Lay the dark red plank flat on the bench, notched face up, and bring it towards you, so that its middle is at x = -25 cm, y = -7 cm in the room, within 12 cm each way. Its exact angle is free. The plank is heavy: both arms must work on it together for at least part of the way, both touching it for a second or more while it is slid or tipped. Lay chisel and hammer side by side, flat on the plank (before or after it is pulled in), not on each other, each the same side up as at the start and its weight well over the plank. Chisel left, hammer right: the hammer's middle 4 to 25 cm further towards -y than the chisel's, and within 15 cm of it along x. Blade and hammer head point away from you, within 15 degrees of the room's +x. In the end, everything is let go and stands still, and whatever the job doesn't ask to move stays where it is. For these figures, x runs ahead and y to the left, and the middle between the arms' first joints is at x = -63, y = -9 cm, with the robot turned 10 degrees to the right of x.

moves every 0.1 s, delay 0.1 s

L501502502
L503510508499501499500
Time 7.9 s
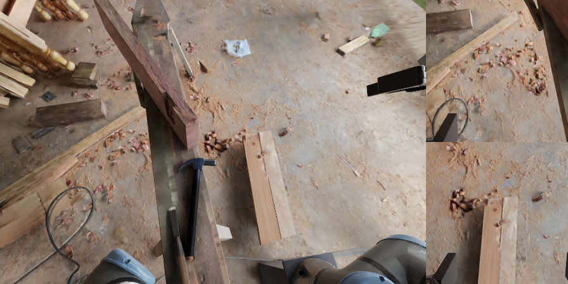C562 R590573320494588546599498515088 L412573297494587549599500512087

L508521517498502498500
L514533526496502498500
L523543533496503498500
L533553538495503498500
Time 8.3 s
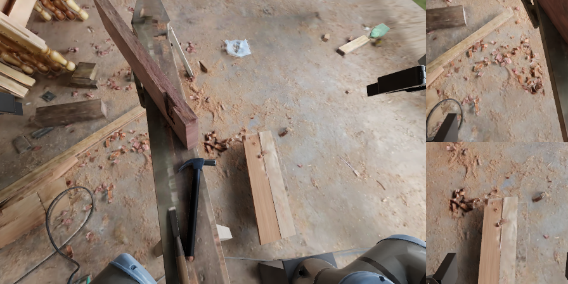C562 R590573320494588546599498515088 L416581304497588547599498510087

L545561540495504498500
L558568538494504498500
L571573532495504499500
L581577522495504500500
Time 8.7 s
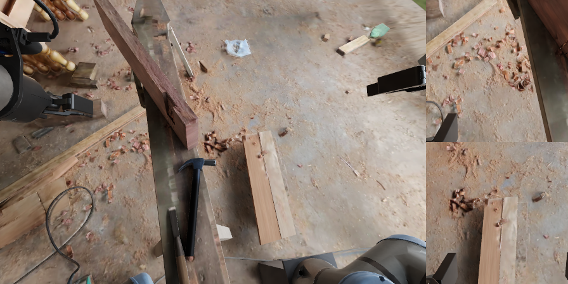C562 R590573320494588546599498515088 L433604318501591541600497505087

L588577511497504501500
L590576498497504501500
L589572486498504501500
L582565476499504502500
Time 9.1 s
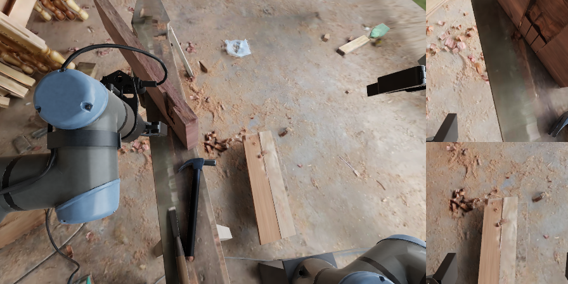C562 R590573320494588546599498515088 L465632321502593537600498500087

L573557469500503502500
L561548467501503501500
L548539468
L534529474501502501500
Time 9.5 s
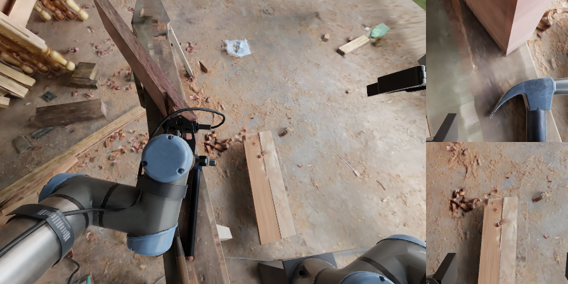C562 R590573320494588546599498515088 L491652310502593537600499496087

L521517483
L509507492
L502502498
hold
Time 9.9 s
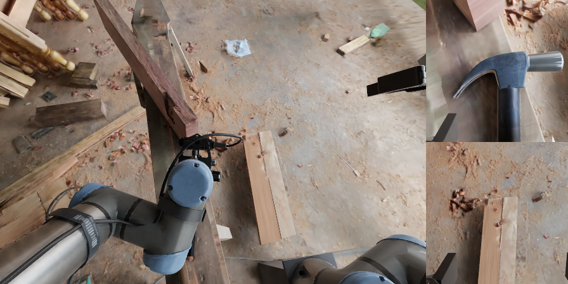C562 R590573320494588546599498515088 L498658304502593538600500495087

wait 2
R496500504
R484499516500498500500
R466499534500495500500
R445501552500493500500
R426506563500491501500
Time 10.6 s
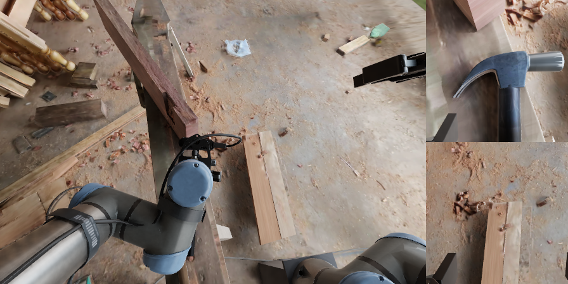C562 R582573328493588546598498519088 L498658304502593538600500495087

R408514570500490501500
R394524572500488501500
R381536570500488500500
R372547563500487500500
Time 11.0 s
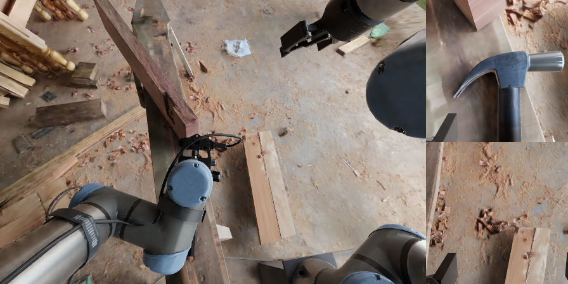C562 R548580354486588544595499532088 L498658304502593538600500495087

R368557552500487500500
R371565540500488501500
R379569527500489501500
R392569516500490500500
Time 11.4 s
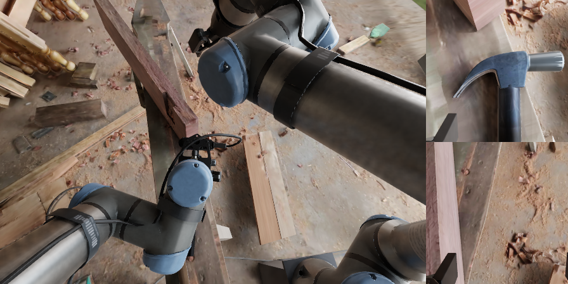C562 R501601372479588542588499547088 L498658304502593538600500495087

R410562507500491500500
R433549502500494500500
R459531500500496500500
R481514500
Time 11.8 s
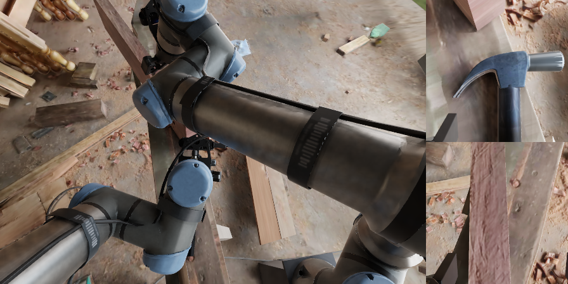C562 R470622375474588539583500555088 L498658304502593538600500495087

R495503501
hold
hold
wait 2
R499505499 L500505498500501500484
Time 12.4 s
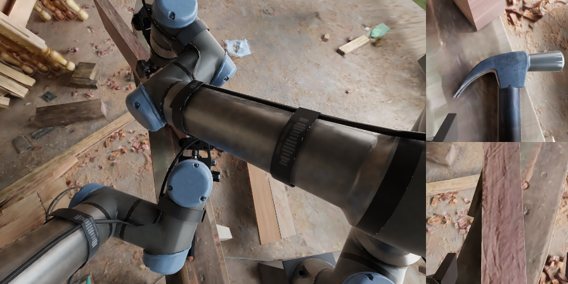C562 R467624375474588539583499556088 L498658304502593538600500495087

R498510499 L500510496500502500484
R499510499 L500509496500502500484
R500510499 L500509497500501500487
R500510499 L500509498500501500488
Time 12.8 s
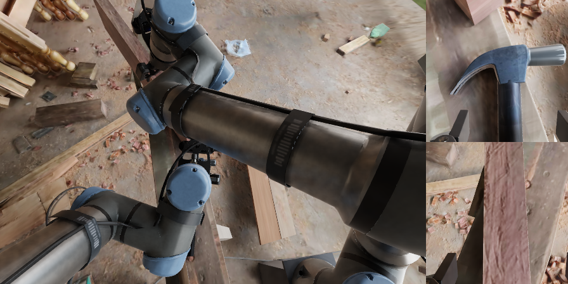C562 R467627375474588539583500557088 L498661303502593538600500493071

R500511499 L500511498500501500489
R500510500 L500509499
R501510499 L500509499
R500509499 L500508499
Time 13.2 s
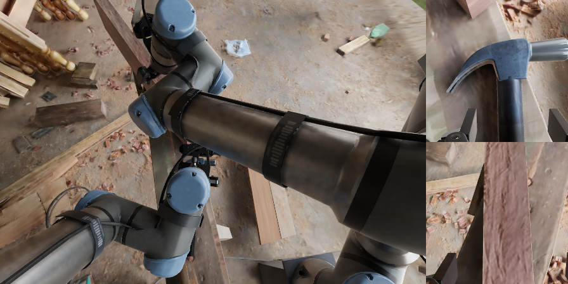C562 R466630375474588539583500557088 L498664303503593538600500492060

R500508499 L500507499
R500505500 L500504500
R501506500 L500504500
R501506500 L500505500
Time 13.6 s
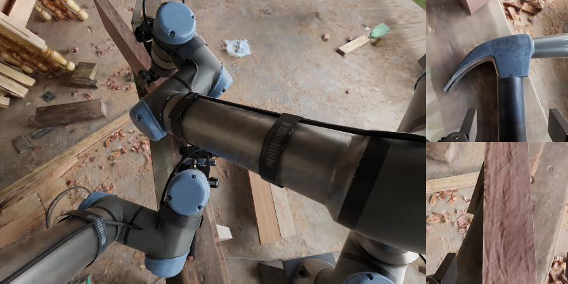C562 R466632375474588539583500557088 L498667303503593538600500492060

R501507500 L500506500
R501506500 L500505500
R501505500 L500504500
R501505500 L500504500
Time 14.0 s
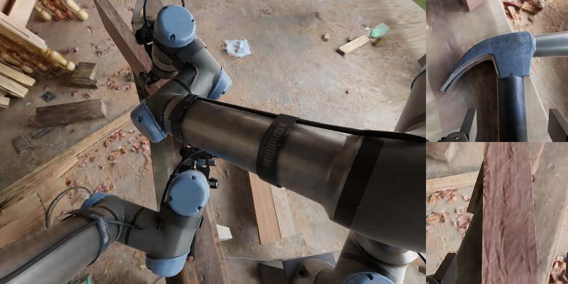C562 R466634375474588539583500557088 L498668303503593538600500492060

R501504500 L500504500
R501504500 L500502500
R501503500 L500502500
R501504500 L500502500
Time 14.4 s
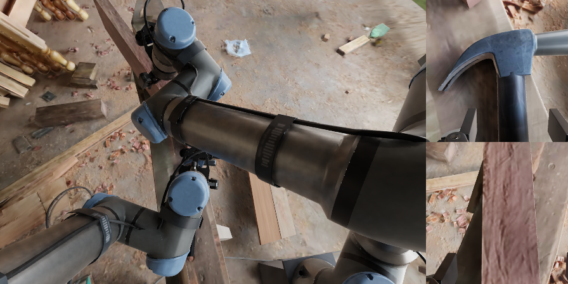C562 R466635375474588539583500557088 L498670303503593538600500492060

R501504500 L500503500
R501504500 L500503500
R501504500 L500503500
R501504500 L500502500
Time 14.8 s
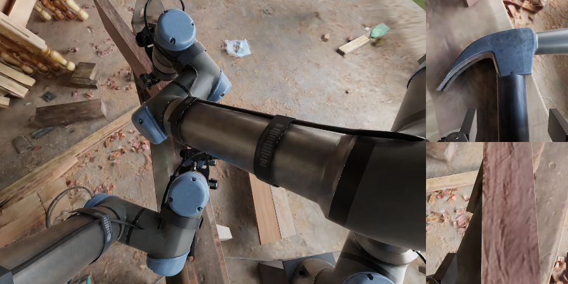C562 R466636375474588539583500557088 L498671303503593538600500492060

R501504500 L500502500
R501504499 L500503500
R502504499 L500503500
R501504500 L500503500
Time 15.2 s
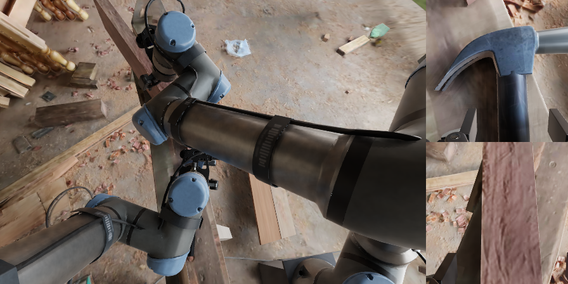C562 R466637375474588539583500557088 L498672303503593538600500492060

R501503500
R501502500
hold
hold
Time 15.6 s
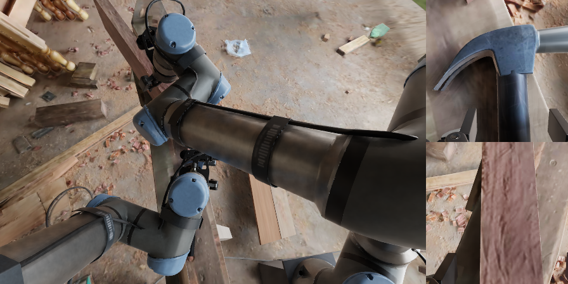C562 R466638375474588539583499557088 L498672303503593538600500492060

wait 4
R500500500500500501460 L500500500500500500460
R500500500500500501460 L500500500500500500460
R500500500500500500460 L500500500500500500460
R500499500500500500460 L500500500500500500460
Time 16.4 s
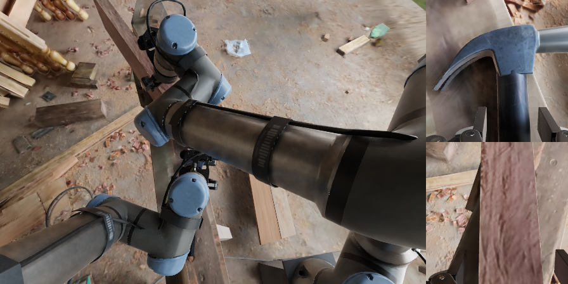C562 R467638375473588539583500556066 L498672303503593538600500492035

R500499500500500500460 L500500500500500500473
R499499500500500500460 L500500500500500500473
R500499501500500500460 L500500500500500500473
R500499501500500500460
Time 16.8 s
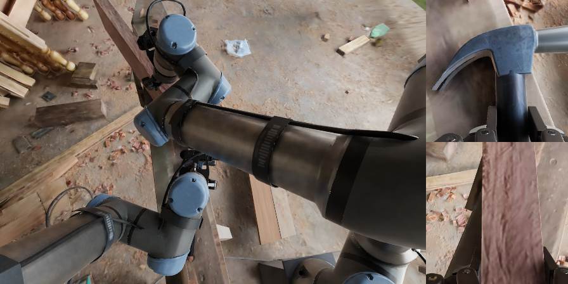C562 R467638375474588539583500556047 L498672303503593538600500492027

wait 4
L500496500
L500492500
L500489500
L500488502
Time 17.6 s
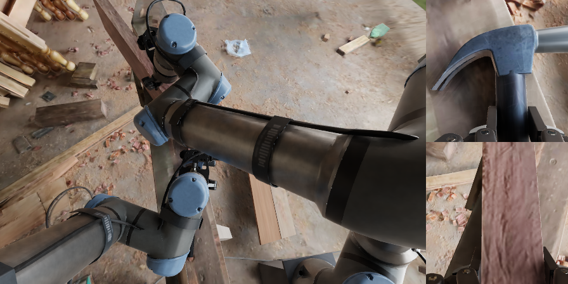C562 R467638375474588539582500557047 L498671302503593537600500492027

L500489502
L501489503
L501490503
L501493503
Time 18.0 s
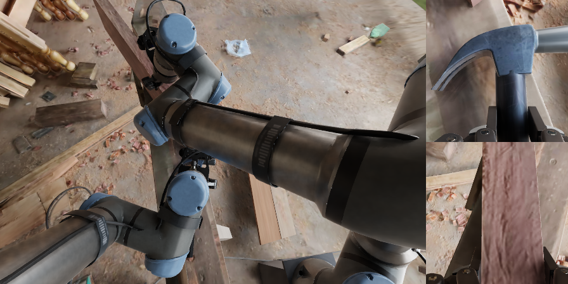C562 R467638375474588539582500557047 L498668302503593537600500492027

L501493502
L501493502
L501492502
L501493502
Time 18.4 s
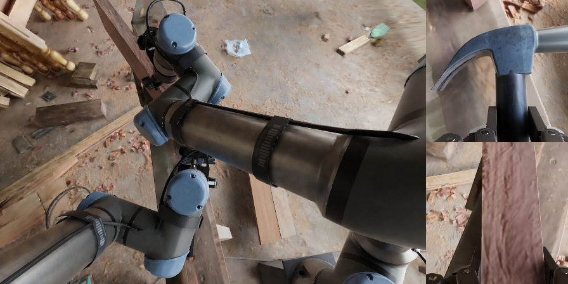C562 R467638375474588539582500557047 L498666302503593537600500492027

L501493502
L501493502
L501494502
L501495502
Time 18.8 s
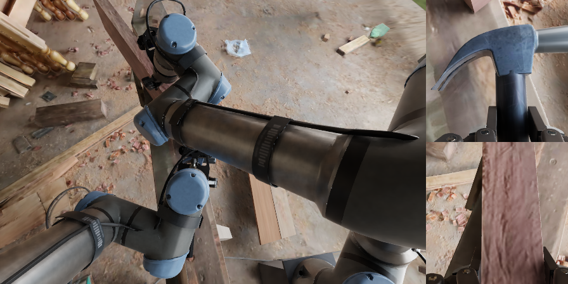C562 R467638375474588539582500557047 L498665302503593537600500492027

L501495502
L501495502
L501494503
L501495502
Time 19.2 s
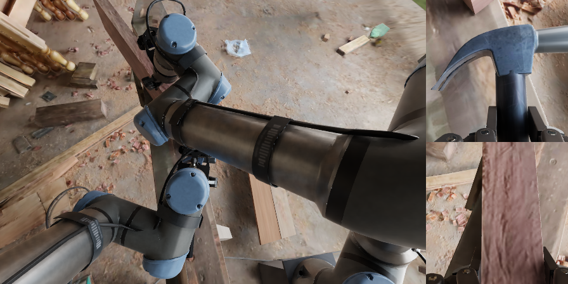C562 R467638375474588539582500557047 L498664302503593537600500492027

L501494502
L501495502
L501495502
L501495502
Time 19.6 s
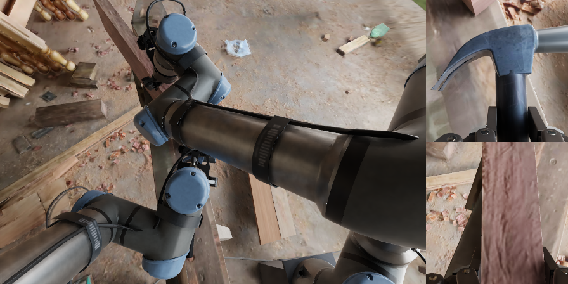C562 R467638375474588539582500557047 L498663302503593537600500492027

L501494502
L501494502
L501495503
L501496502
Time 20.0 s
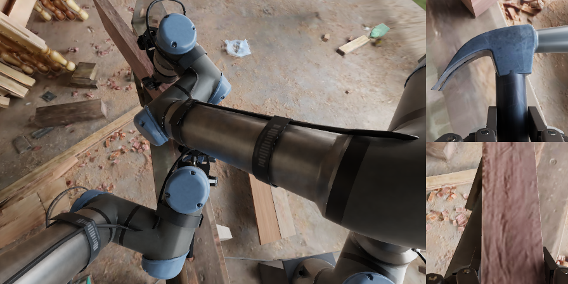C562 R467638375474588539582500557047 L498662302503593537600500492027

L501497502
L501497502
L501498502
L501498502
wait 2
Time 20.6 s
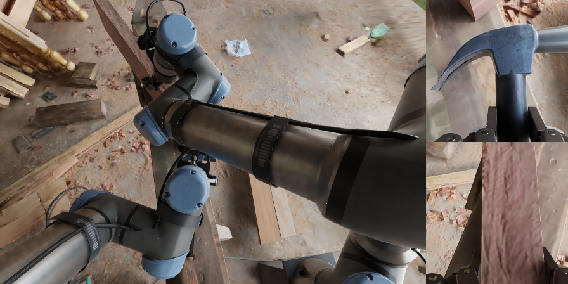C562 R467638375474588539582500557047 L498661302503593537600500492027

hold
L501494485
L500484451
L496481421
L494486428
L496495462
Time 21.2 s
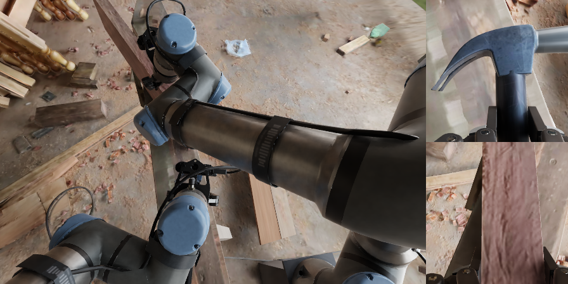C562 R467638375474588539582500557047 L498656284503593538600500492027

L498500490
L499502499
L499502499
L500502499
L500502499
hold
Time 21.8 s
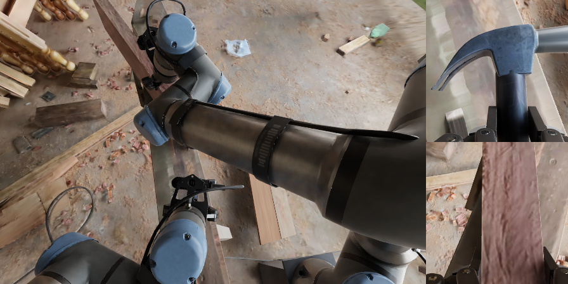C562 R467638375474588539582500557047 L497655279503593538600500492027

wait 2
R499499501
R498497502
R498496502
R498496502
R499497501
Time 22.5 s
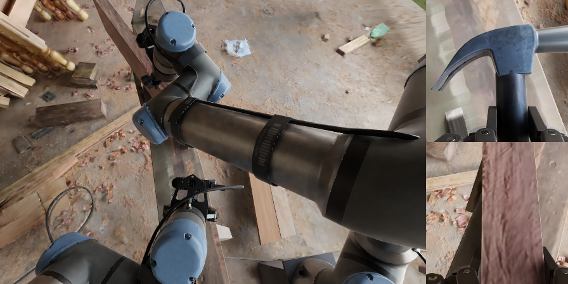C562 R466637375474588539583500556047 L497655279503593538600500492027

R499496501
R500497500
R501496499
R502496497
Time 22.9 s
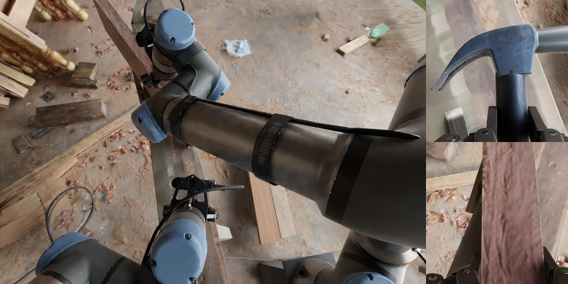C562 R466636376474588539583500556047 L497655279503593538600500492027

R503496496
R503497495
R503498494
R504498493
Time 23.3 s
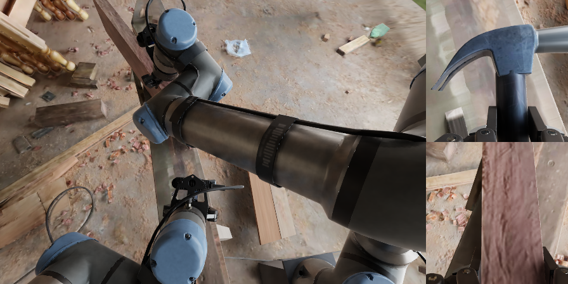C562 R467636374474589539583500556047 L497655279503593538600500492027

R504498492
R504497492
R504497492
R505497491
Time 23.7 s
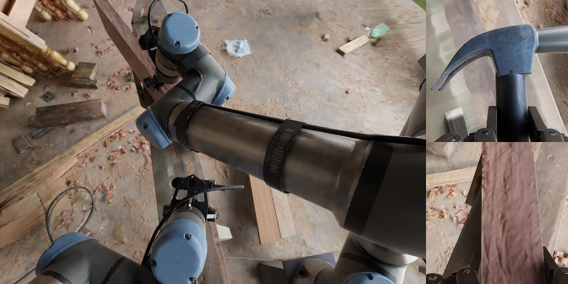C562 R469636372474589538583500556047 L497655279503593538600500492027

R505497491
R504497491
R504497492
R504497492
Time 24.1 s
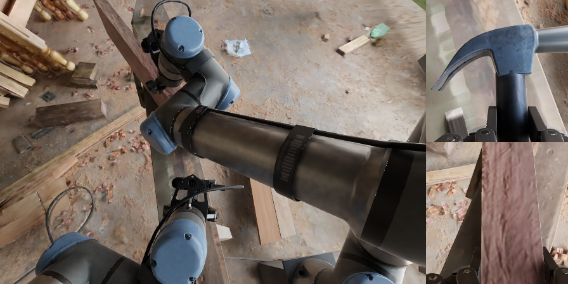C562 R471636369474589538583500556047 L497655279503593538600500492027

R505497492
R504497492
R504497492
R504497492
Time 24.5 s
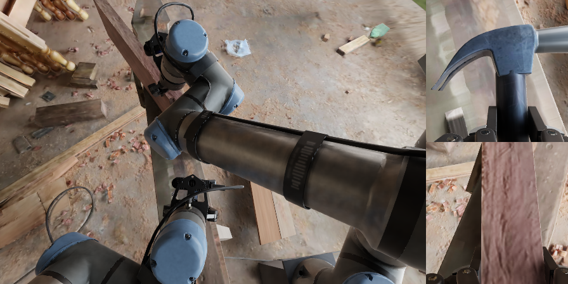C562 R473635366474589538583500556047 L497655279503593538600500492027

R505497492
R504497492
R504497492
R504497492
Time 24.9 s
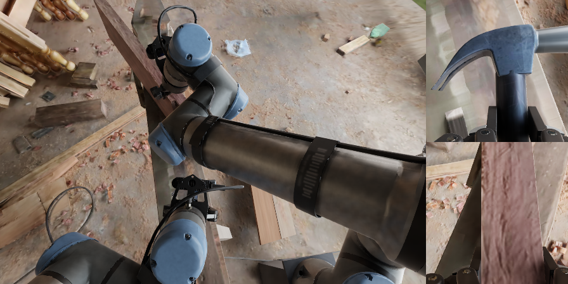C562 R475635364474589538583500556047 L497655279503593538600500492027

R505497491
R504497492
R504497493
R502497495
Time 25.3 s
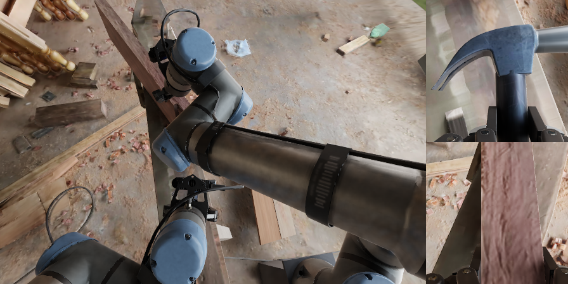C562 R477635361474589538583500556047 L497655279503593538600500492027

R502497495
R502497495
R502497495
R501497496
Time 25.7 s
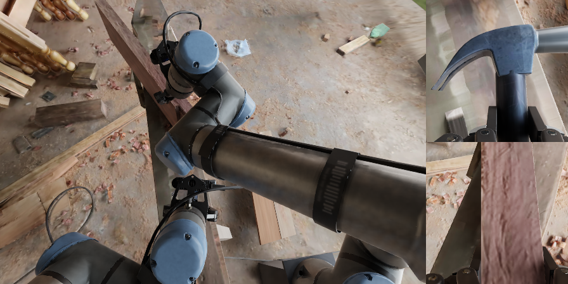C562 R478635359474589538583500556047 L497655279503593538600500492027

R501497496
R501497496
R501497496
R501497497
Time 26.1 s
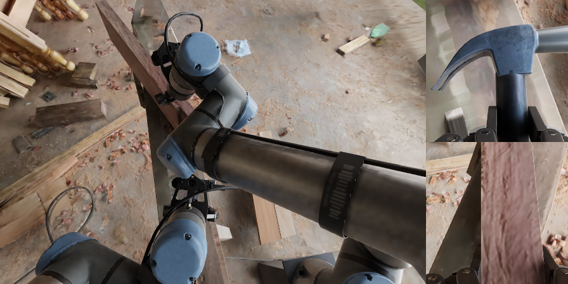C562 R479635358474589538583500556047 L497655279503593538600500492027

R501497497
R501497497
R501497497
R501497497
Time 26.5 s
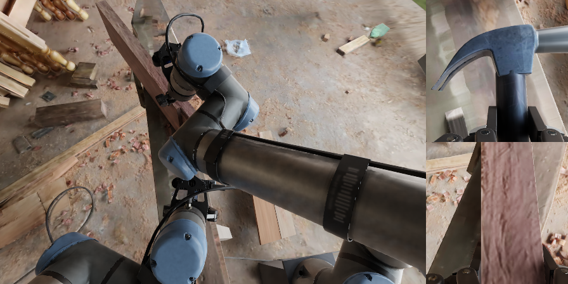C562 R479635357474589538583500556047 L497655279503593538600500492027

R500497497
R500498497
R500498498
R500498498
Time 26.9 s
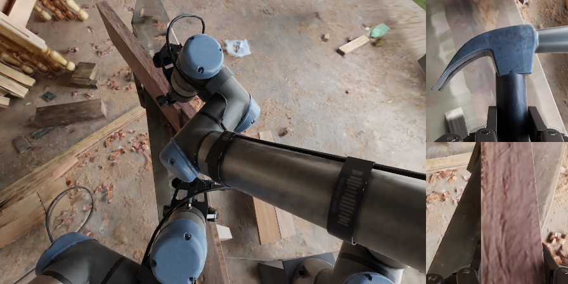C562 R480635356474589538583499556047 L497655279503593538600500492027

R500497498
R501497497
R500497497
R500497497
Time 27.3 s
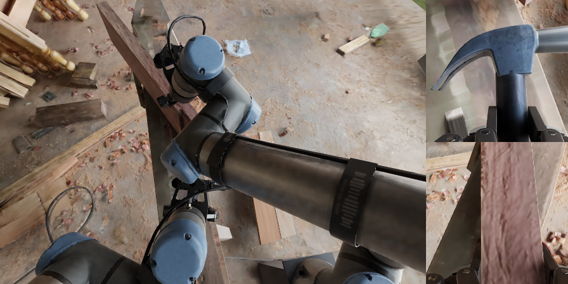C562 R480635356474589538583499556047 L497655279503593538600500492027

R500497498
R500497498
R499498499
R499498499
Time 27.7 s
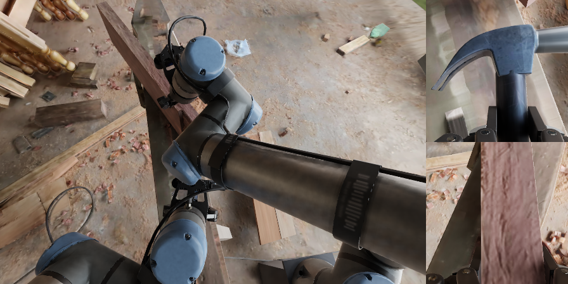C562 R480635355474589539583500556047 L497655279503593538600500492027

R499498499
R499498499
R499498500
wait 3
R499498500499501502490
R499498500497502504490
R500498500496503507490
R500498501495503508490
R501498501494504510490
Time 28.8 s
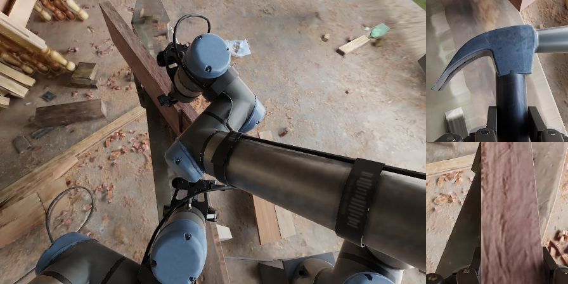C562 R480634355470588536584506554047 L497655279503593538600500492027

R501500500492505511490
R502502500492505512490
R503504500492505512490
R504505501493505512490
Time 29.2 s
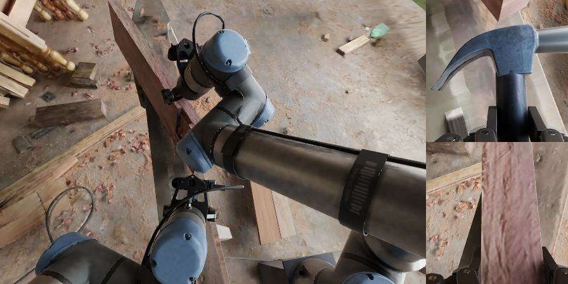C562 R480633355459586531585523548047 L497655279503593538600500492027

R504506501493505513490
R505507501493504513490
R506508500493504514490
R507509501493504514490
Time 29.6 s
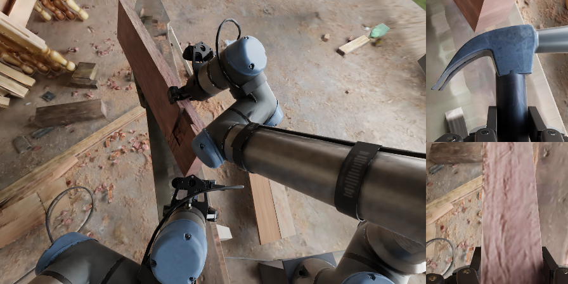C562 R482634356446580526582541540047 L497655279503593538600500492027

R507510501493504514490
R508511501493503513490
R508512501493502513490
R509513501494502513490
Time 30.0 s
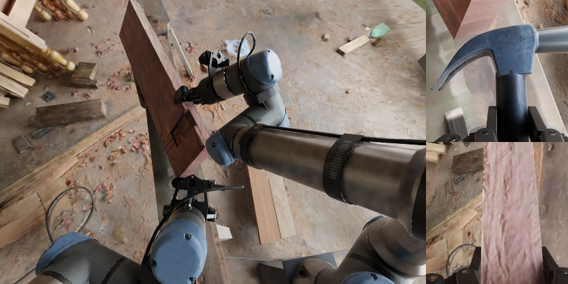C562 R485637356434572523574558532047 L497655279503593538600500492027

R509514502494502514490
R507510501496501509490
R507510502496501509490
R508511502496500509490
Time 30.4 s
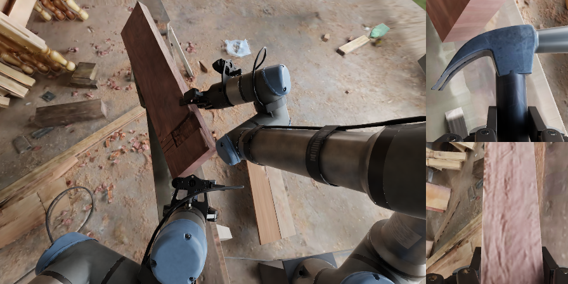C562 R487640357424562520565571527047 L497655279503593538600500492027

R509512502496501509490
R509511503496500508490
R509512503496500508490
R508512503496500508490
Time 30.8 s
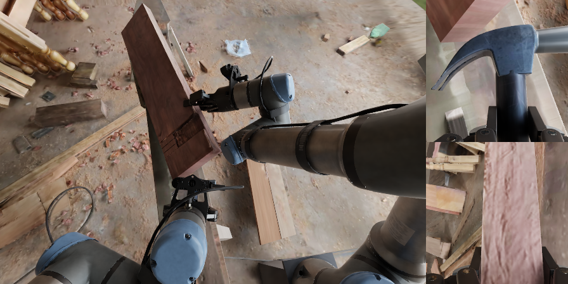C562 R490643357418554518557579523047 L497655279503593538600500492027

R507512502496500508490
R508513503496501509490
R508512503497501508490
R507512503497501508490
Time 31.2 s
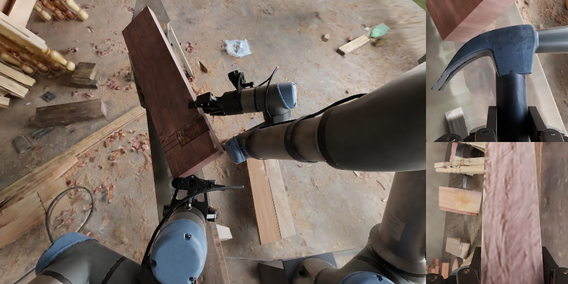C562 R493647358412545516548586519047 L497655279503593538600500492027

R507513503497501508490
R507513503497501508490
R506513502497501508490
R507514503496501509490
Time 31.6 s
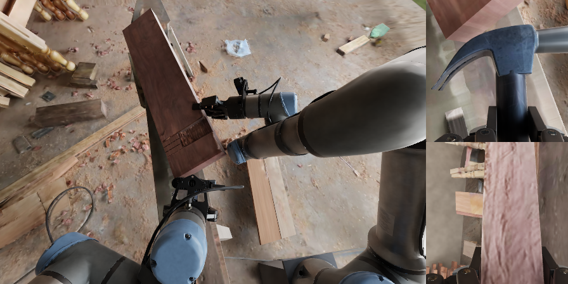C562 R496651359408536516539591516047 L497655279503593538600500492027

R506513503497501508490
R506514502497501508490
R505514502496501508490
R505514502496501508490
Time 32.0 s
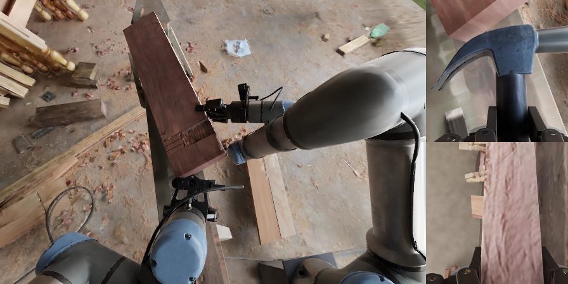C562 R498655360405527516529595512047 L497655279503593538600500492027

R505513502496501507490
R504513501497501507490
R504514501497501507490
R503511501498501505490
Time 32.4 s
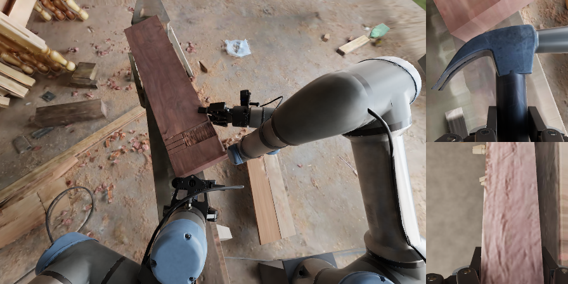C562 R499658361403518516519598508047 L497655279503593538600500492027

R503510501498501504490
R503510501497501504490
R503511501497501505490
R503510501497501505490
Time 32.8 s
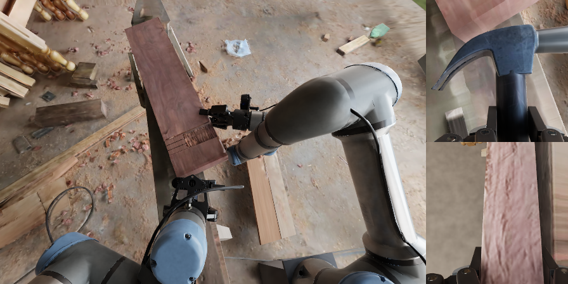C562 R500661361402512517513599505047 L497655279503593538600500492027

R502509501498501504490
R502507501498500503490
R502507501
R502507501498500502490
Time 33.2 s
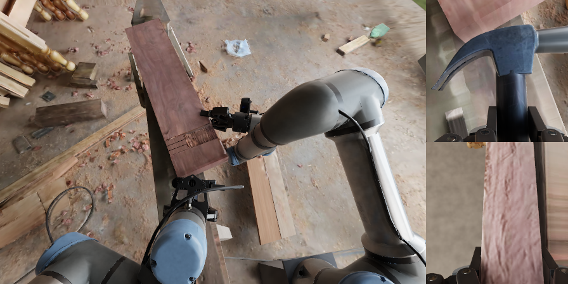C562 R500663361402507517508600503047 L497655279503593538600500492027

R501507500499500503490
R501507500498500503490
R502506500
R502505500498501502490
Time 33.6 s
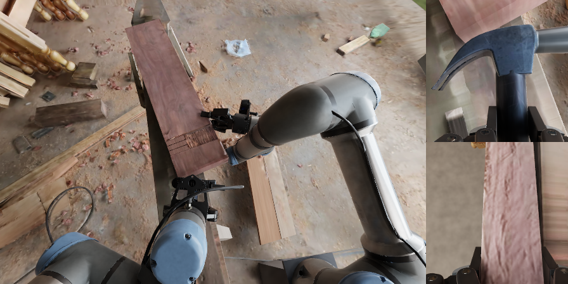C562 R501665361402504517505600502047 L497655279503593538600500492027

R502505500
R501505500
R500504500499500501490
R501505500499500502490
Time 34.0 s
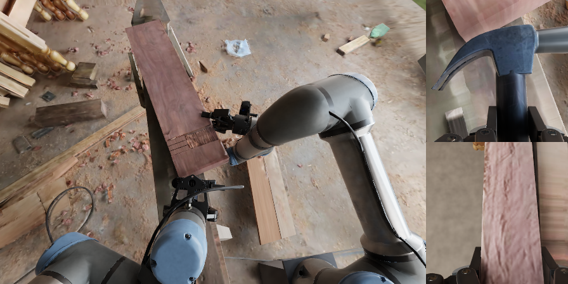C562 R501666362402503518503600501047 L497655279503593538600500492027

R501505500
R501505500499500502490
R501505500
R501505500
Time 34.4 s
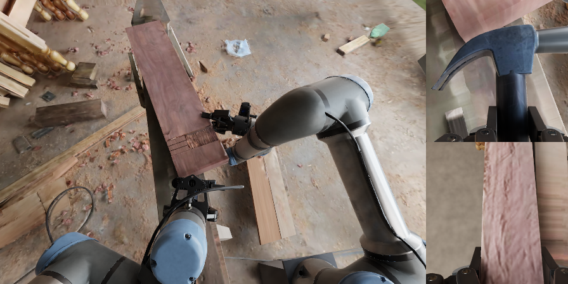C562 R501667361402500518500600500047 L497655279503593538600500492027

R501505500
R501505500
R501505500
R501504500
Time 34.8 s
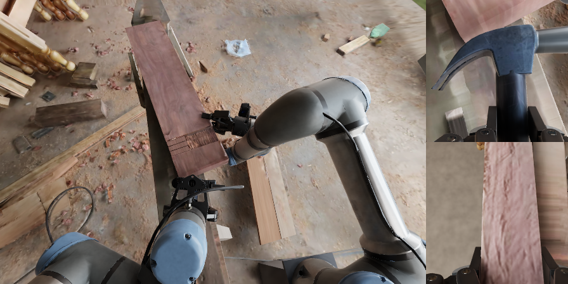C562 R501668361402500518500600500047 L497655279503593538600500492027

R501503500
R501503500
R501503500
R501503500
R500502500
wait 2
R500501500500500500526
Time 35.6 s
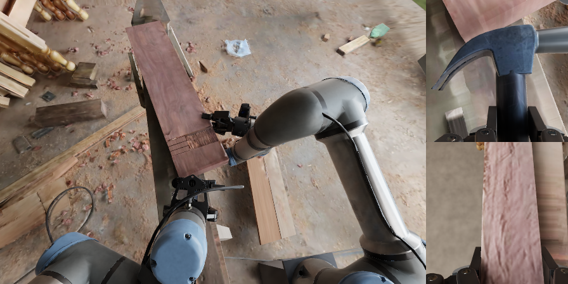C562 R501668361402500518500600500047 L497655279503593538600500492027

R500501500500500500526
R500501500500500500526
R500500500500500500521
R500500500500500500509
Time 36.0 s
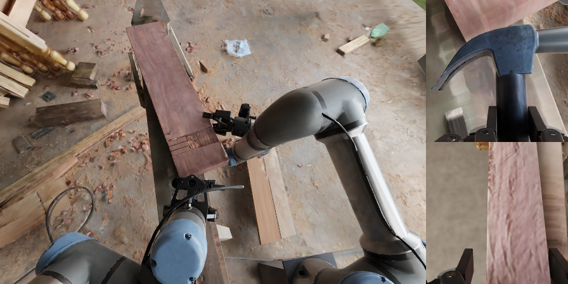C562 R501668361402500518500600500073 L497655279503593538600500492027

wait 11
L500499503
L501495513500498500490
L503490529500496500490
L505486546500494500490
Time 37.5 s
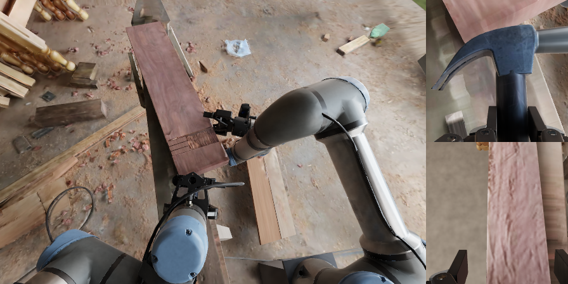C562 R501668361402500518500600500073 L497654281502593538600500493027

L504483560499493500490
L503482572499492500490
L501481582500490500490
L499484590500489500490
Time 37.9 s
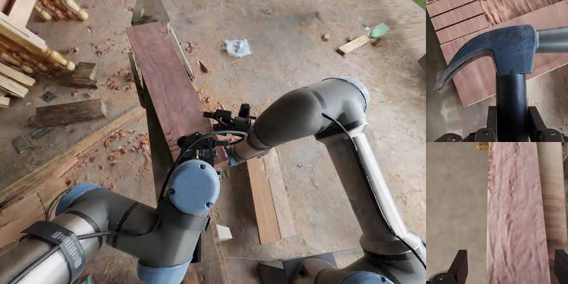C562 R501668361402500518500600500073 L499648304499593537600500502027

L494486597500488500490
L489490600500488500490
L484493602500488500490
L479498601500488500490
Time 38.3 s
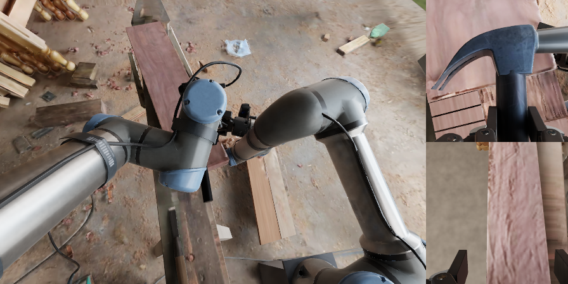C562 R501668361402500518500600500073 L497643340494593537599500517027

L474502598500488500490
L470506592500488500490
L468509585500489500490
L467512577500490500490
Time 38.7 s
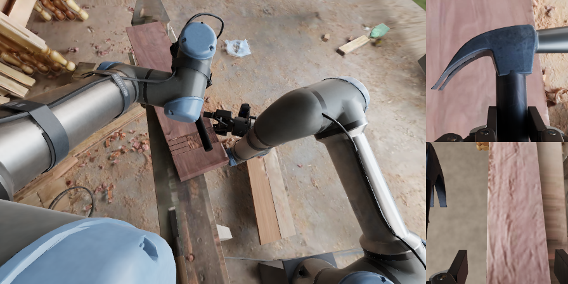C562 R501668361402500518500600500073 L488644375489593535595500531027

L468514567500491500490
L469514556500492501490
L473512544500493501490
L479509532500495500490
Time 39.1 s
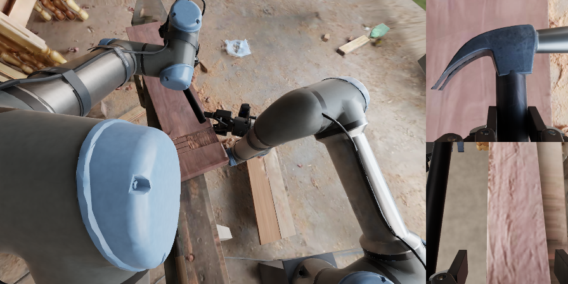C562 R501668361402500518500600500073 L477649399484593534591500542027

L487506519500497500490
L494503508
L498501502
hold
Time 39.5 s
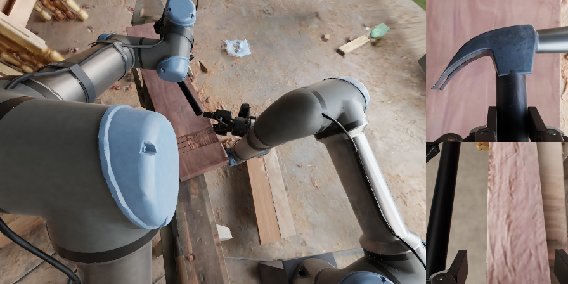C562 R501668361402500518500600500073 L473651406483593533589500545027

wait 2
R506500503500502500500
R511500505500504500500
R510500505500504500500
R510500505500504500500
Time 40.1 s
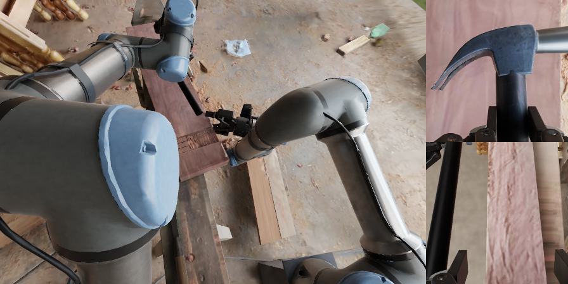C562 R503669363402500521500600500073 L473651406483593533589500545027

R512499506500504500500
R511499504500504500500
R510498504500504500500
R511499505500505500500
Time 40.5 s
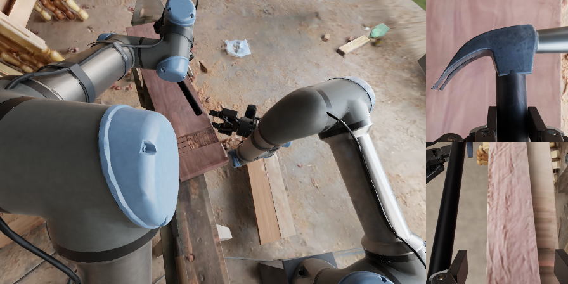C562 R507669364403500525500600500073 L473651406483593533589500545027

R510499505500504500500
R507499508500503500500 L498505499
R505498511500503500500 L496511498500499500490
R502498516 L495516498
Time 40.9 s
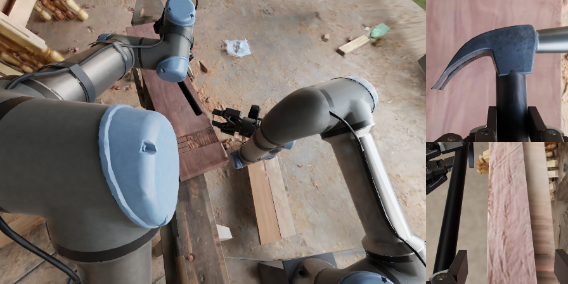C562 R510669366405500530500600499073 L472651406483593533589500545027

R497499516 L495516497
R496499511 L497511498
R496501509 L498509498
R495501511 L499509499
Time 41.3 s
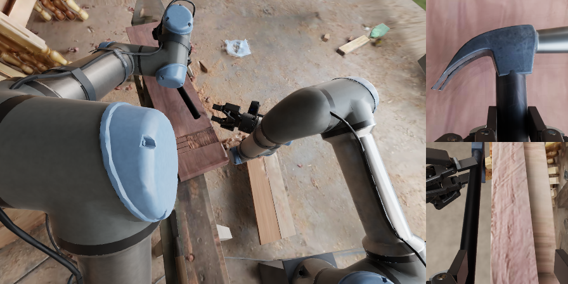C562 R510668371405500531500600500073 L471656405482593533589500546027

R495501510 L499507499
R495502510 L499505499
R494502511 L500504499
R495501509 L500504499
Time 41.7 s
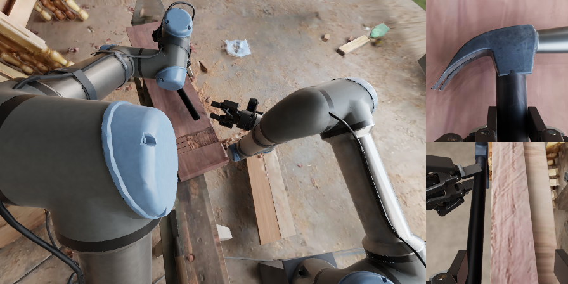C562 R508668375405500531500600500073 L470658405482593533589500546027

R495501509 L501504499
R495502511 L501504499
R495501510 L501503499
R495502509 L501504499
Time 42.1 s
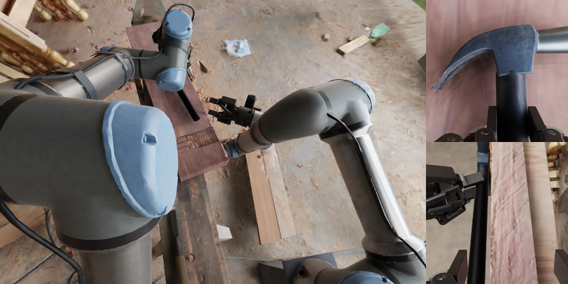C562 R507668379405500531500600500073 L470659405482593533589500546027

R494501510 L501504499
R495501509 L501504499
R495501509 L501502499500499499531
R494502511 L501501500500499499531
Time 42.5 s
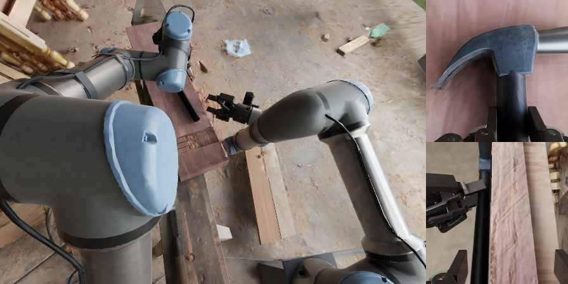C562 R505668383405500531500600500073 L470660405482593533589500546027

R495502510 L501501500500500500531
R495502510 L500500500500500500523
R495501511 L500500499500500500509
R495501509
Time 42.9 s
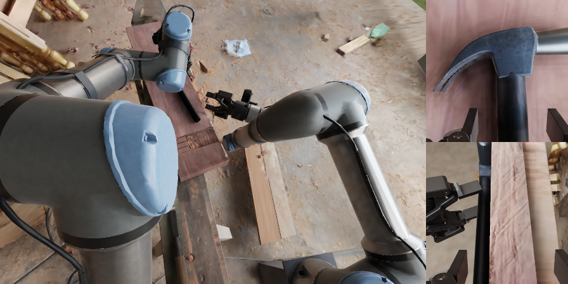C562 R503668387405500531500600500073 L470660405483593533589500546057

R495502509
R494502511
R495502510
R495501509 L500493500
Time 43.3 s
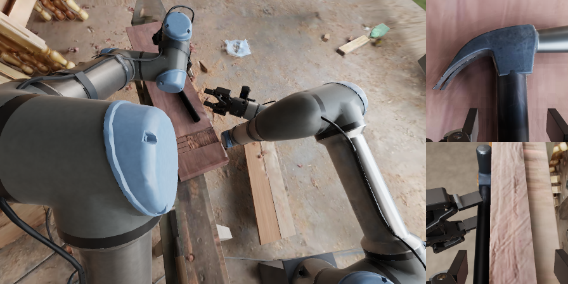C562 R502668391405500531500600500073 L470660405483593533589500546057

R494502510 L500488500
R495501509 L500488500
R495502508 L500489501
R495501509 L500488501
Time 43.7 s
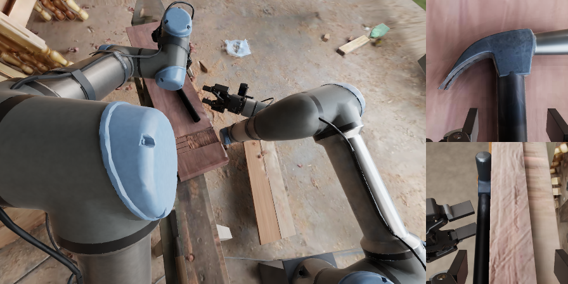C562 R500668394405500531500600500073 L470657405483593533589500546057

R495502510 L500487501
R495502509 L500488501
R496502508 L500490501
R496501508 L500490501
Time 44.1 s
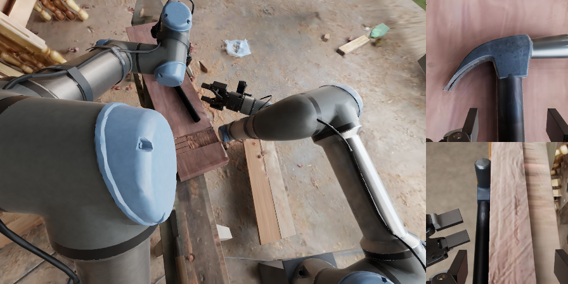C562 R499669398405500531500600500073 L470653405483593533589500546057

R496501507 L500491500
R496502506 L500491500
R497502505 L500492500
R497502505 L500492501
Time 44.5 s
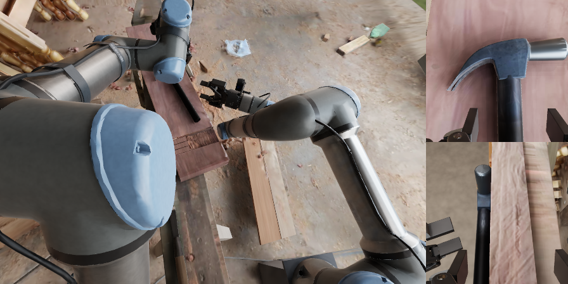C562 R497669400405500531500600500073 L470651405483593533589500546057

R497501504 L500493501
R497502504 L500494501
R498502503 L500495500
R498502503 L500495501
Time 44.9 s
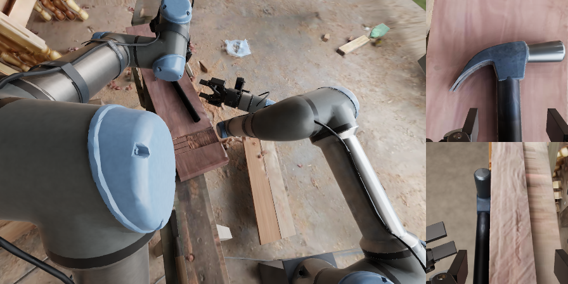C562 R497669402405500531500600500073 L470649405483593533589500546057

R498501503 L500494501
R498501503 L500495501
R498501502 L500496500
R498502502 L500496500
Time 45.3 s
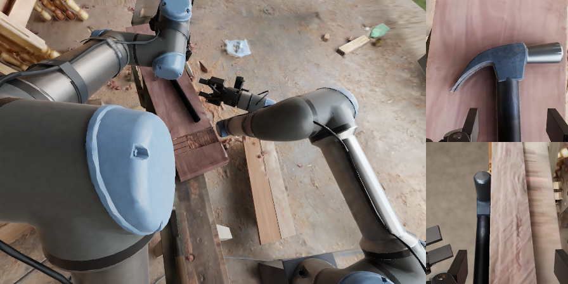C562 R496668403405500531500600500073 L470647405483593533589500546057

R498502502 L500496500
R498502502 L500496501
R498501502 L500496501
R498502502 L500495501
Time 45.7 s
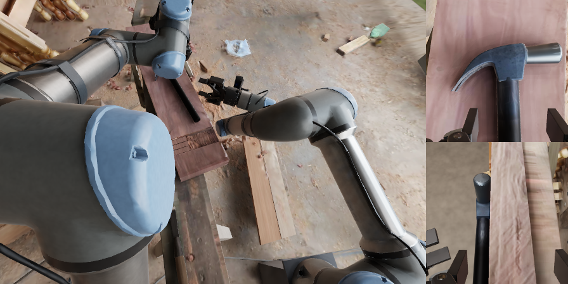C562 R496669404405500531500600500073 L470646405483593533589500546057

R498502502 L500496500
R498502502 L500495500
R498501502 L500496500
R498501502 L500497500
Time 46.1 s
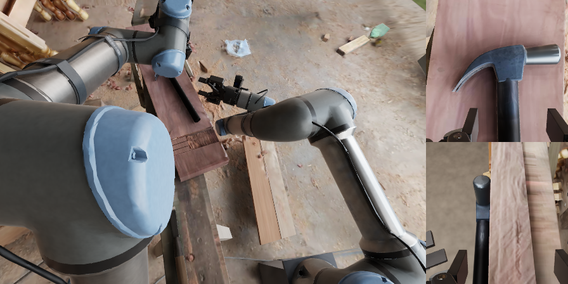C562 R496669405405500531500600500073 L470645405483593533589500546057

R498502501 L500498501
R499502500 L500498501
R499502499
hold
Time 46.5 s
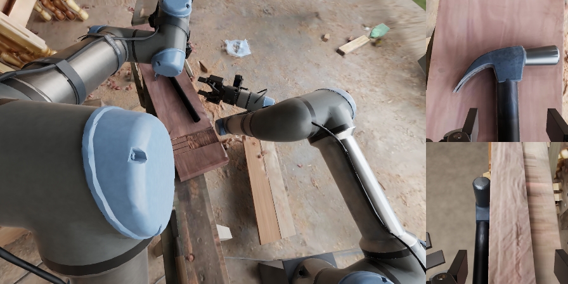C562 R495669405405500531500600500073 L470645405483593533589500546057

hold
L503498497
L510494486499501500500
L522488469
L532482451499502499500
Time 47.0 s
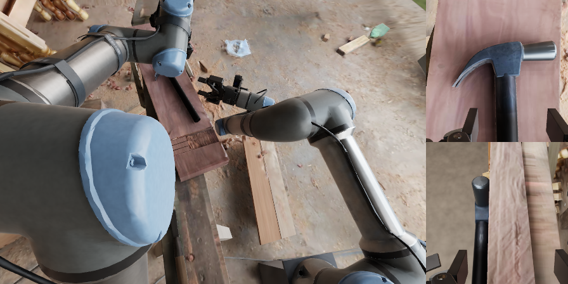C562 R495669405405500531500600500073 L472643402483593533589500546057

L539478435499503499500
L543476420498504499500
L545478405498504499500
L542481392498504499500
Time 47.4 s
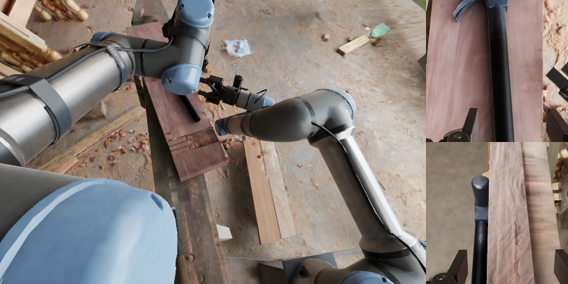C562 R495669405405500531500600500073 L487635377485594532591500542057

L537486381498505498500
L530493373498505499500
L522502368497505499500
L512511367497505499500
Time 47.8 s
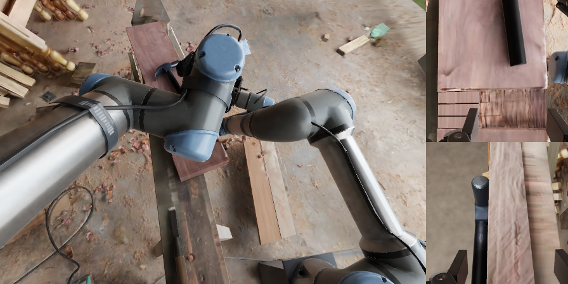C562 R495669405405500531500600500073 L499630333489595530593499537057

L502518370497505499500
L494526376498505499500
L488532385498504500500
L483537397498504500500
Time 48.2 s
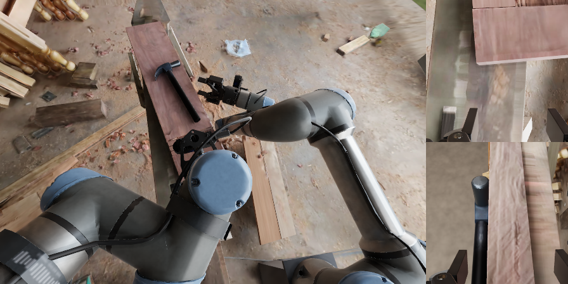C562 R495669405405500531500600500073 L499639280492596527595499530057

L480538410498504500500
L480537425498503500500
L482532441499502500500
L486526457499502500500
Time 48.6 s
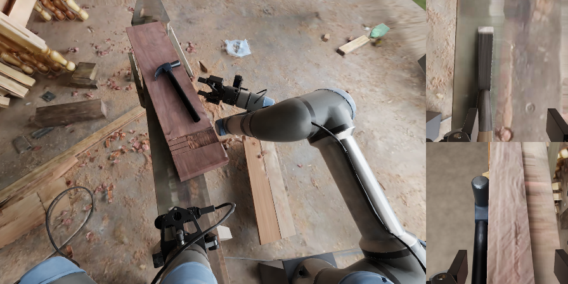C562 R495669405405500531500600500073 L493651253493596526596500527057

L490516474
L496508489
L498503496
L499502499
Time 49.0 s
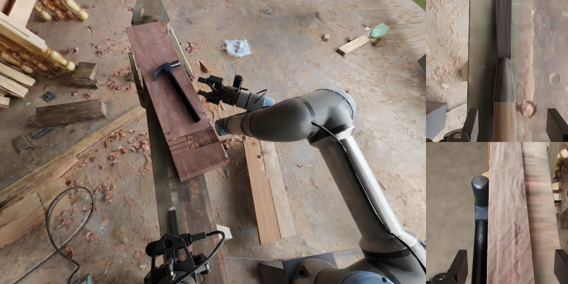C562 R495669405405500531500600500073 L490656245494596526597500525057

hold
hold
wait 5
L500505498
L499511496
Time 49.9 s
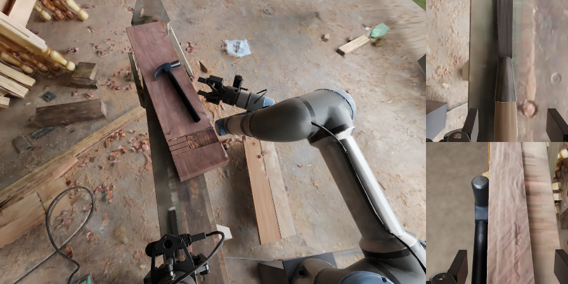C562 R495669405405500531500600500073 L490656244494597525597500525057

L499510496
L499510496
L499509497
L499511497
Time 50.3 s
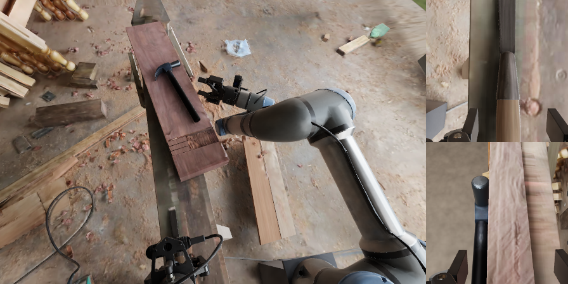C562 R495669405405500531500600500073 L489660243494597525597500525057

L499510498
L499510499
L499509499
L500507500500501500500
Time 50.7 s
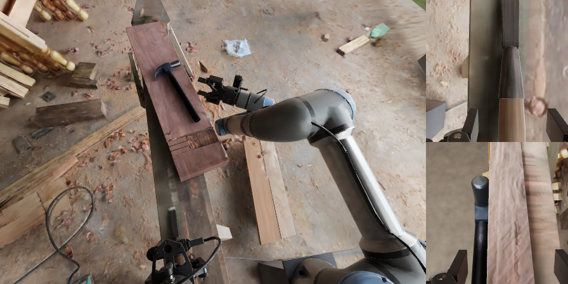C562 R495669405405500531500600500073 L489664242494597525597500525057

L500504500
L500504500
L500505500
L500506500
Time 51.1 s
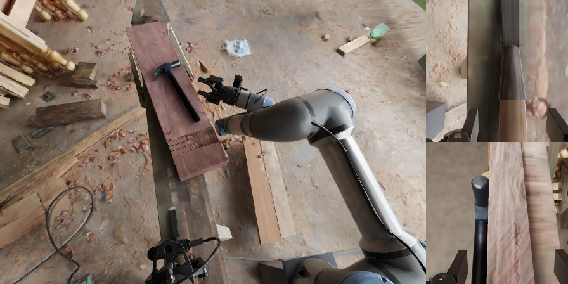C562 R495669405405500531500600500073 L489666242494597525597500524057

L500506500
L500505500
L500504500
L500503500
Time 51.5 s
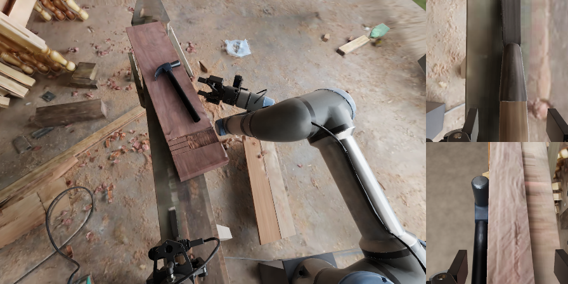C562 R495669405405500531500600500073 L489668242494597525597500524057

L500502500
L500503500
L500503500
L500503500
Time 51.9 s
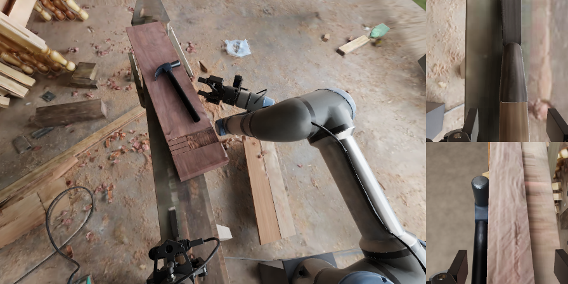C562 R495669405405500531500600500073 L489669242494597525597500524057

L500502500
L500502500
L500503500
L500503500
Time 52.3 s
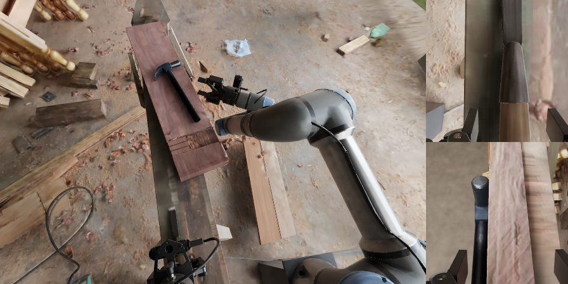C562 R495669405405500531500600500073 L489670242494597525597500524057

L500503500
L500503500
L500503500
L500503500
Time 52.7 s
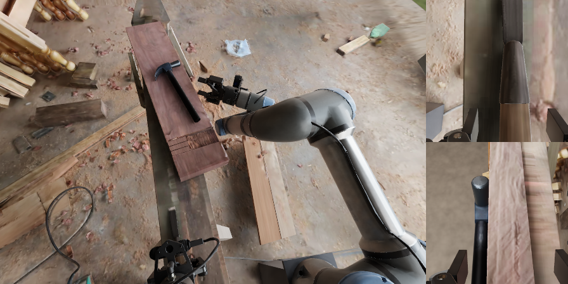C562 R495669405405500531500600500073 L489671242494597525597500524057

hold
hold
hold
hold
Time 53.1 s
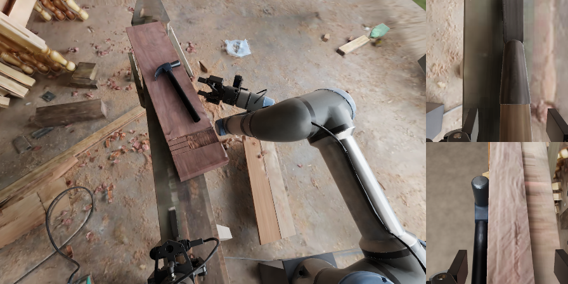C562 R495669405405500531500600500073 L489672242494597525597500524057

hold
L500500500500500500460
L500500500500500500460
L500500500500500500460
L500500500500500500460
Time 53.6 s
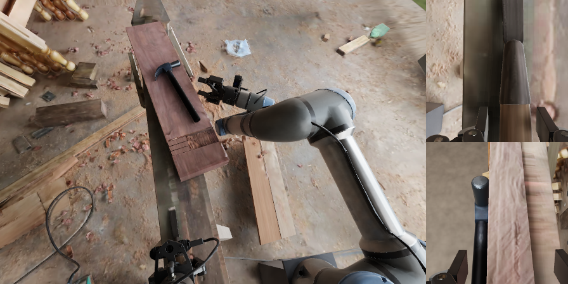C562 R495669405405500531500600500073 L489672242494597525597500524033

L500499499500500500475
L501498500500500500474
L501499500500500500474
L501498500
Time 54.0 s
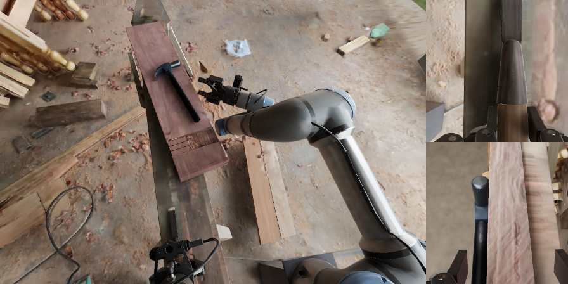C562 R495669405405500531500600500073 L489671242494597525597500524026

hold
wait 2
L500493501
L500487501
L500487501
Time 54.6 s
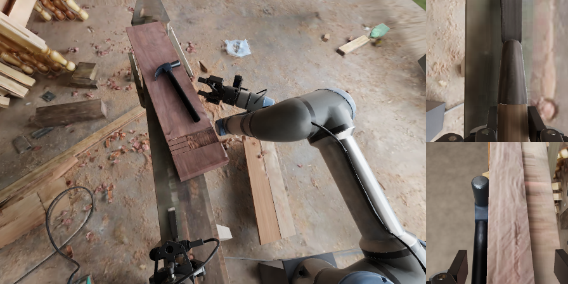C562 R495669405405500531500600500073 L489669242494597525597500524026

L500488501
L500487500
L501487501
L500488501
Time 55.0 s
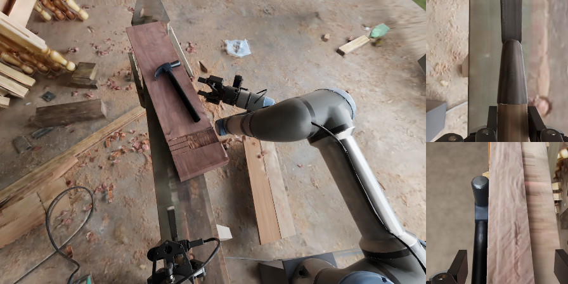C562 R495669405405500531500600500073 L489665242494597525597500524026

L500487501
L500487501
L500487500
L500486500
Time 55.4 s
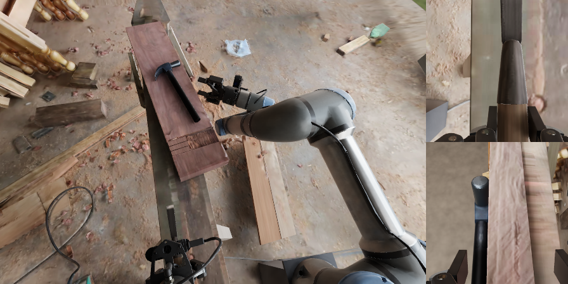C562 R495669405405500531500600500073 L489661242494597525597500524026

L500487501
L501487501
L500487500
L500488500
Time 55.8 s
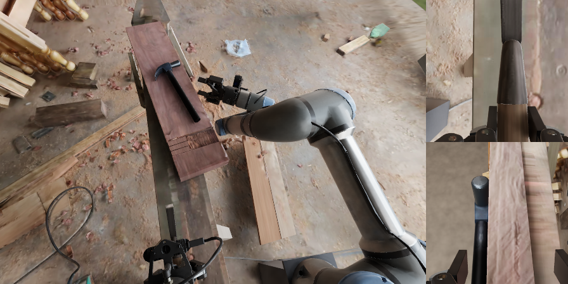C562 R495669405405500531500600500073 L489656242494597525597500524026

L500488500
L500486501
L500488501
L500494501
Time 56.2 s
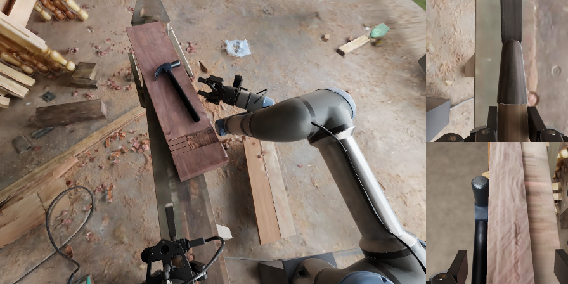C562 R495669405405500531500600500073 L489652242494597525597500524026

hold
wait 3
L501498505
L505492517
L510484535500498500490
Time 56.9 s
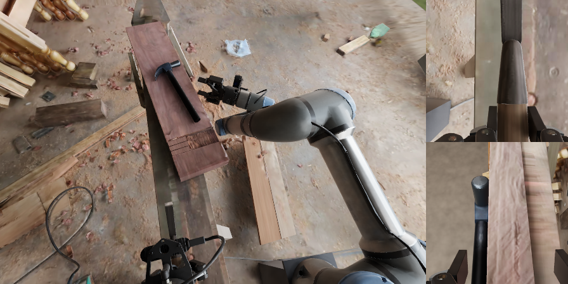C562 R495669405405500531500600500073 L489650243494597525597500524026

L514477555
L515474574499497500490
L512475592499497500490
L506480607500496500490
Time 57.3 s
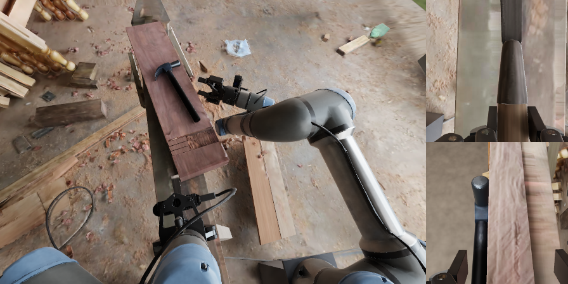C562 R495669405405500531500600500073 L494642265493597524596500527026

L497487618500496500490
L487495626500496500490
L476505627500496500490
L465514623500497500490
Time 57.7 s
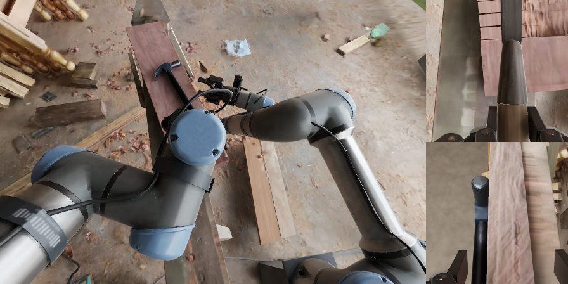C562 R495669405405500531500600500073 L492637308492597524595500532026

L457521612500497500490
L454525599500497500490
L456526580
L463522559500498500490
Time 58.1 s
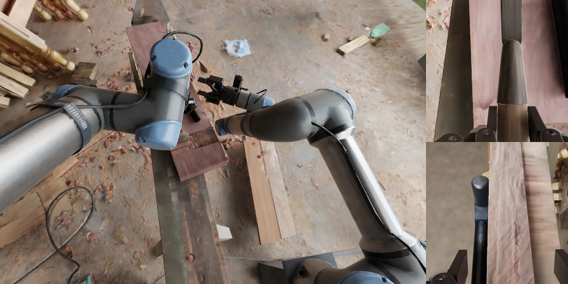C562 R495669405405500531500600500073 L477645349490597524593500536026

L476515535
L490507515
L498502504
hold
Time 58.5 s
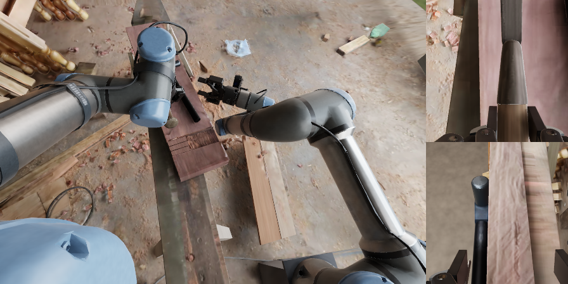C562 R495669405405500531500600500073 L469650361490597524593501537026

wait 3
L500506500
L501512500
L501517500
L501517499
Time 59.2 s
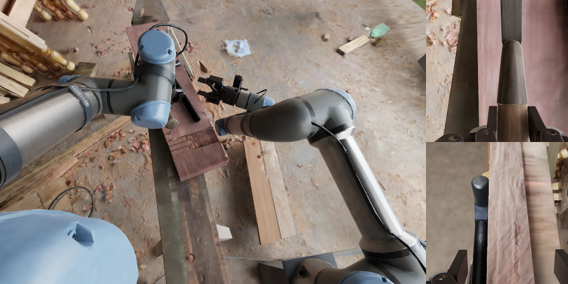C562 R495669405405500531500600500073 L469652362490597524593500537026

L501514499
L501512499
L501508499
L501507499
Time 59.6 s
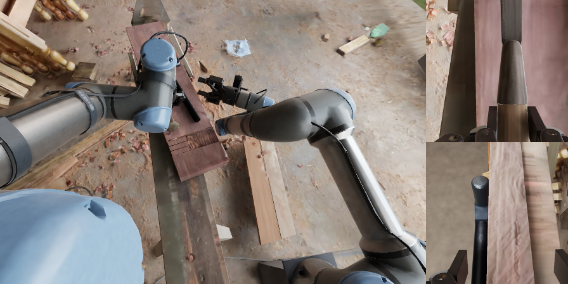C562 R495669405405500531500600500073 L469657362490597524593500537026

L501505499
L501505499
L501505498
L501505498
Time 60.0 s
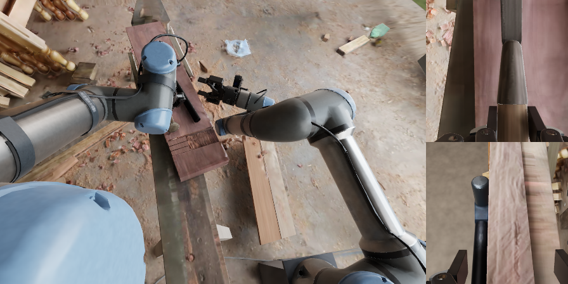C562 R495669405405500531500600500073 L469658362490597524593500537026

L501504499500500500527
L501502499500500500527
L501501499500500500527
L501500498500500500521
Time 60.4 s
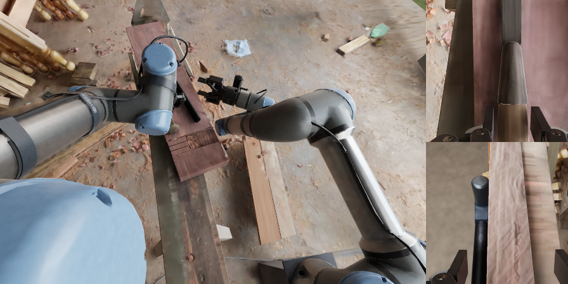C562 R495669405405500531500600500073 L469659362490597524593500537039

L501500498500500500507
hold
L501493500
L500487500
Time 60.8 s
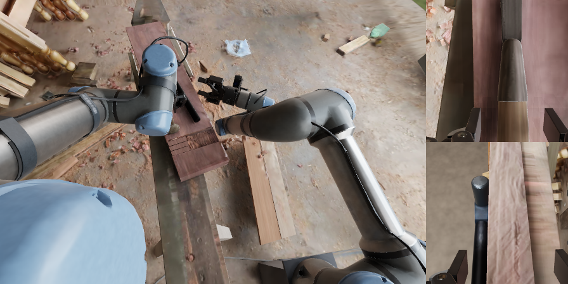C562 R495669405405500531500600500073 L469659361490597524593500537053

L500487500
L500487501
L500486501
L500487501
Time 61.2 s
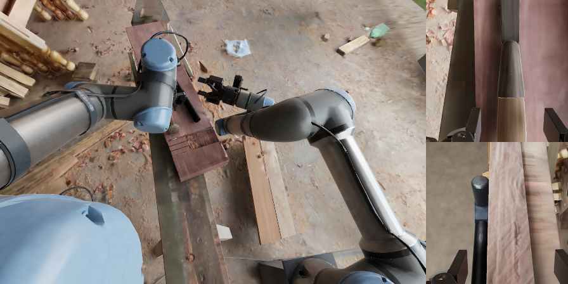C562 R495669405405500531500600500073 L469655361490597524593500537053

L500487500
L500486501
L500487501
L500488501
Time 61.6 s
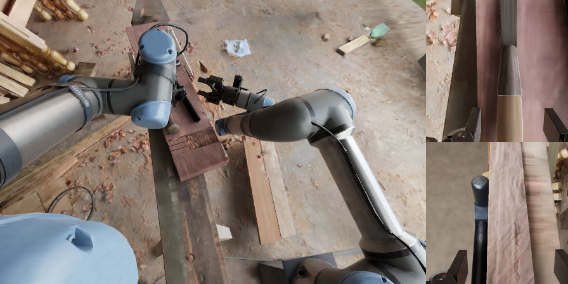C562 R495669405405500531500600500073 L469650361490597524593500537053

L500486500
L500488500
L500494500
hold
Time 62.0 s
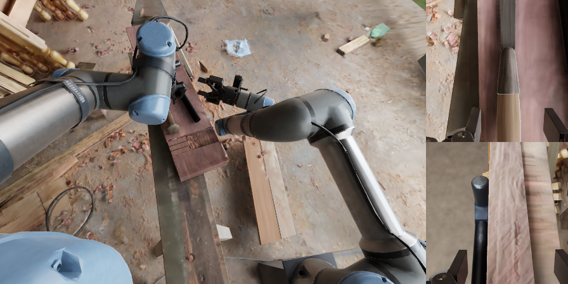C562 R495669405405500531500600500073 L469647361490597524593500537053

hold
L500499495498500499495
L500499488497500498495
L500499486496500498495
L500501485496500498494
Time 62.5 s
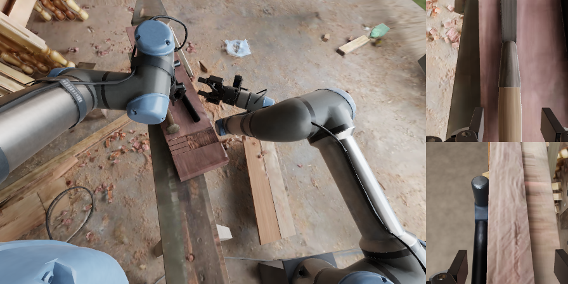C562 R495669405405500531500600500073 L470646359491597522593500537048

L501501484496500499494
L501501484496500498494
L500501483496500498494
L501501483495500498495
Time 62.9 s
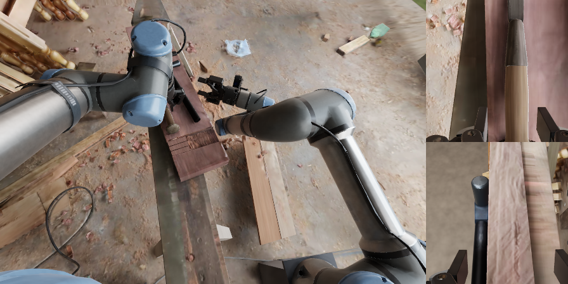C562 R495669405405500531500600500073 L470646353493598517593500537042

L500500483495500499495
L501500484495500498494
L501500484496500498495
L500501484496500498495
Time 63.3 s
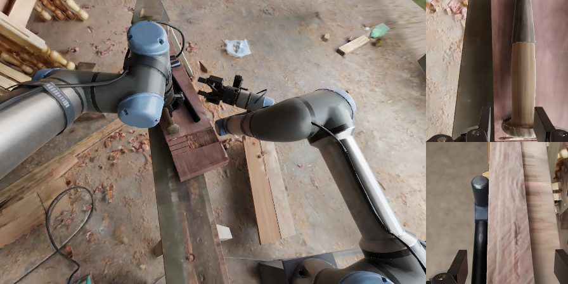C562 R495669405405500531500600500073 L470646347495599511593500537035

L500501484496500498494
L500501484496499498495
L501501484496499498495
L501501484496499499494
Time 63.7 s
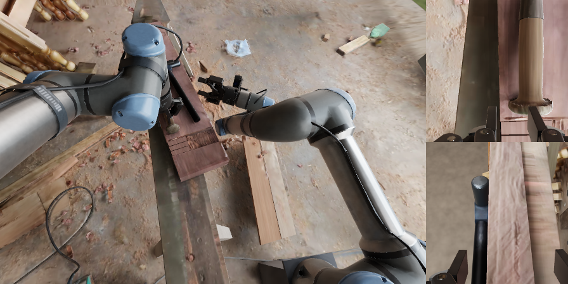C562 R495669405405500531500600500073 L471646342498600506593500537027

L500501483495500498495
L500501483495500498495
L500500484495500498495
L501500484496500498495
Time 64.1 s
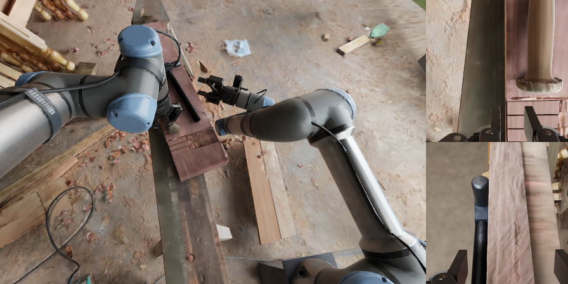C562 R495669405405500531500600500073 L471646336500600500593500538021

L501501484496500498495
L501501483496500498494
L500501483495500498494
L500500484496500498494
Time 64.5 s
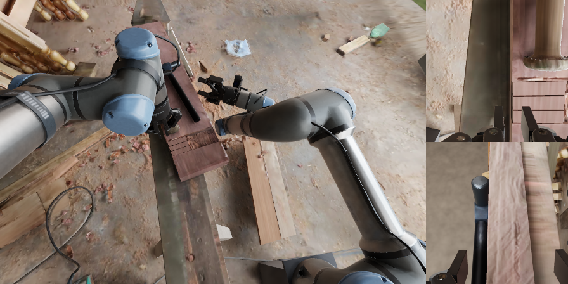C562 R495669405405500531500600500073 L471646330502600495593500538014

R498500500 L500501484496500498493
R496500499 L501502484496500499495
R495500498 L501502484495500499495
R495500498 L501504484496500498494
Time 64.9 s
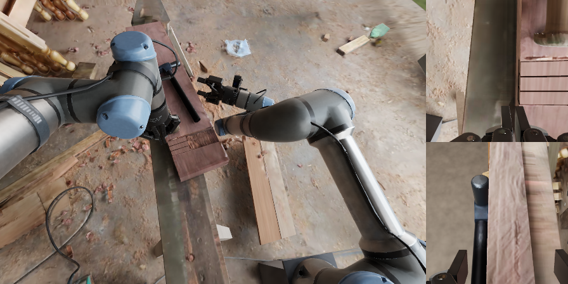C562 R494669405405500531500600499073 L472646324504599490593500538006

R496499498 L501506484496499498495
R495499498 L501508486497499498495
R495499498 L501511489
R495498498 L501513491498500499500
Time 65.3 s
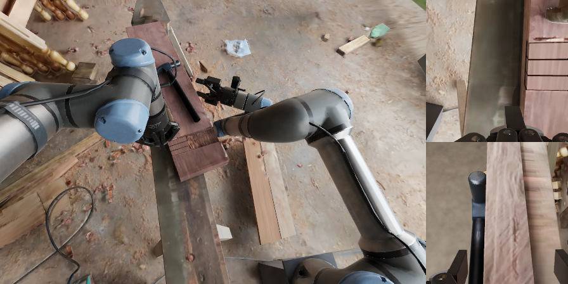C562 R493670404405500531500600499073 L472648319506599486592500538000

R496498498 L500514492
R495497498 L501515494
R495497499 L501517496
R495497499 L501517497
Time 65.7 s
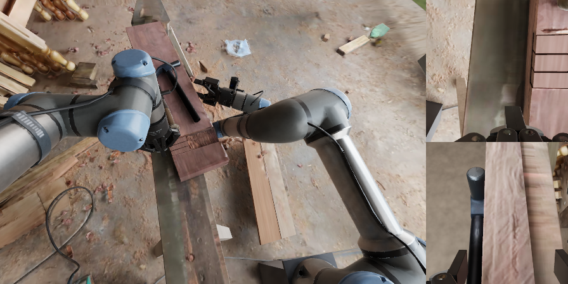C562 R491670403405500531500600499073 L472653317506599485592500538000

R495497498 L501517496
R495497498 L501515496
R496497498 L501515497
R497497499 L501511498
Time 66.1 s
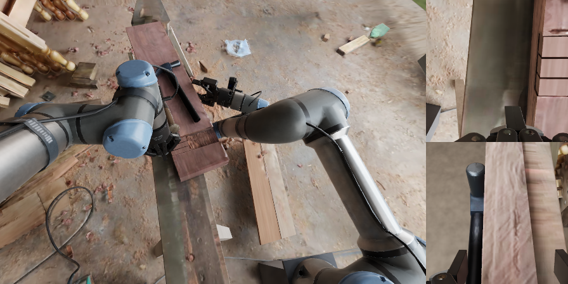C562 R489670403405500531500600499073 L473658316506599485592500538000

R497497499 L501511498
R497497500 L501510498
R497498499 L501511497
R497498499 L501510497
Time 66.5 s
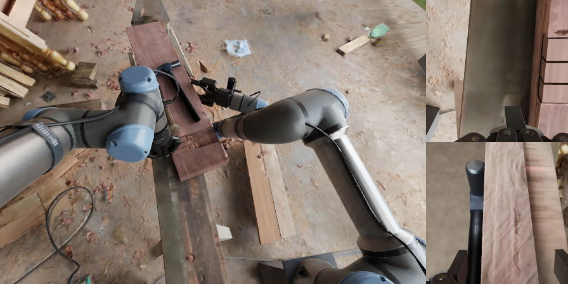C562 R488670402405500531500600499073 L473662315506599485592500538000

R497497499 L501509497
R498497500 L501508498
R498497500 L501507498
R498498500 L501507499
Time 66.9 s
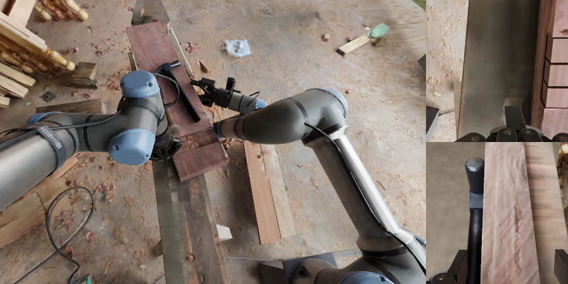C562 R487670402405500531500600499073 L473664315506599485592500538000

R498498500 L501507498
R498498500 L501506498
R499498500 L501506498
R499498499 L501505499
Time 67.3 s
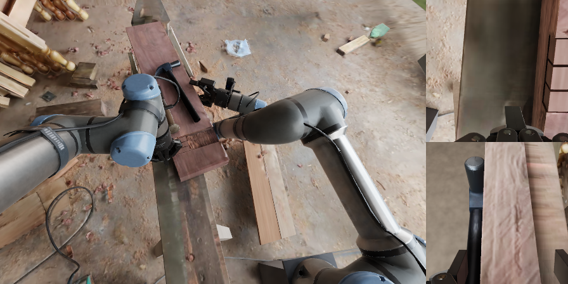C562 R487670402405500531500600499073 L473666315506599485592500538000

R499498500 L501505499
R498498500 L500505498
R498497500 L500505498
R499497500 L500504498
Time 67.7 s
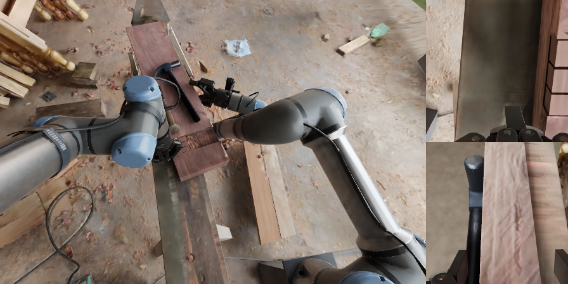C562 R486670401405500531500600499073 L473668314506599484592500538000

R499497500 L501503499
R499497500 L502504500
R498498500 L503504500
R498498499 L503503500
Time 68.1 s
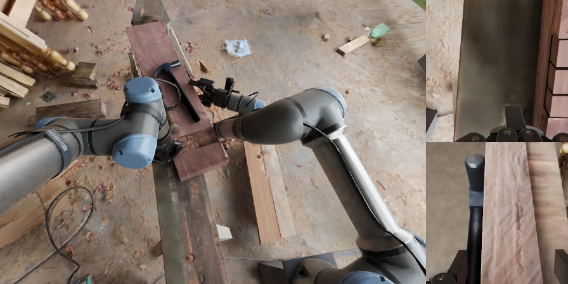C562 R486669401405500531500600499073 L474668314506599484592500538000

R498499499 L502502501
R498499499 L502502501
R498499499 L502503501
R498499499 L502502501
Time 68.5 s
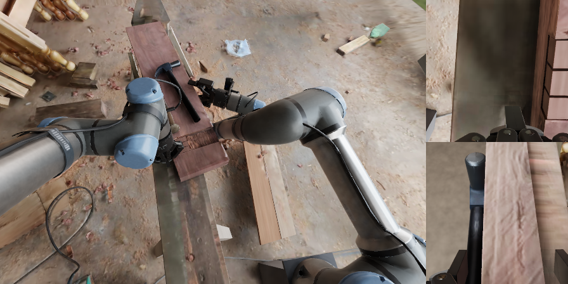C562 R485669401405500531500600499073 L474669314506599484592500538000

R499499500500501500460 L501502501
R499499500501501500460
R500499500501500500460
R500499500500500500460
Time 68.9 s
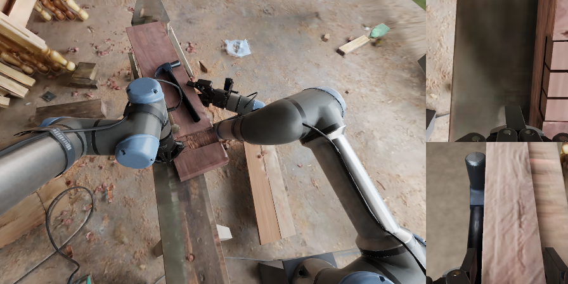C562 R485669401405500532500600500053 L475669315506599484592500538000

R500499500500500500460
R500499500500500500460
R500499500501500500460
hold
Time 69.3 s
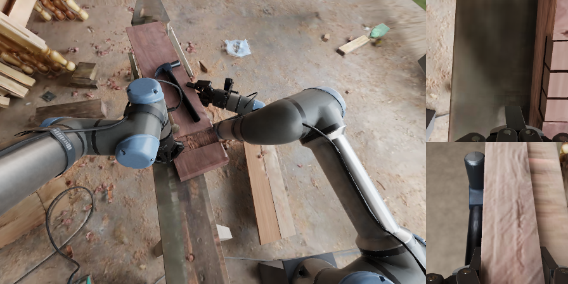C562 R485669401405500532500600500047 L475669315507599484592500538000

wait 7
R500498500 L501500500
R500497500
R500496500
R500495500
R500494500
R500493501 L501500500
R500493500 L501500499
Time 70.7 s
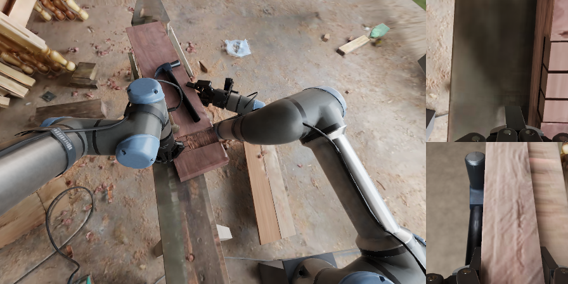C562 R485669401405500532500600500047 L475669315507599484592500538000

R500495499 L501500498
R501495497 L501500497
R501496495 L501500495
R501496493 L502499493
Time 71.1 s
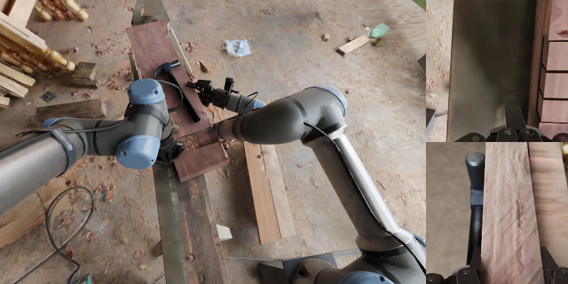C562 R485668400405501532501600500047 L475670314507598484592500538000

R501496492 L502499492
R501497491 L503499491
R502497491 L502500491
R502497491 L502500490500501500500
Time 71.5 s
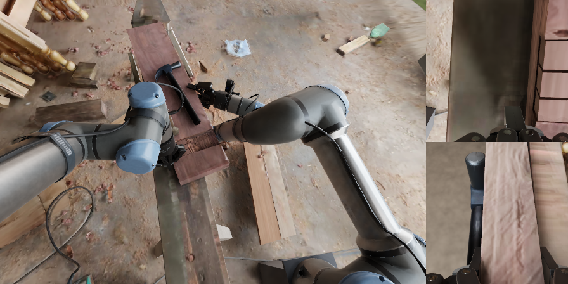C562 R486668397405500532500600500047 L476669311507598484592500538000

R502497491 L502500491
R502497491500501500490 L503499491
R501497490 L503499491
R501496490 L503499491
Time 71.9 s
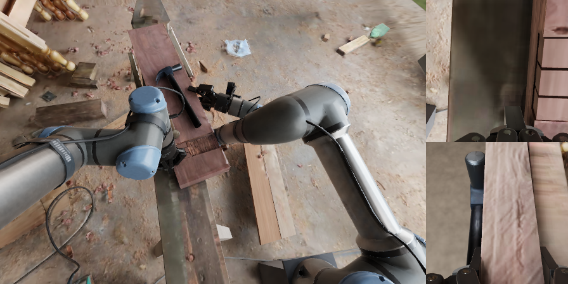C562 R487668394406501533501600500047 L477669308506598484593500537000

R501496490 L502500491
R501496490 L502500491
R501497490 L502499490
R501497490 L503499490500501500500
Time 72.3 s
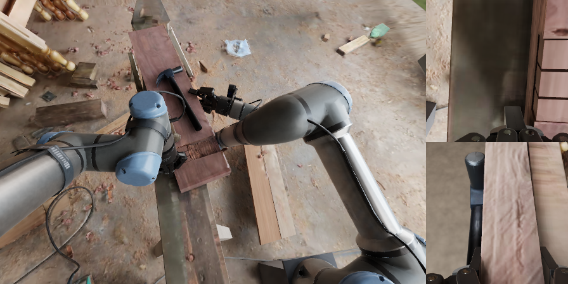C562 R488668391406501533501600500047 L477670305506598484593500537000

R501497490 L503499491
R501497490 L503500491
R501497490 L503500491
R501497490 L503500491
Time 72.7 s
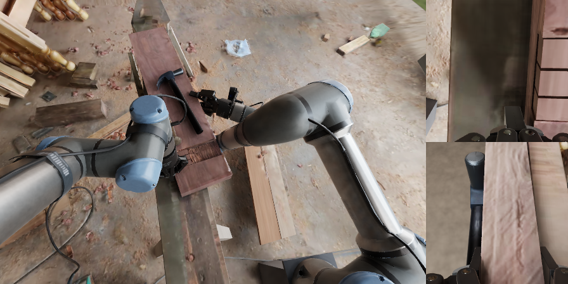C562 R489668387406501533501600500047 L478670301506598484593500537000

R501497489500501501490 L503499491
R501497489 L502499491
R501496489 L502499491
R501496490 L503500491500501500500
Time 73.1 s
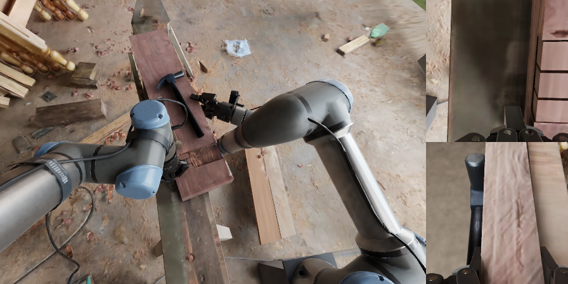C562 R490668384406500535500600499047 L479669299506598484593500537000

R501496490 L503500491
R501497490 L503500491
R501497490 L502499491
R501497490 L503499490
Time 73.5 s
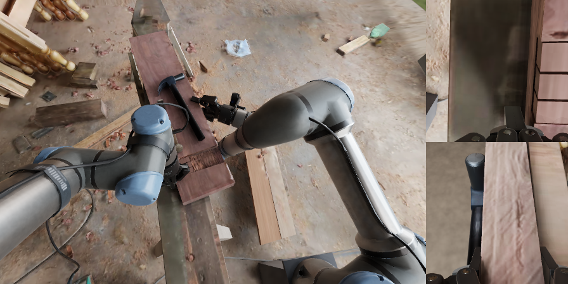C562 R491668381406500535500600499047 L480670296506598483593500536000

R501497490 L502499490
R501497490 L502500490
R501497490 L502500491
R501497490 L502500491500501500500
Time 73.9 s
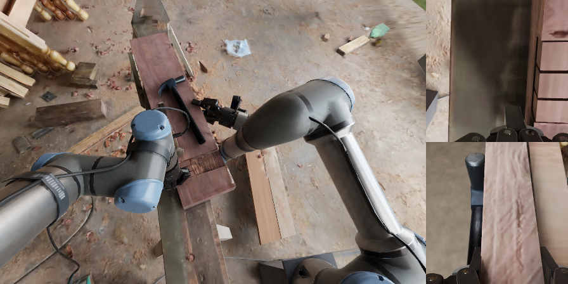C562 R491668378406500535500600499047 L480669292506598483593500536000

R501497490500501500490 L502499491
R501497490 L502499490
R501497489 L502500490
R502497490 L502500490
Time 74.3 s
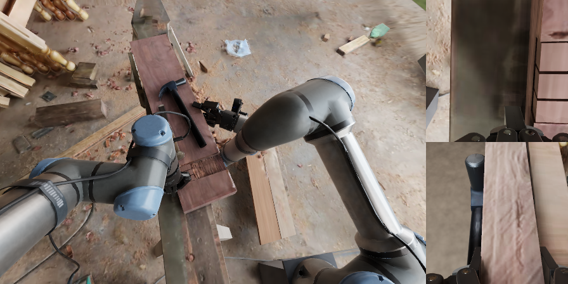C562 R492668374407501536500600499047 L481669289506598483594500535000

R502497490 L502500491
R501497493 L501499494
R500498494 L501500494
R500498494 L501500494
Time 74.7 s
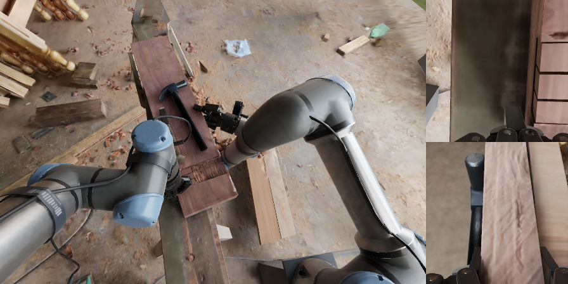C562 R493668372407501536500600499047 L481669286506598483594500535000

R500498493 L501500493
R501497493 L501500494500501500500
R500497494 L501500495
R501497494 L501500495
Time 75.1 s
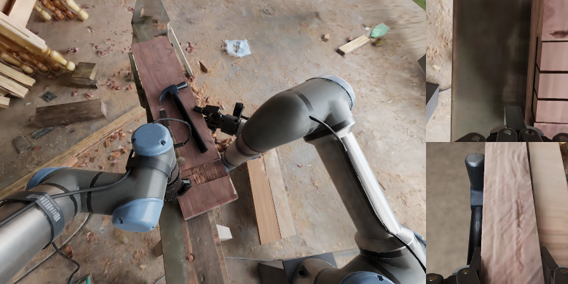C562 R494668370407501536500600499047 L482669284506598483594500535000

R500497495 L501499495
R500497495 L501499495
R500498495 L501500495
R500498495 L501500496
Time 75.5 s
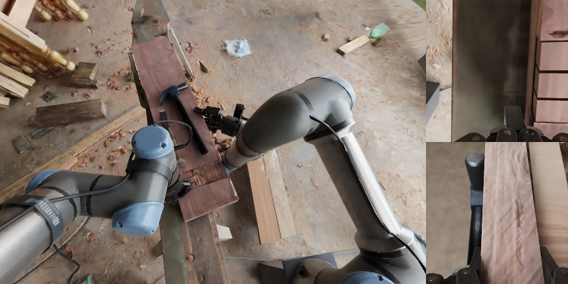C562 R494668368407501536500600499047 L482669283506598483594500534000

R500498496 L501500496
R500498496 L501499497
R500497496 L500500496
R499497496 L500500497
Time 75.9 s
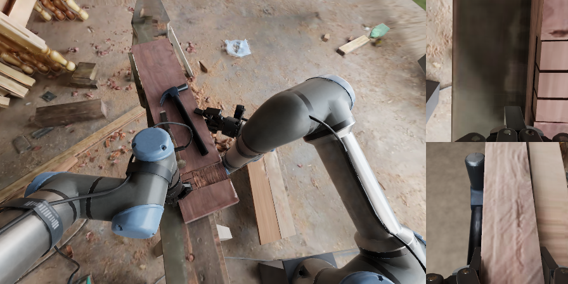C562 R494668367407501536500600499047 L482669282506598483594500534000

R499497497 L500500497
R500498497 L501500498
R500498496501500500490 L501500497
R500498496 L501500497
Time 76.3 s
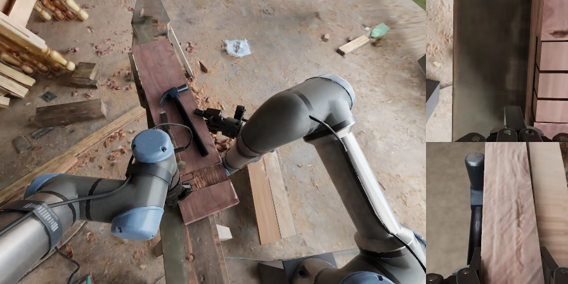C562 R494668366407501536500600499047 L482669281506598483594500534000

R500498496 L500500497
R500497496 L500500496
R500497496 L500500496
R499497497 L501499498
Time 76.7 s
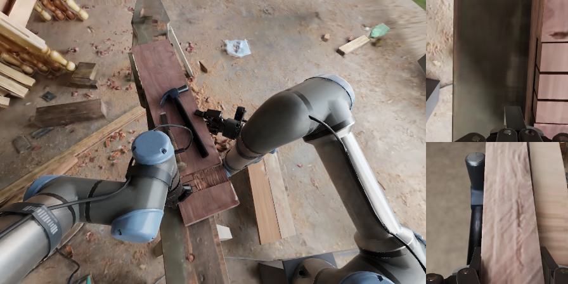C562 R495668365407501536501600500047 L482669280506598483594500534000

R499498499 L501500499
R499498499
R499498499
R499498499
R499498499
R499498499
R499498499
R499498499
R499498499
R499498499
R499498499
R499498499
R499498498 L501500499
R499498497 L501500498
R500498495 L501500496
R500498494 L501500494
R501498492500500501490 L501499493500501500500
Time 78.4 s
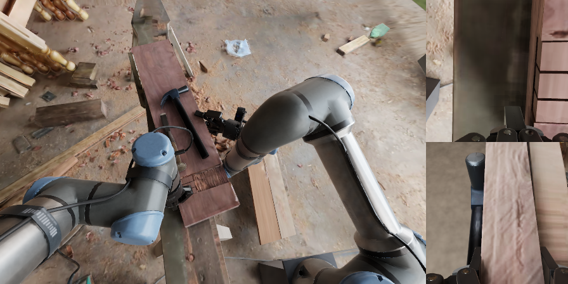C562 R495668364407501536501600500047 L483669279506598483594500534000

R501498491 L502499492
R502497490 L502500491
R502498490 L502500490
R502498490 L502500490
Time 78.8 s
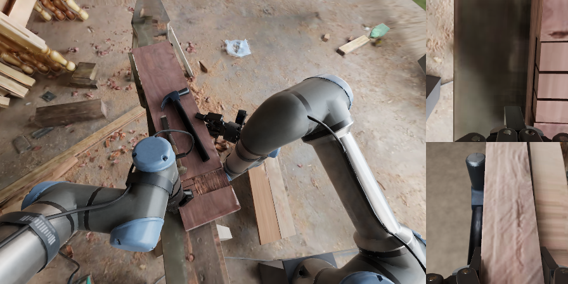C562 R496668361407500537500600500047 L483669276505598483594501533000

R502498490500501500490 L502500490
R501498490 L502500490
R501498490 L502500490
R501497490 L502500491500501500500
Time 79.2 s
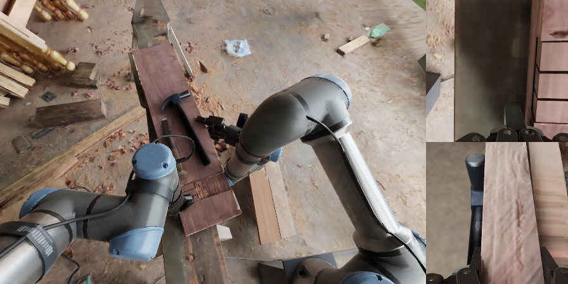C562 R497668358407500538500600499047 L484669273505598483594501533000

R502497489 L502500490
R502497489 L502500491
R502498489 L502500490
R502498490 L502500490
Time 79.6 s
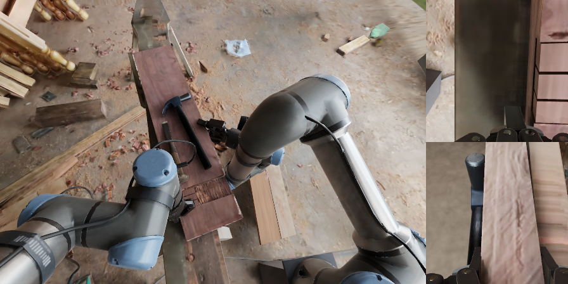C562 R498668355407501538500600499047 L484669270505598483595501533000

R501498490 L501500490
R501498490 L501500490
R502498490 L502500490500501500500
R502498489500501500490 L502500490
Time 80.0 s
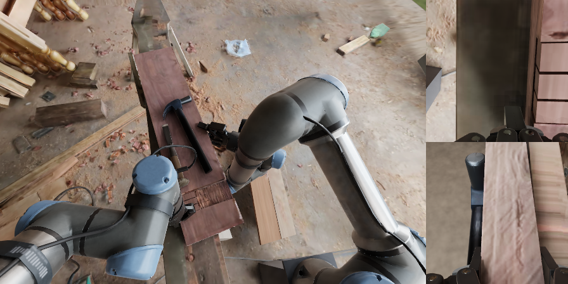C562 R498668351407500538500600499047 L485669267505598483595501533000

R502498490 L502500490
R502498489 L501500490
R502498490 L502500490
R502498489 L502500490
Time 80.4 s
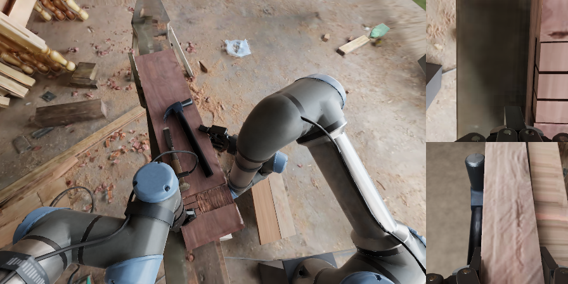C562 R499668348408501539501600499047 L486669263505598483595501532000

R502498490 L502500490
R502498490 L502500490
R502499490 L502500490500501499500
R502499490 L502500490
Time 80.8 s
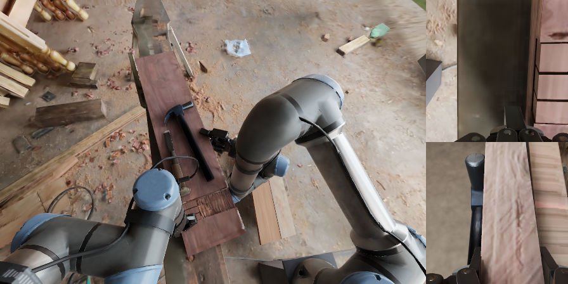C562 R500667345408501539501600499047 L486669260505598483595500532000

R500500500 L500500500500500500500
R500500500 L500500500500500500500
R497501511
R498501511 L500500498
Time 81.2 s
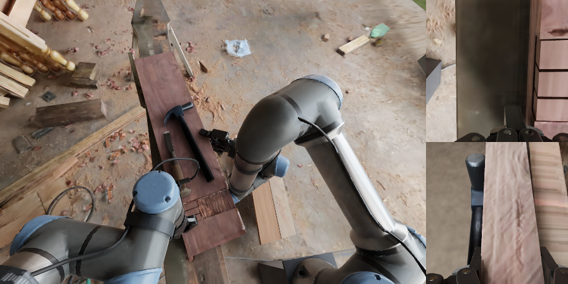C562 R500668345408500538500600500047 L487669259506598483595500531000

R497501515
R497500515
R497500514
R497499514
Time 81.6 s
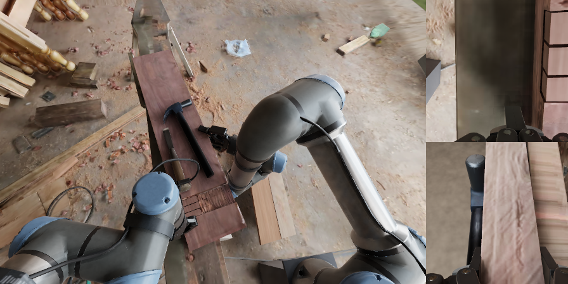C562 R499668349408501538500600499047 L487669259506598484595500531000

R497499515
R497499515
R497499515
R497499515
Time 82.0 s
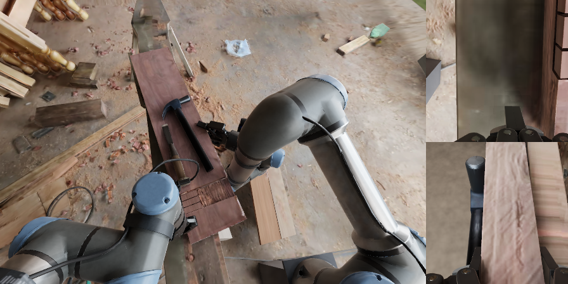C562 R497668354408501538500600499047 L487669259506598483595500531000

R497499515
R497499515
R499499509
R500500505
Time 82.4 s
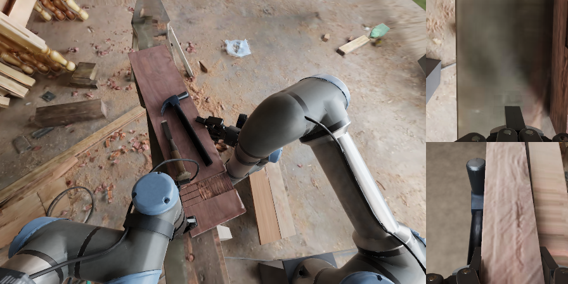C562 R496668358408500538500600500047 L487669259506598483595500531000

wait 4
L501500505500499500500
L502500511500497500500
L503499516500496500500
L503499516500495500500
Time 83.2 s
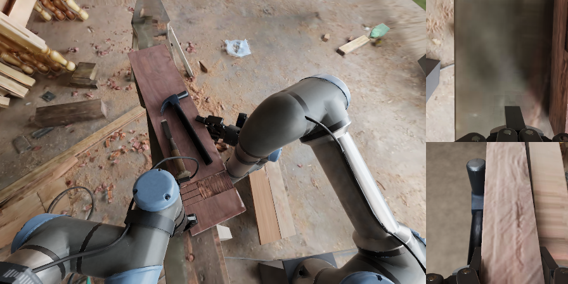C562 R496668359408500538500600500047 L487669261506598483594500533000

L504499516500496500500
L504500517500496500500
L503500516501496500500
L503500515501496500500
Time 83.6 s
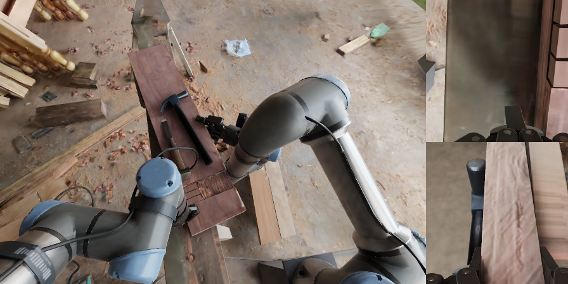C562 R496668359408500538500600500047 L488669266507598483593500538000

R501500501 L502499509
R502500500 L503499504
R502500498 L503500498
R503500496 L504500497
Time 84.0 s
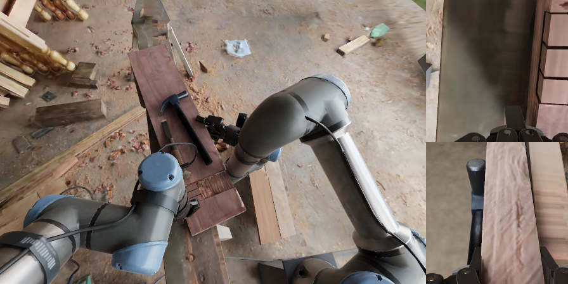C562 R496668359408500538500600500047 L489669269507598484591500541000

R503499494 L504500496
R502499493500499500490 L505499495
R502498492 L506499494
R502498491500498500490 L506500494
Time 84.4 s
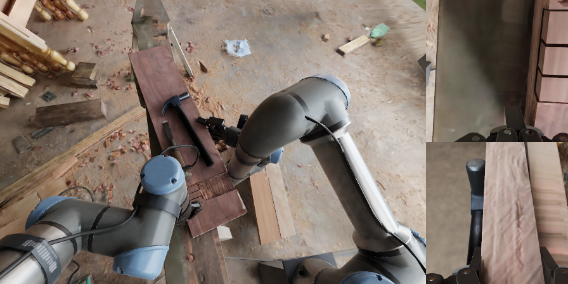C562 R497668357408501538500600499047 L490669268507598484591500541000

R502498490 L507500494
R502498490500497500490 L506500494
R502498490 L506499494
R502498489 L505499493
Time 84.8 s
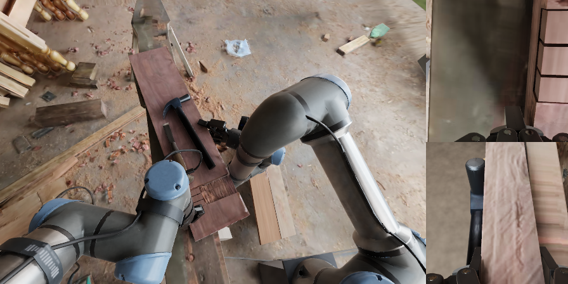C562 R498668355407501537501600499047 L492670265507598484591500541000

R502498490500498500490 L505499493
R501498490 L504499493
R501498490 L504500493
R502498490500498500490 L504500493
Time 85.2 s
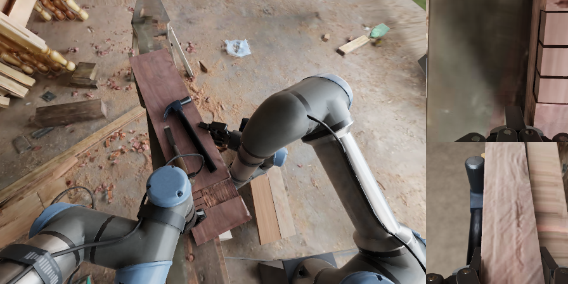C562 R499668352406501535501600499047 L493669262507598484591500541000

R501498490 L504500493
R501498490 L504499493
R502498490 L504499493
R501498490 L504499493
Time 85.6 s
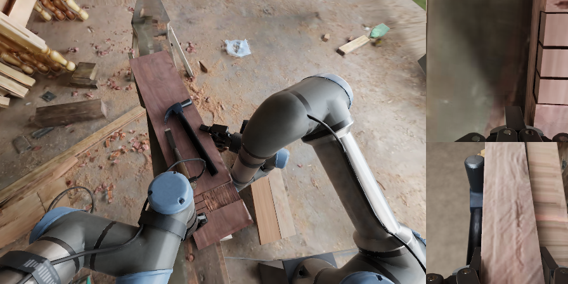C562 R500668349406502534501600499047 L494669260507598484591500541000

R501498490 L504499493
R501498490 L504499493
R501498490 L504500492
R501499490 L504500492
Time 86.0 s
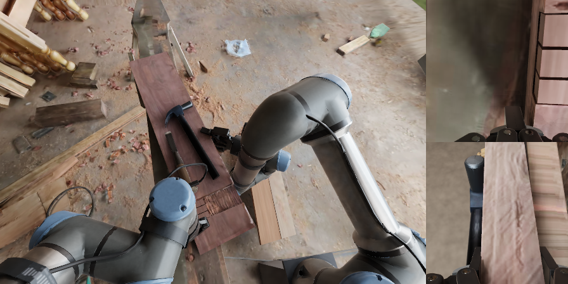C562 R501668346406502534501600499047 L495669257507598484591500541000

R501499490 L503500493
R501499490 L503499493
R501499490 L504499493
R501500490 L504499493
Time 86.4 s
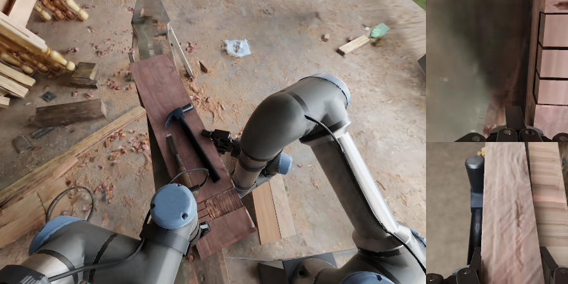C562 R502668343406501534501600499047 L496669254507599484591500541000

R501500489 L503500493
R501500489 L503500493
R501500489 L502500492
R502500490 L502499493
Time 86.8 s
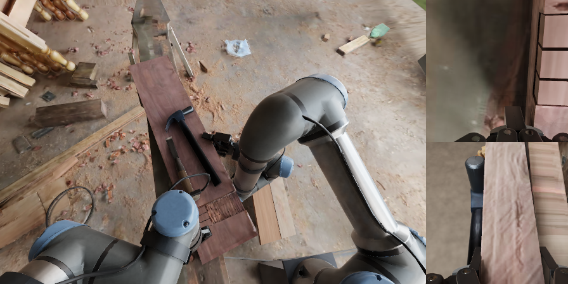C562 R502667340406501534501600499047 L497669251507598484591500541000

R502500490500500500490 L501499493500501500500
R502500490 L501499493
R501500490 L500500492
R501500490500500501490 L500500492500501500500
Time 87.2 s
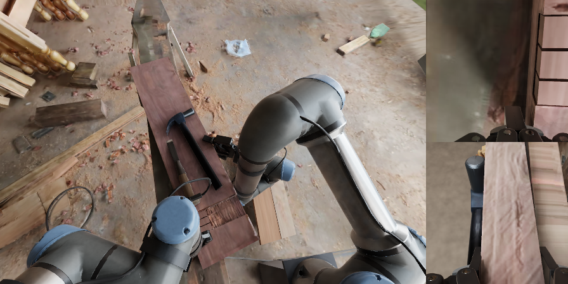C562 R503667337406501534501600499047 L497669249507598484592500540000

R502500490 L501500492
R502500490 L501499492
R502500490 L501499493500501500500
R502500490500501500490 L500500493
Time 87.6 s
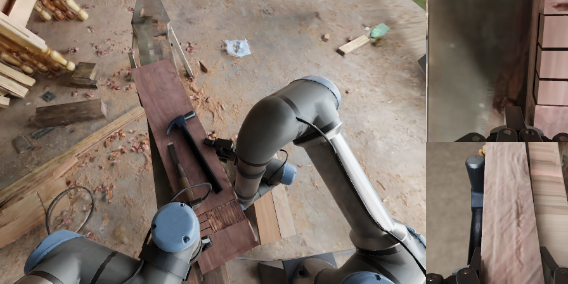C562 R504668335406501535500600499047 L497669246506598484592500539000

R502500490 L501500492
R502500490 L500500492500501500500
R502500490 L501500492
R502500490 L500500493
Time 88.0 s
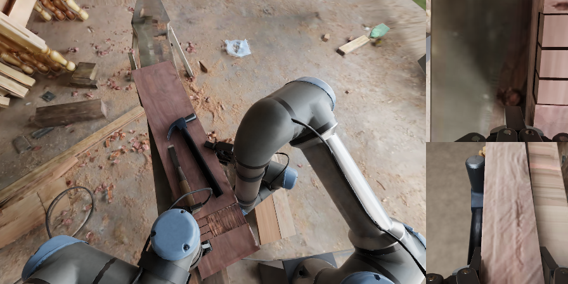C562 R505668332407501536500600499047 L497669243506598484593501538000

R501500493 L501500495
R501500494 L500499496501501499500
R501500493 L501500495
R501500492 L500500495
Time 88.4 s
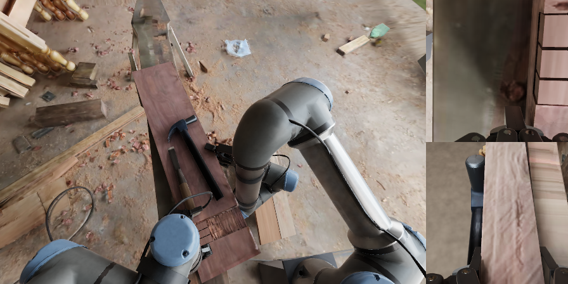C562 R505668330407501536500600499047 L497669241506598484593500537000

R501501493 L501500496
R501501494 L501499496
R502501494500501500490 L501499496
R501501494 L500500496500501500500
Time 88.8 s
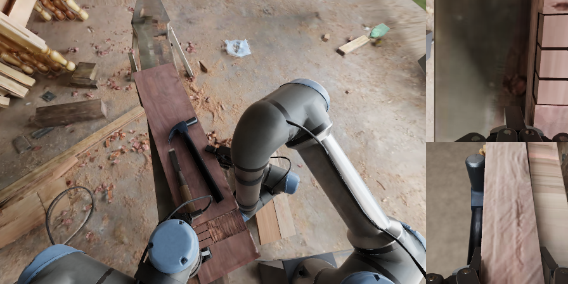C562 R505668328407501536500600499047 L497669239507599484593500537000

R501501494 L500500497
R501501495 L500500497
R501501495 L501500497
R501501495 L501500497
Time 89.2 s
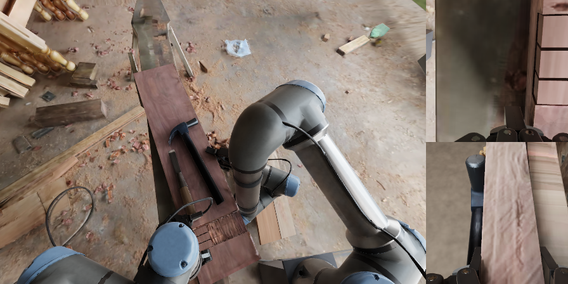C562 R506668327407500537500600500047 L497669238506599484593500536000

R501501495 L500500497
R501501495 L500500498
R500501495 L500500498
R500501495 L501500498
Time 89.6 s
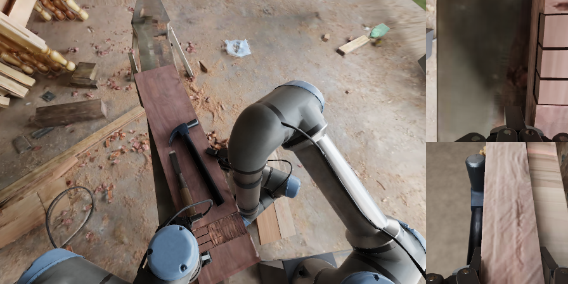C562 R506668326407500537500600500047 L497669237506599484593500536000

R501501495 L501500497
R501501495 L501500497
R501501495 L500500497
R501501495 L500500497500501500500
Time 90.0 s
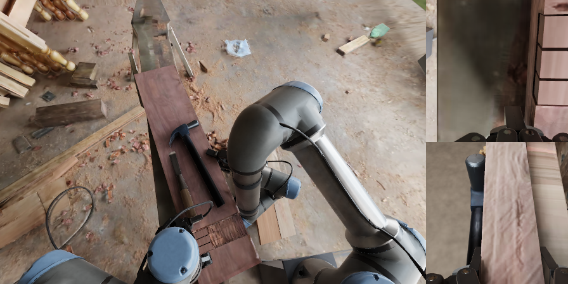C562 R506668325407500537500600500047 L497669236506599484593500536000

R501501496 L500500498
R500501497
R500500498
R500500498
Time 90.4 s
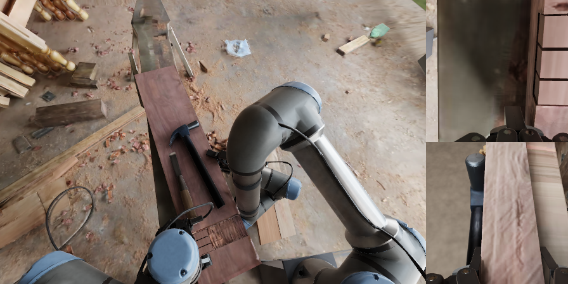C562 R507668324407500537500600500047 L497669236506599484594500535000

R500500498
R500501498
R500501498
R500500498
R500500498
R500500498
R500500498
R500500498
R500500498
R500501498
R500500498500500500535
R500500498500500500535
R500500498500500500535
R500501498500500499528
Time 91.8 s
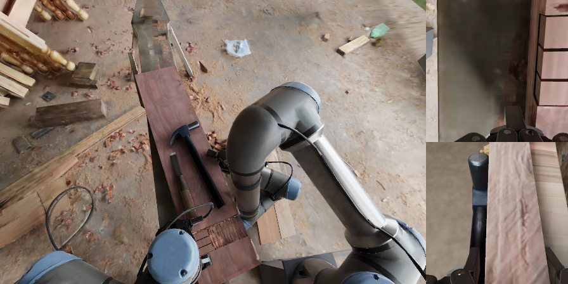C562 R507668324407500537500600500059 L497669236506599484594500535000

R500503499499500499516
R500503499
hold
hold
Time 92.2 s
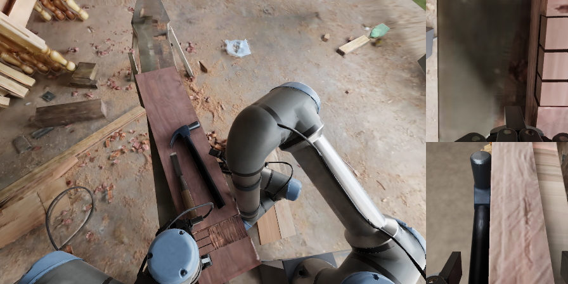C562 R507668324407500537500600500082 L497669236506599484594500535000

hold
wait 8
R505500503500502500500 L496496498
R510500505500504500500 L491493496
R511500505500504500500 L490493496
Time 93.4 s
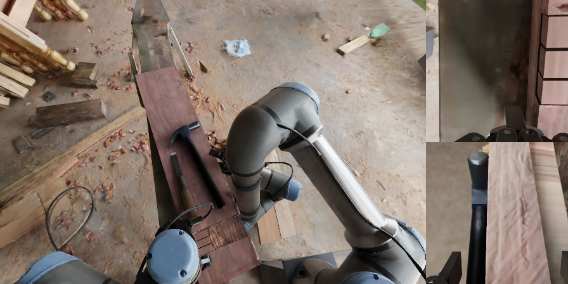C562 R507668324408501538501600499082 L496669235506599484594500535000

R511500505500504500500 L492492498
R512500506500504500500 L494489500
R511500506500504500500 L496489501
R511500506500504500500 L497489502
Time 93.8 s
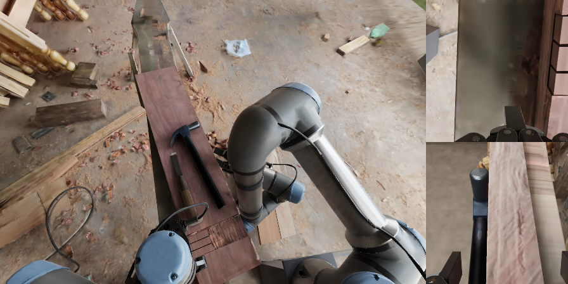C562 R511668326410501543501600499082 L493665235506599484594500535000

R512500506500504500500 L497488502
R511500505500504500500 L497488503
R510498505501503500500 L497489502
R509496506501503500500 L497489503
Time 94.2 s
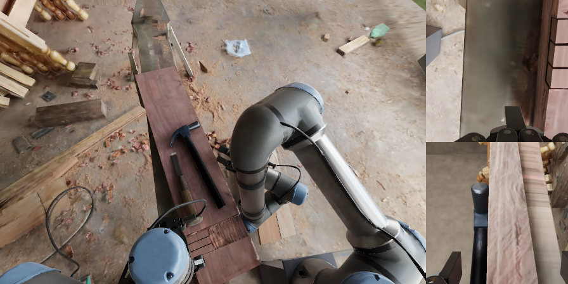C562 R515669328412501547501600499082 L492661236506599484594500535000

R509495507 L497488503
R507491507 L497488503
R506488508 L497486502
R504489506 L497489502
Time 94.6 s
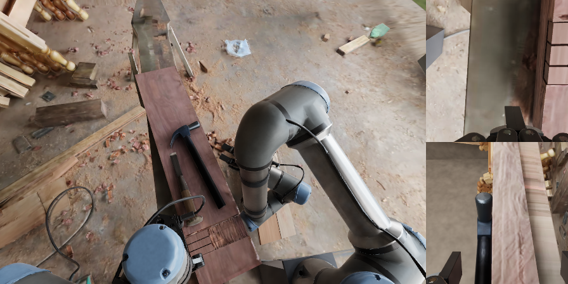C562 R518667330413501549501600499082 L491656236506599484594500535000

R504489506500501501505 L497488502
R504489507500501501505 L497487503
R504489507500501501505 L498488503
R504489507 L497489503
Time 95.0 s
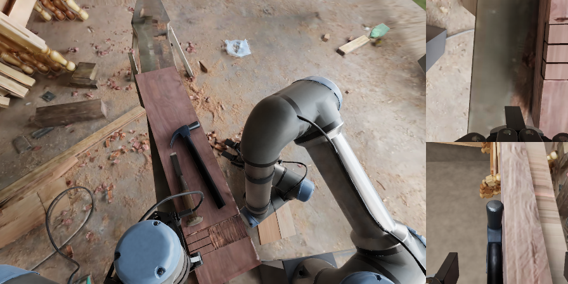C562 R519663332413501550501600499086 L490652237506599484594500535000

R504488507 L497488502
R504490506 L497489502
R502495502 L499495501
hold
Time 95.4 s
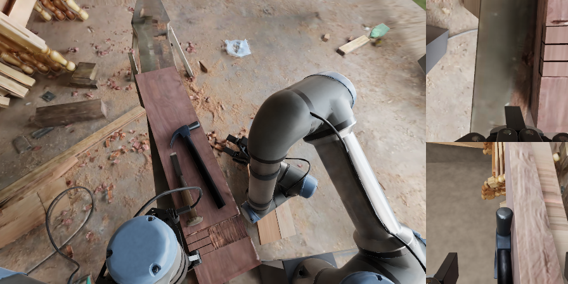C562 R521660334413501550500600499086 L489648238506599484594500535000

hold
hold
hold
hold
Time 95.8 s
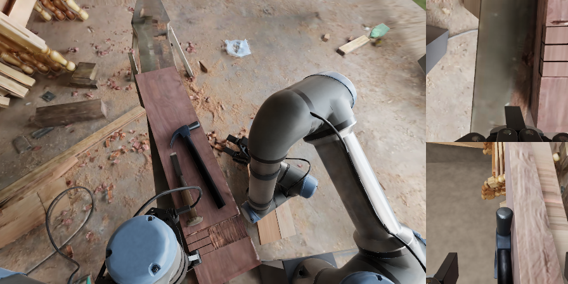C562 R521660334413501550500600499086 L489648238506599484594500535000

hold
hold
hold
hold
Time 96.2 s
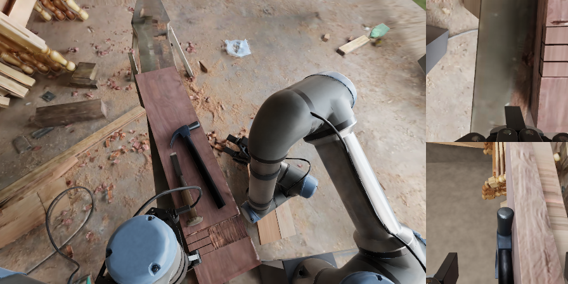C562 R521660334413500550500600499086 L489648238506599484594500535000

hold
hold
hold
hold
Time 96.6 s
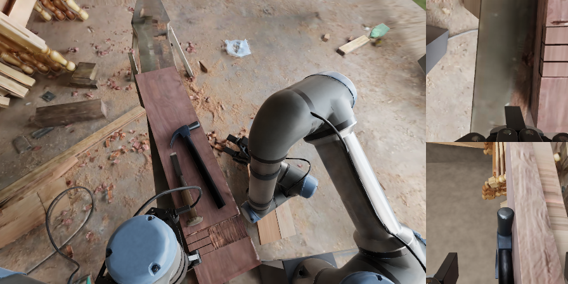C562 R521660334413500550500600499086 L489648238506599484594500535000

done
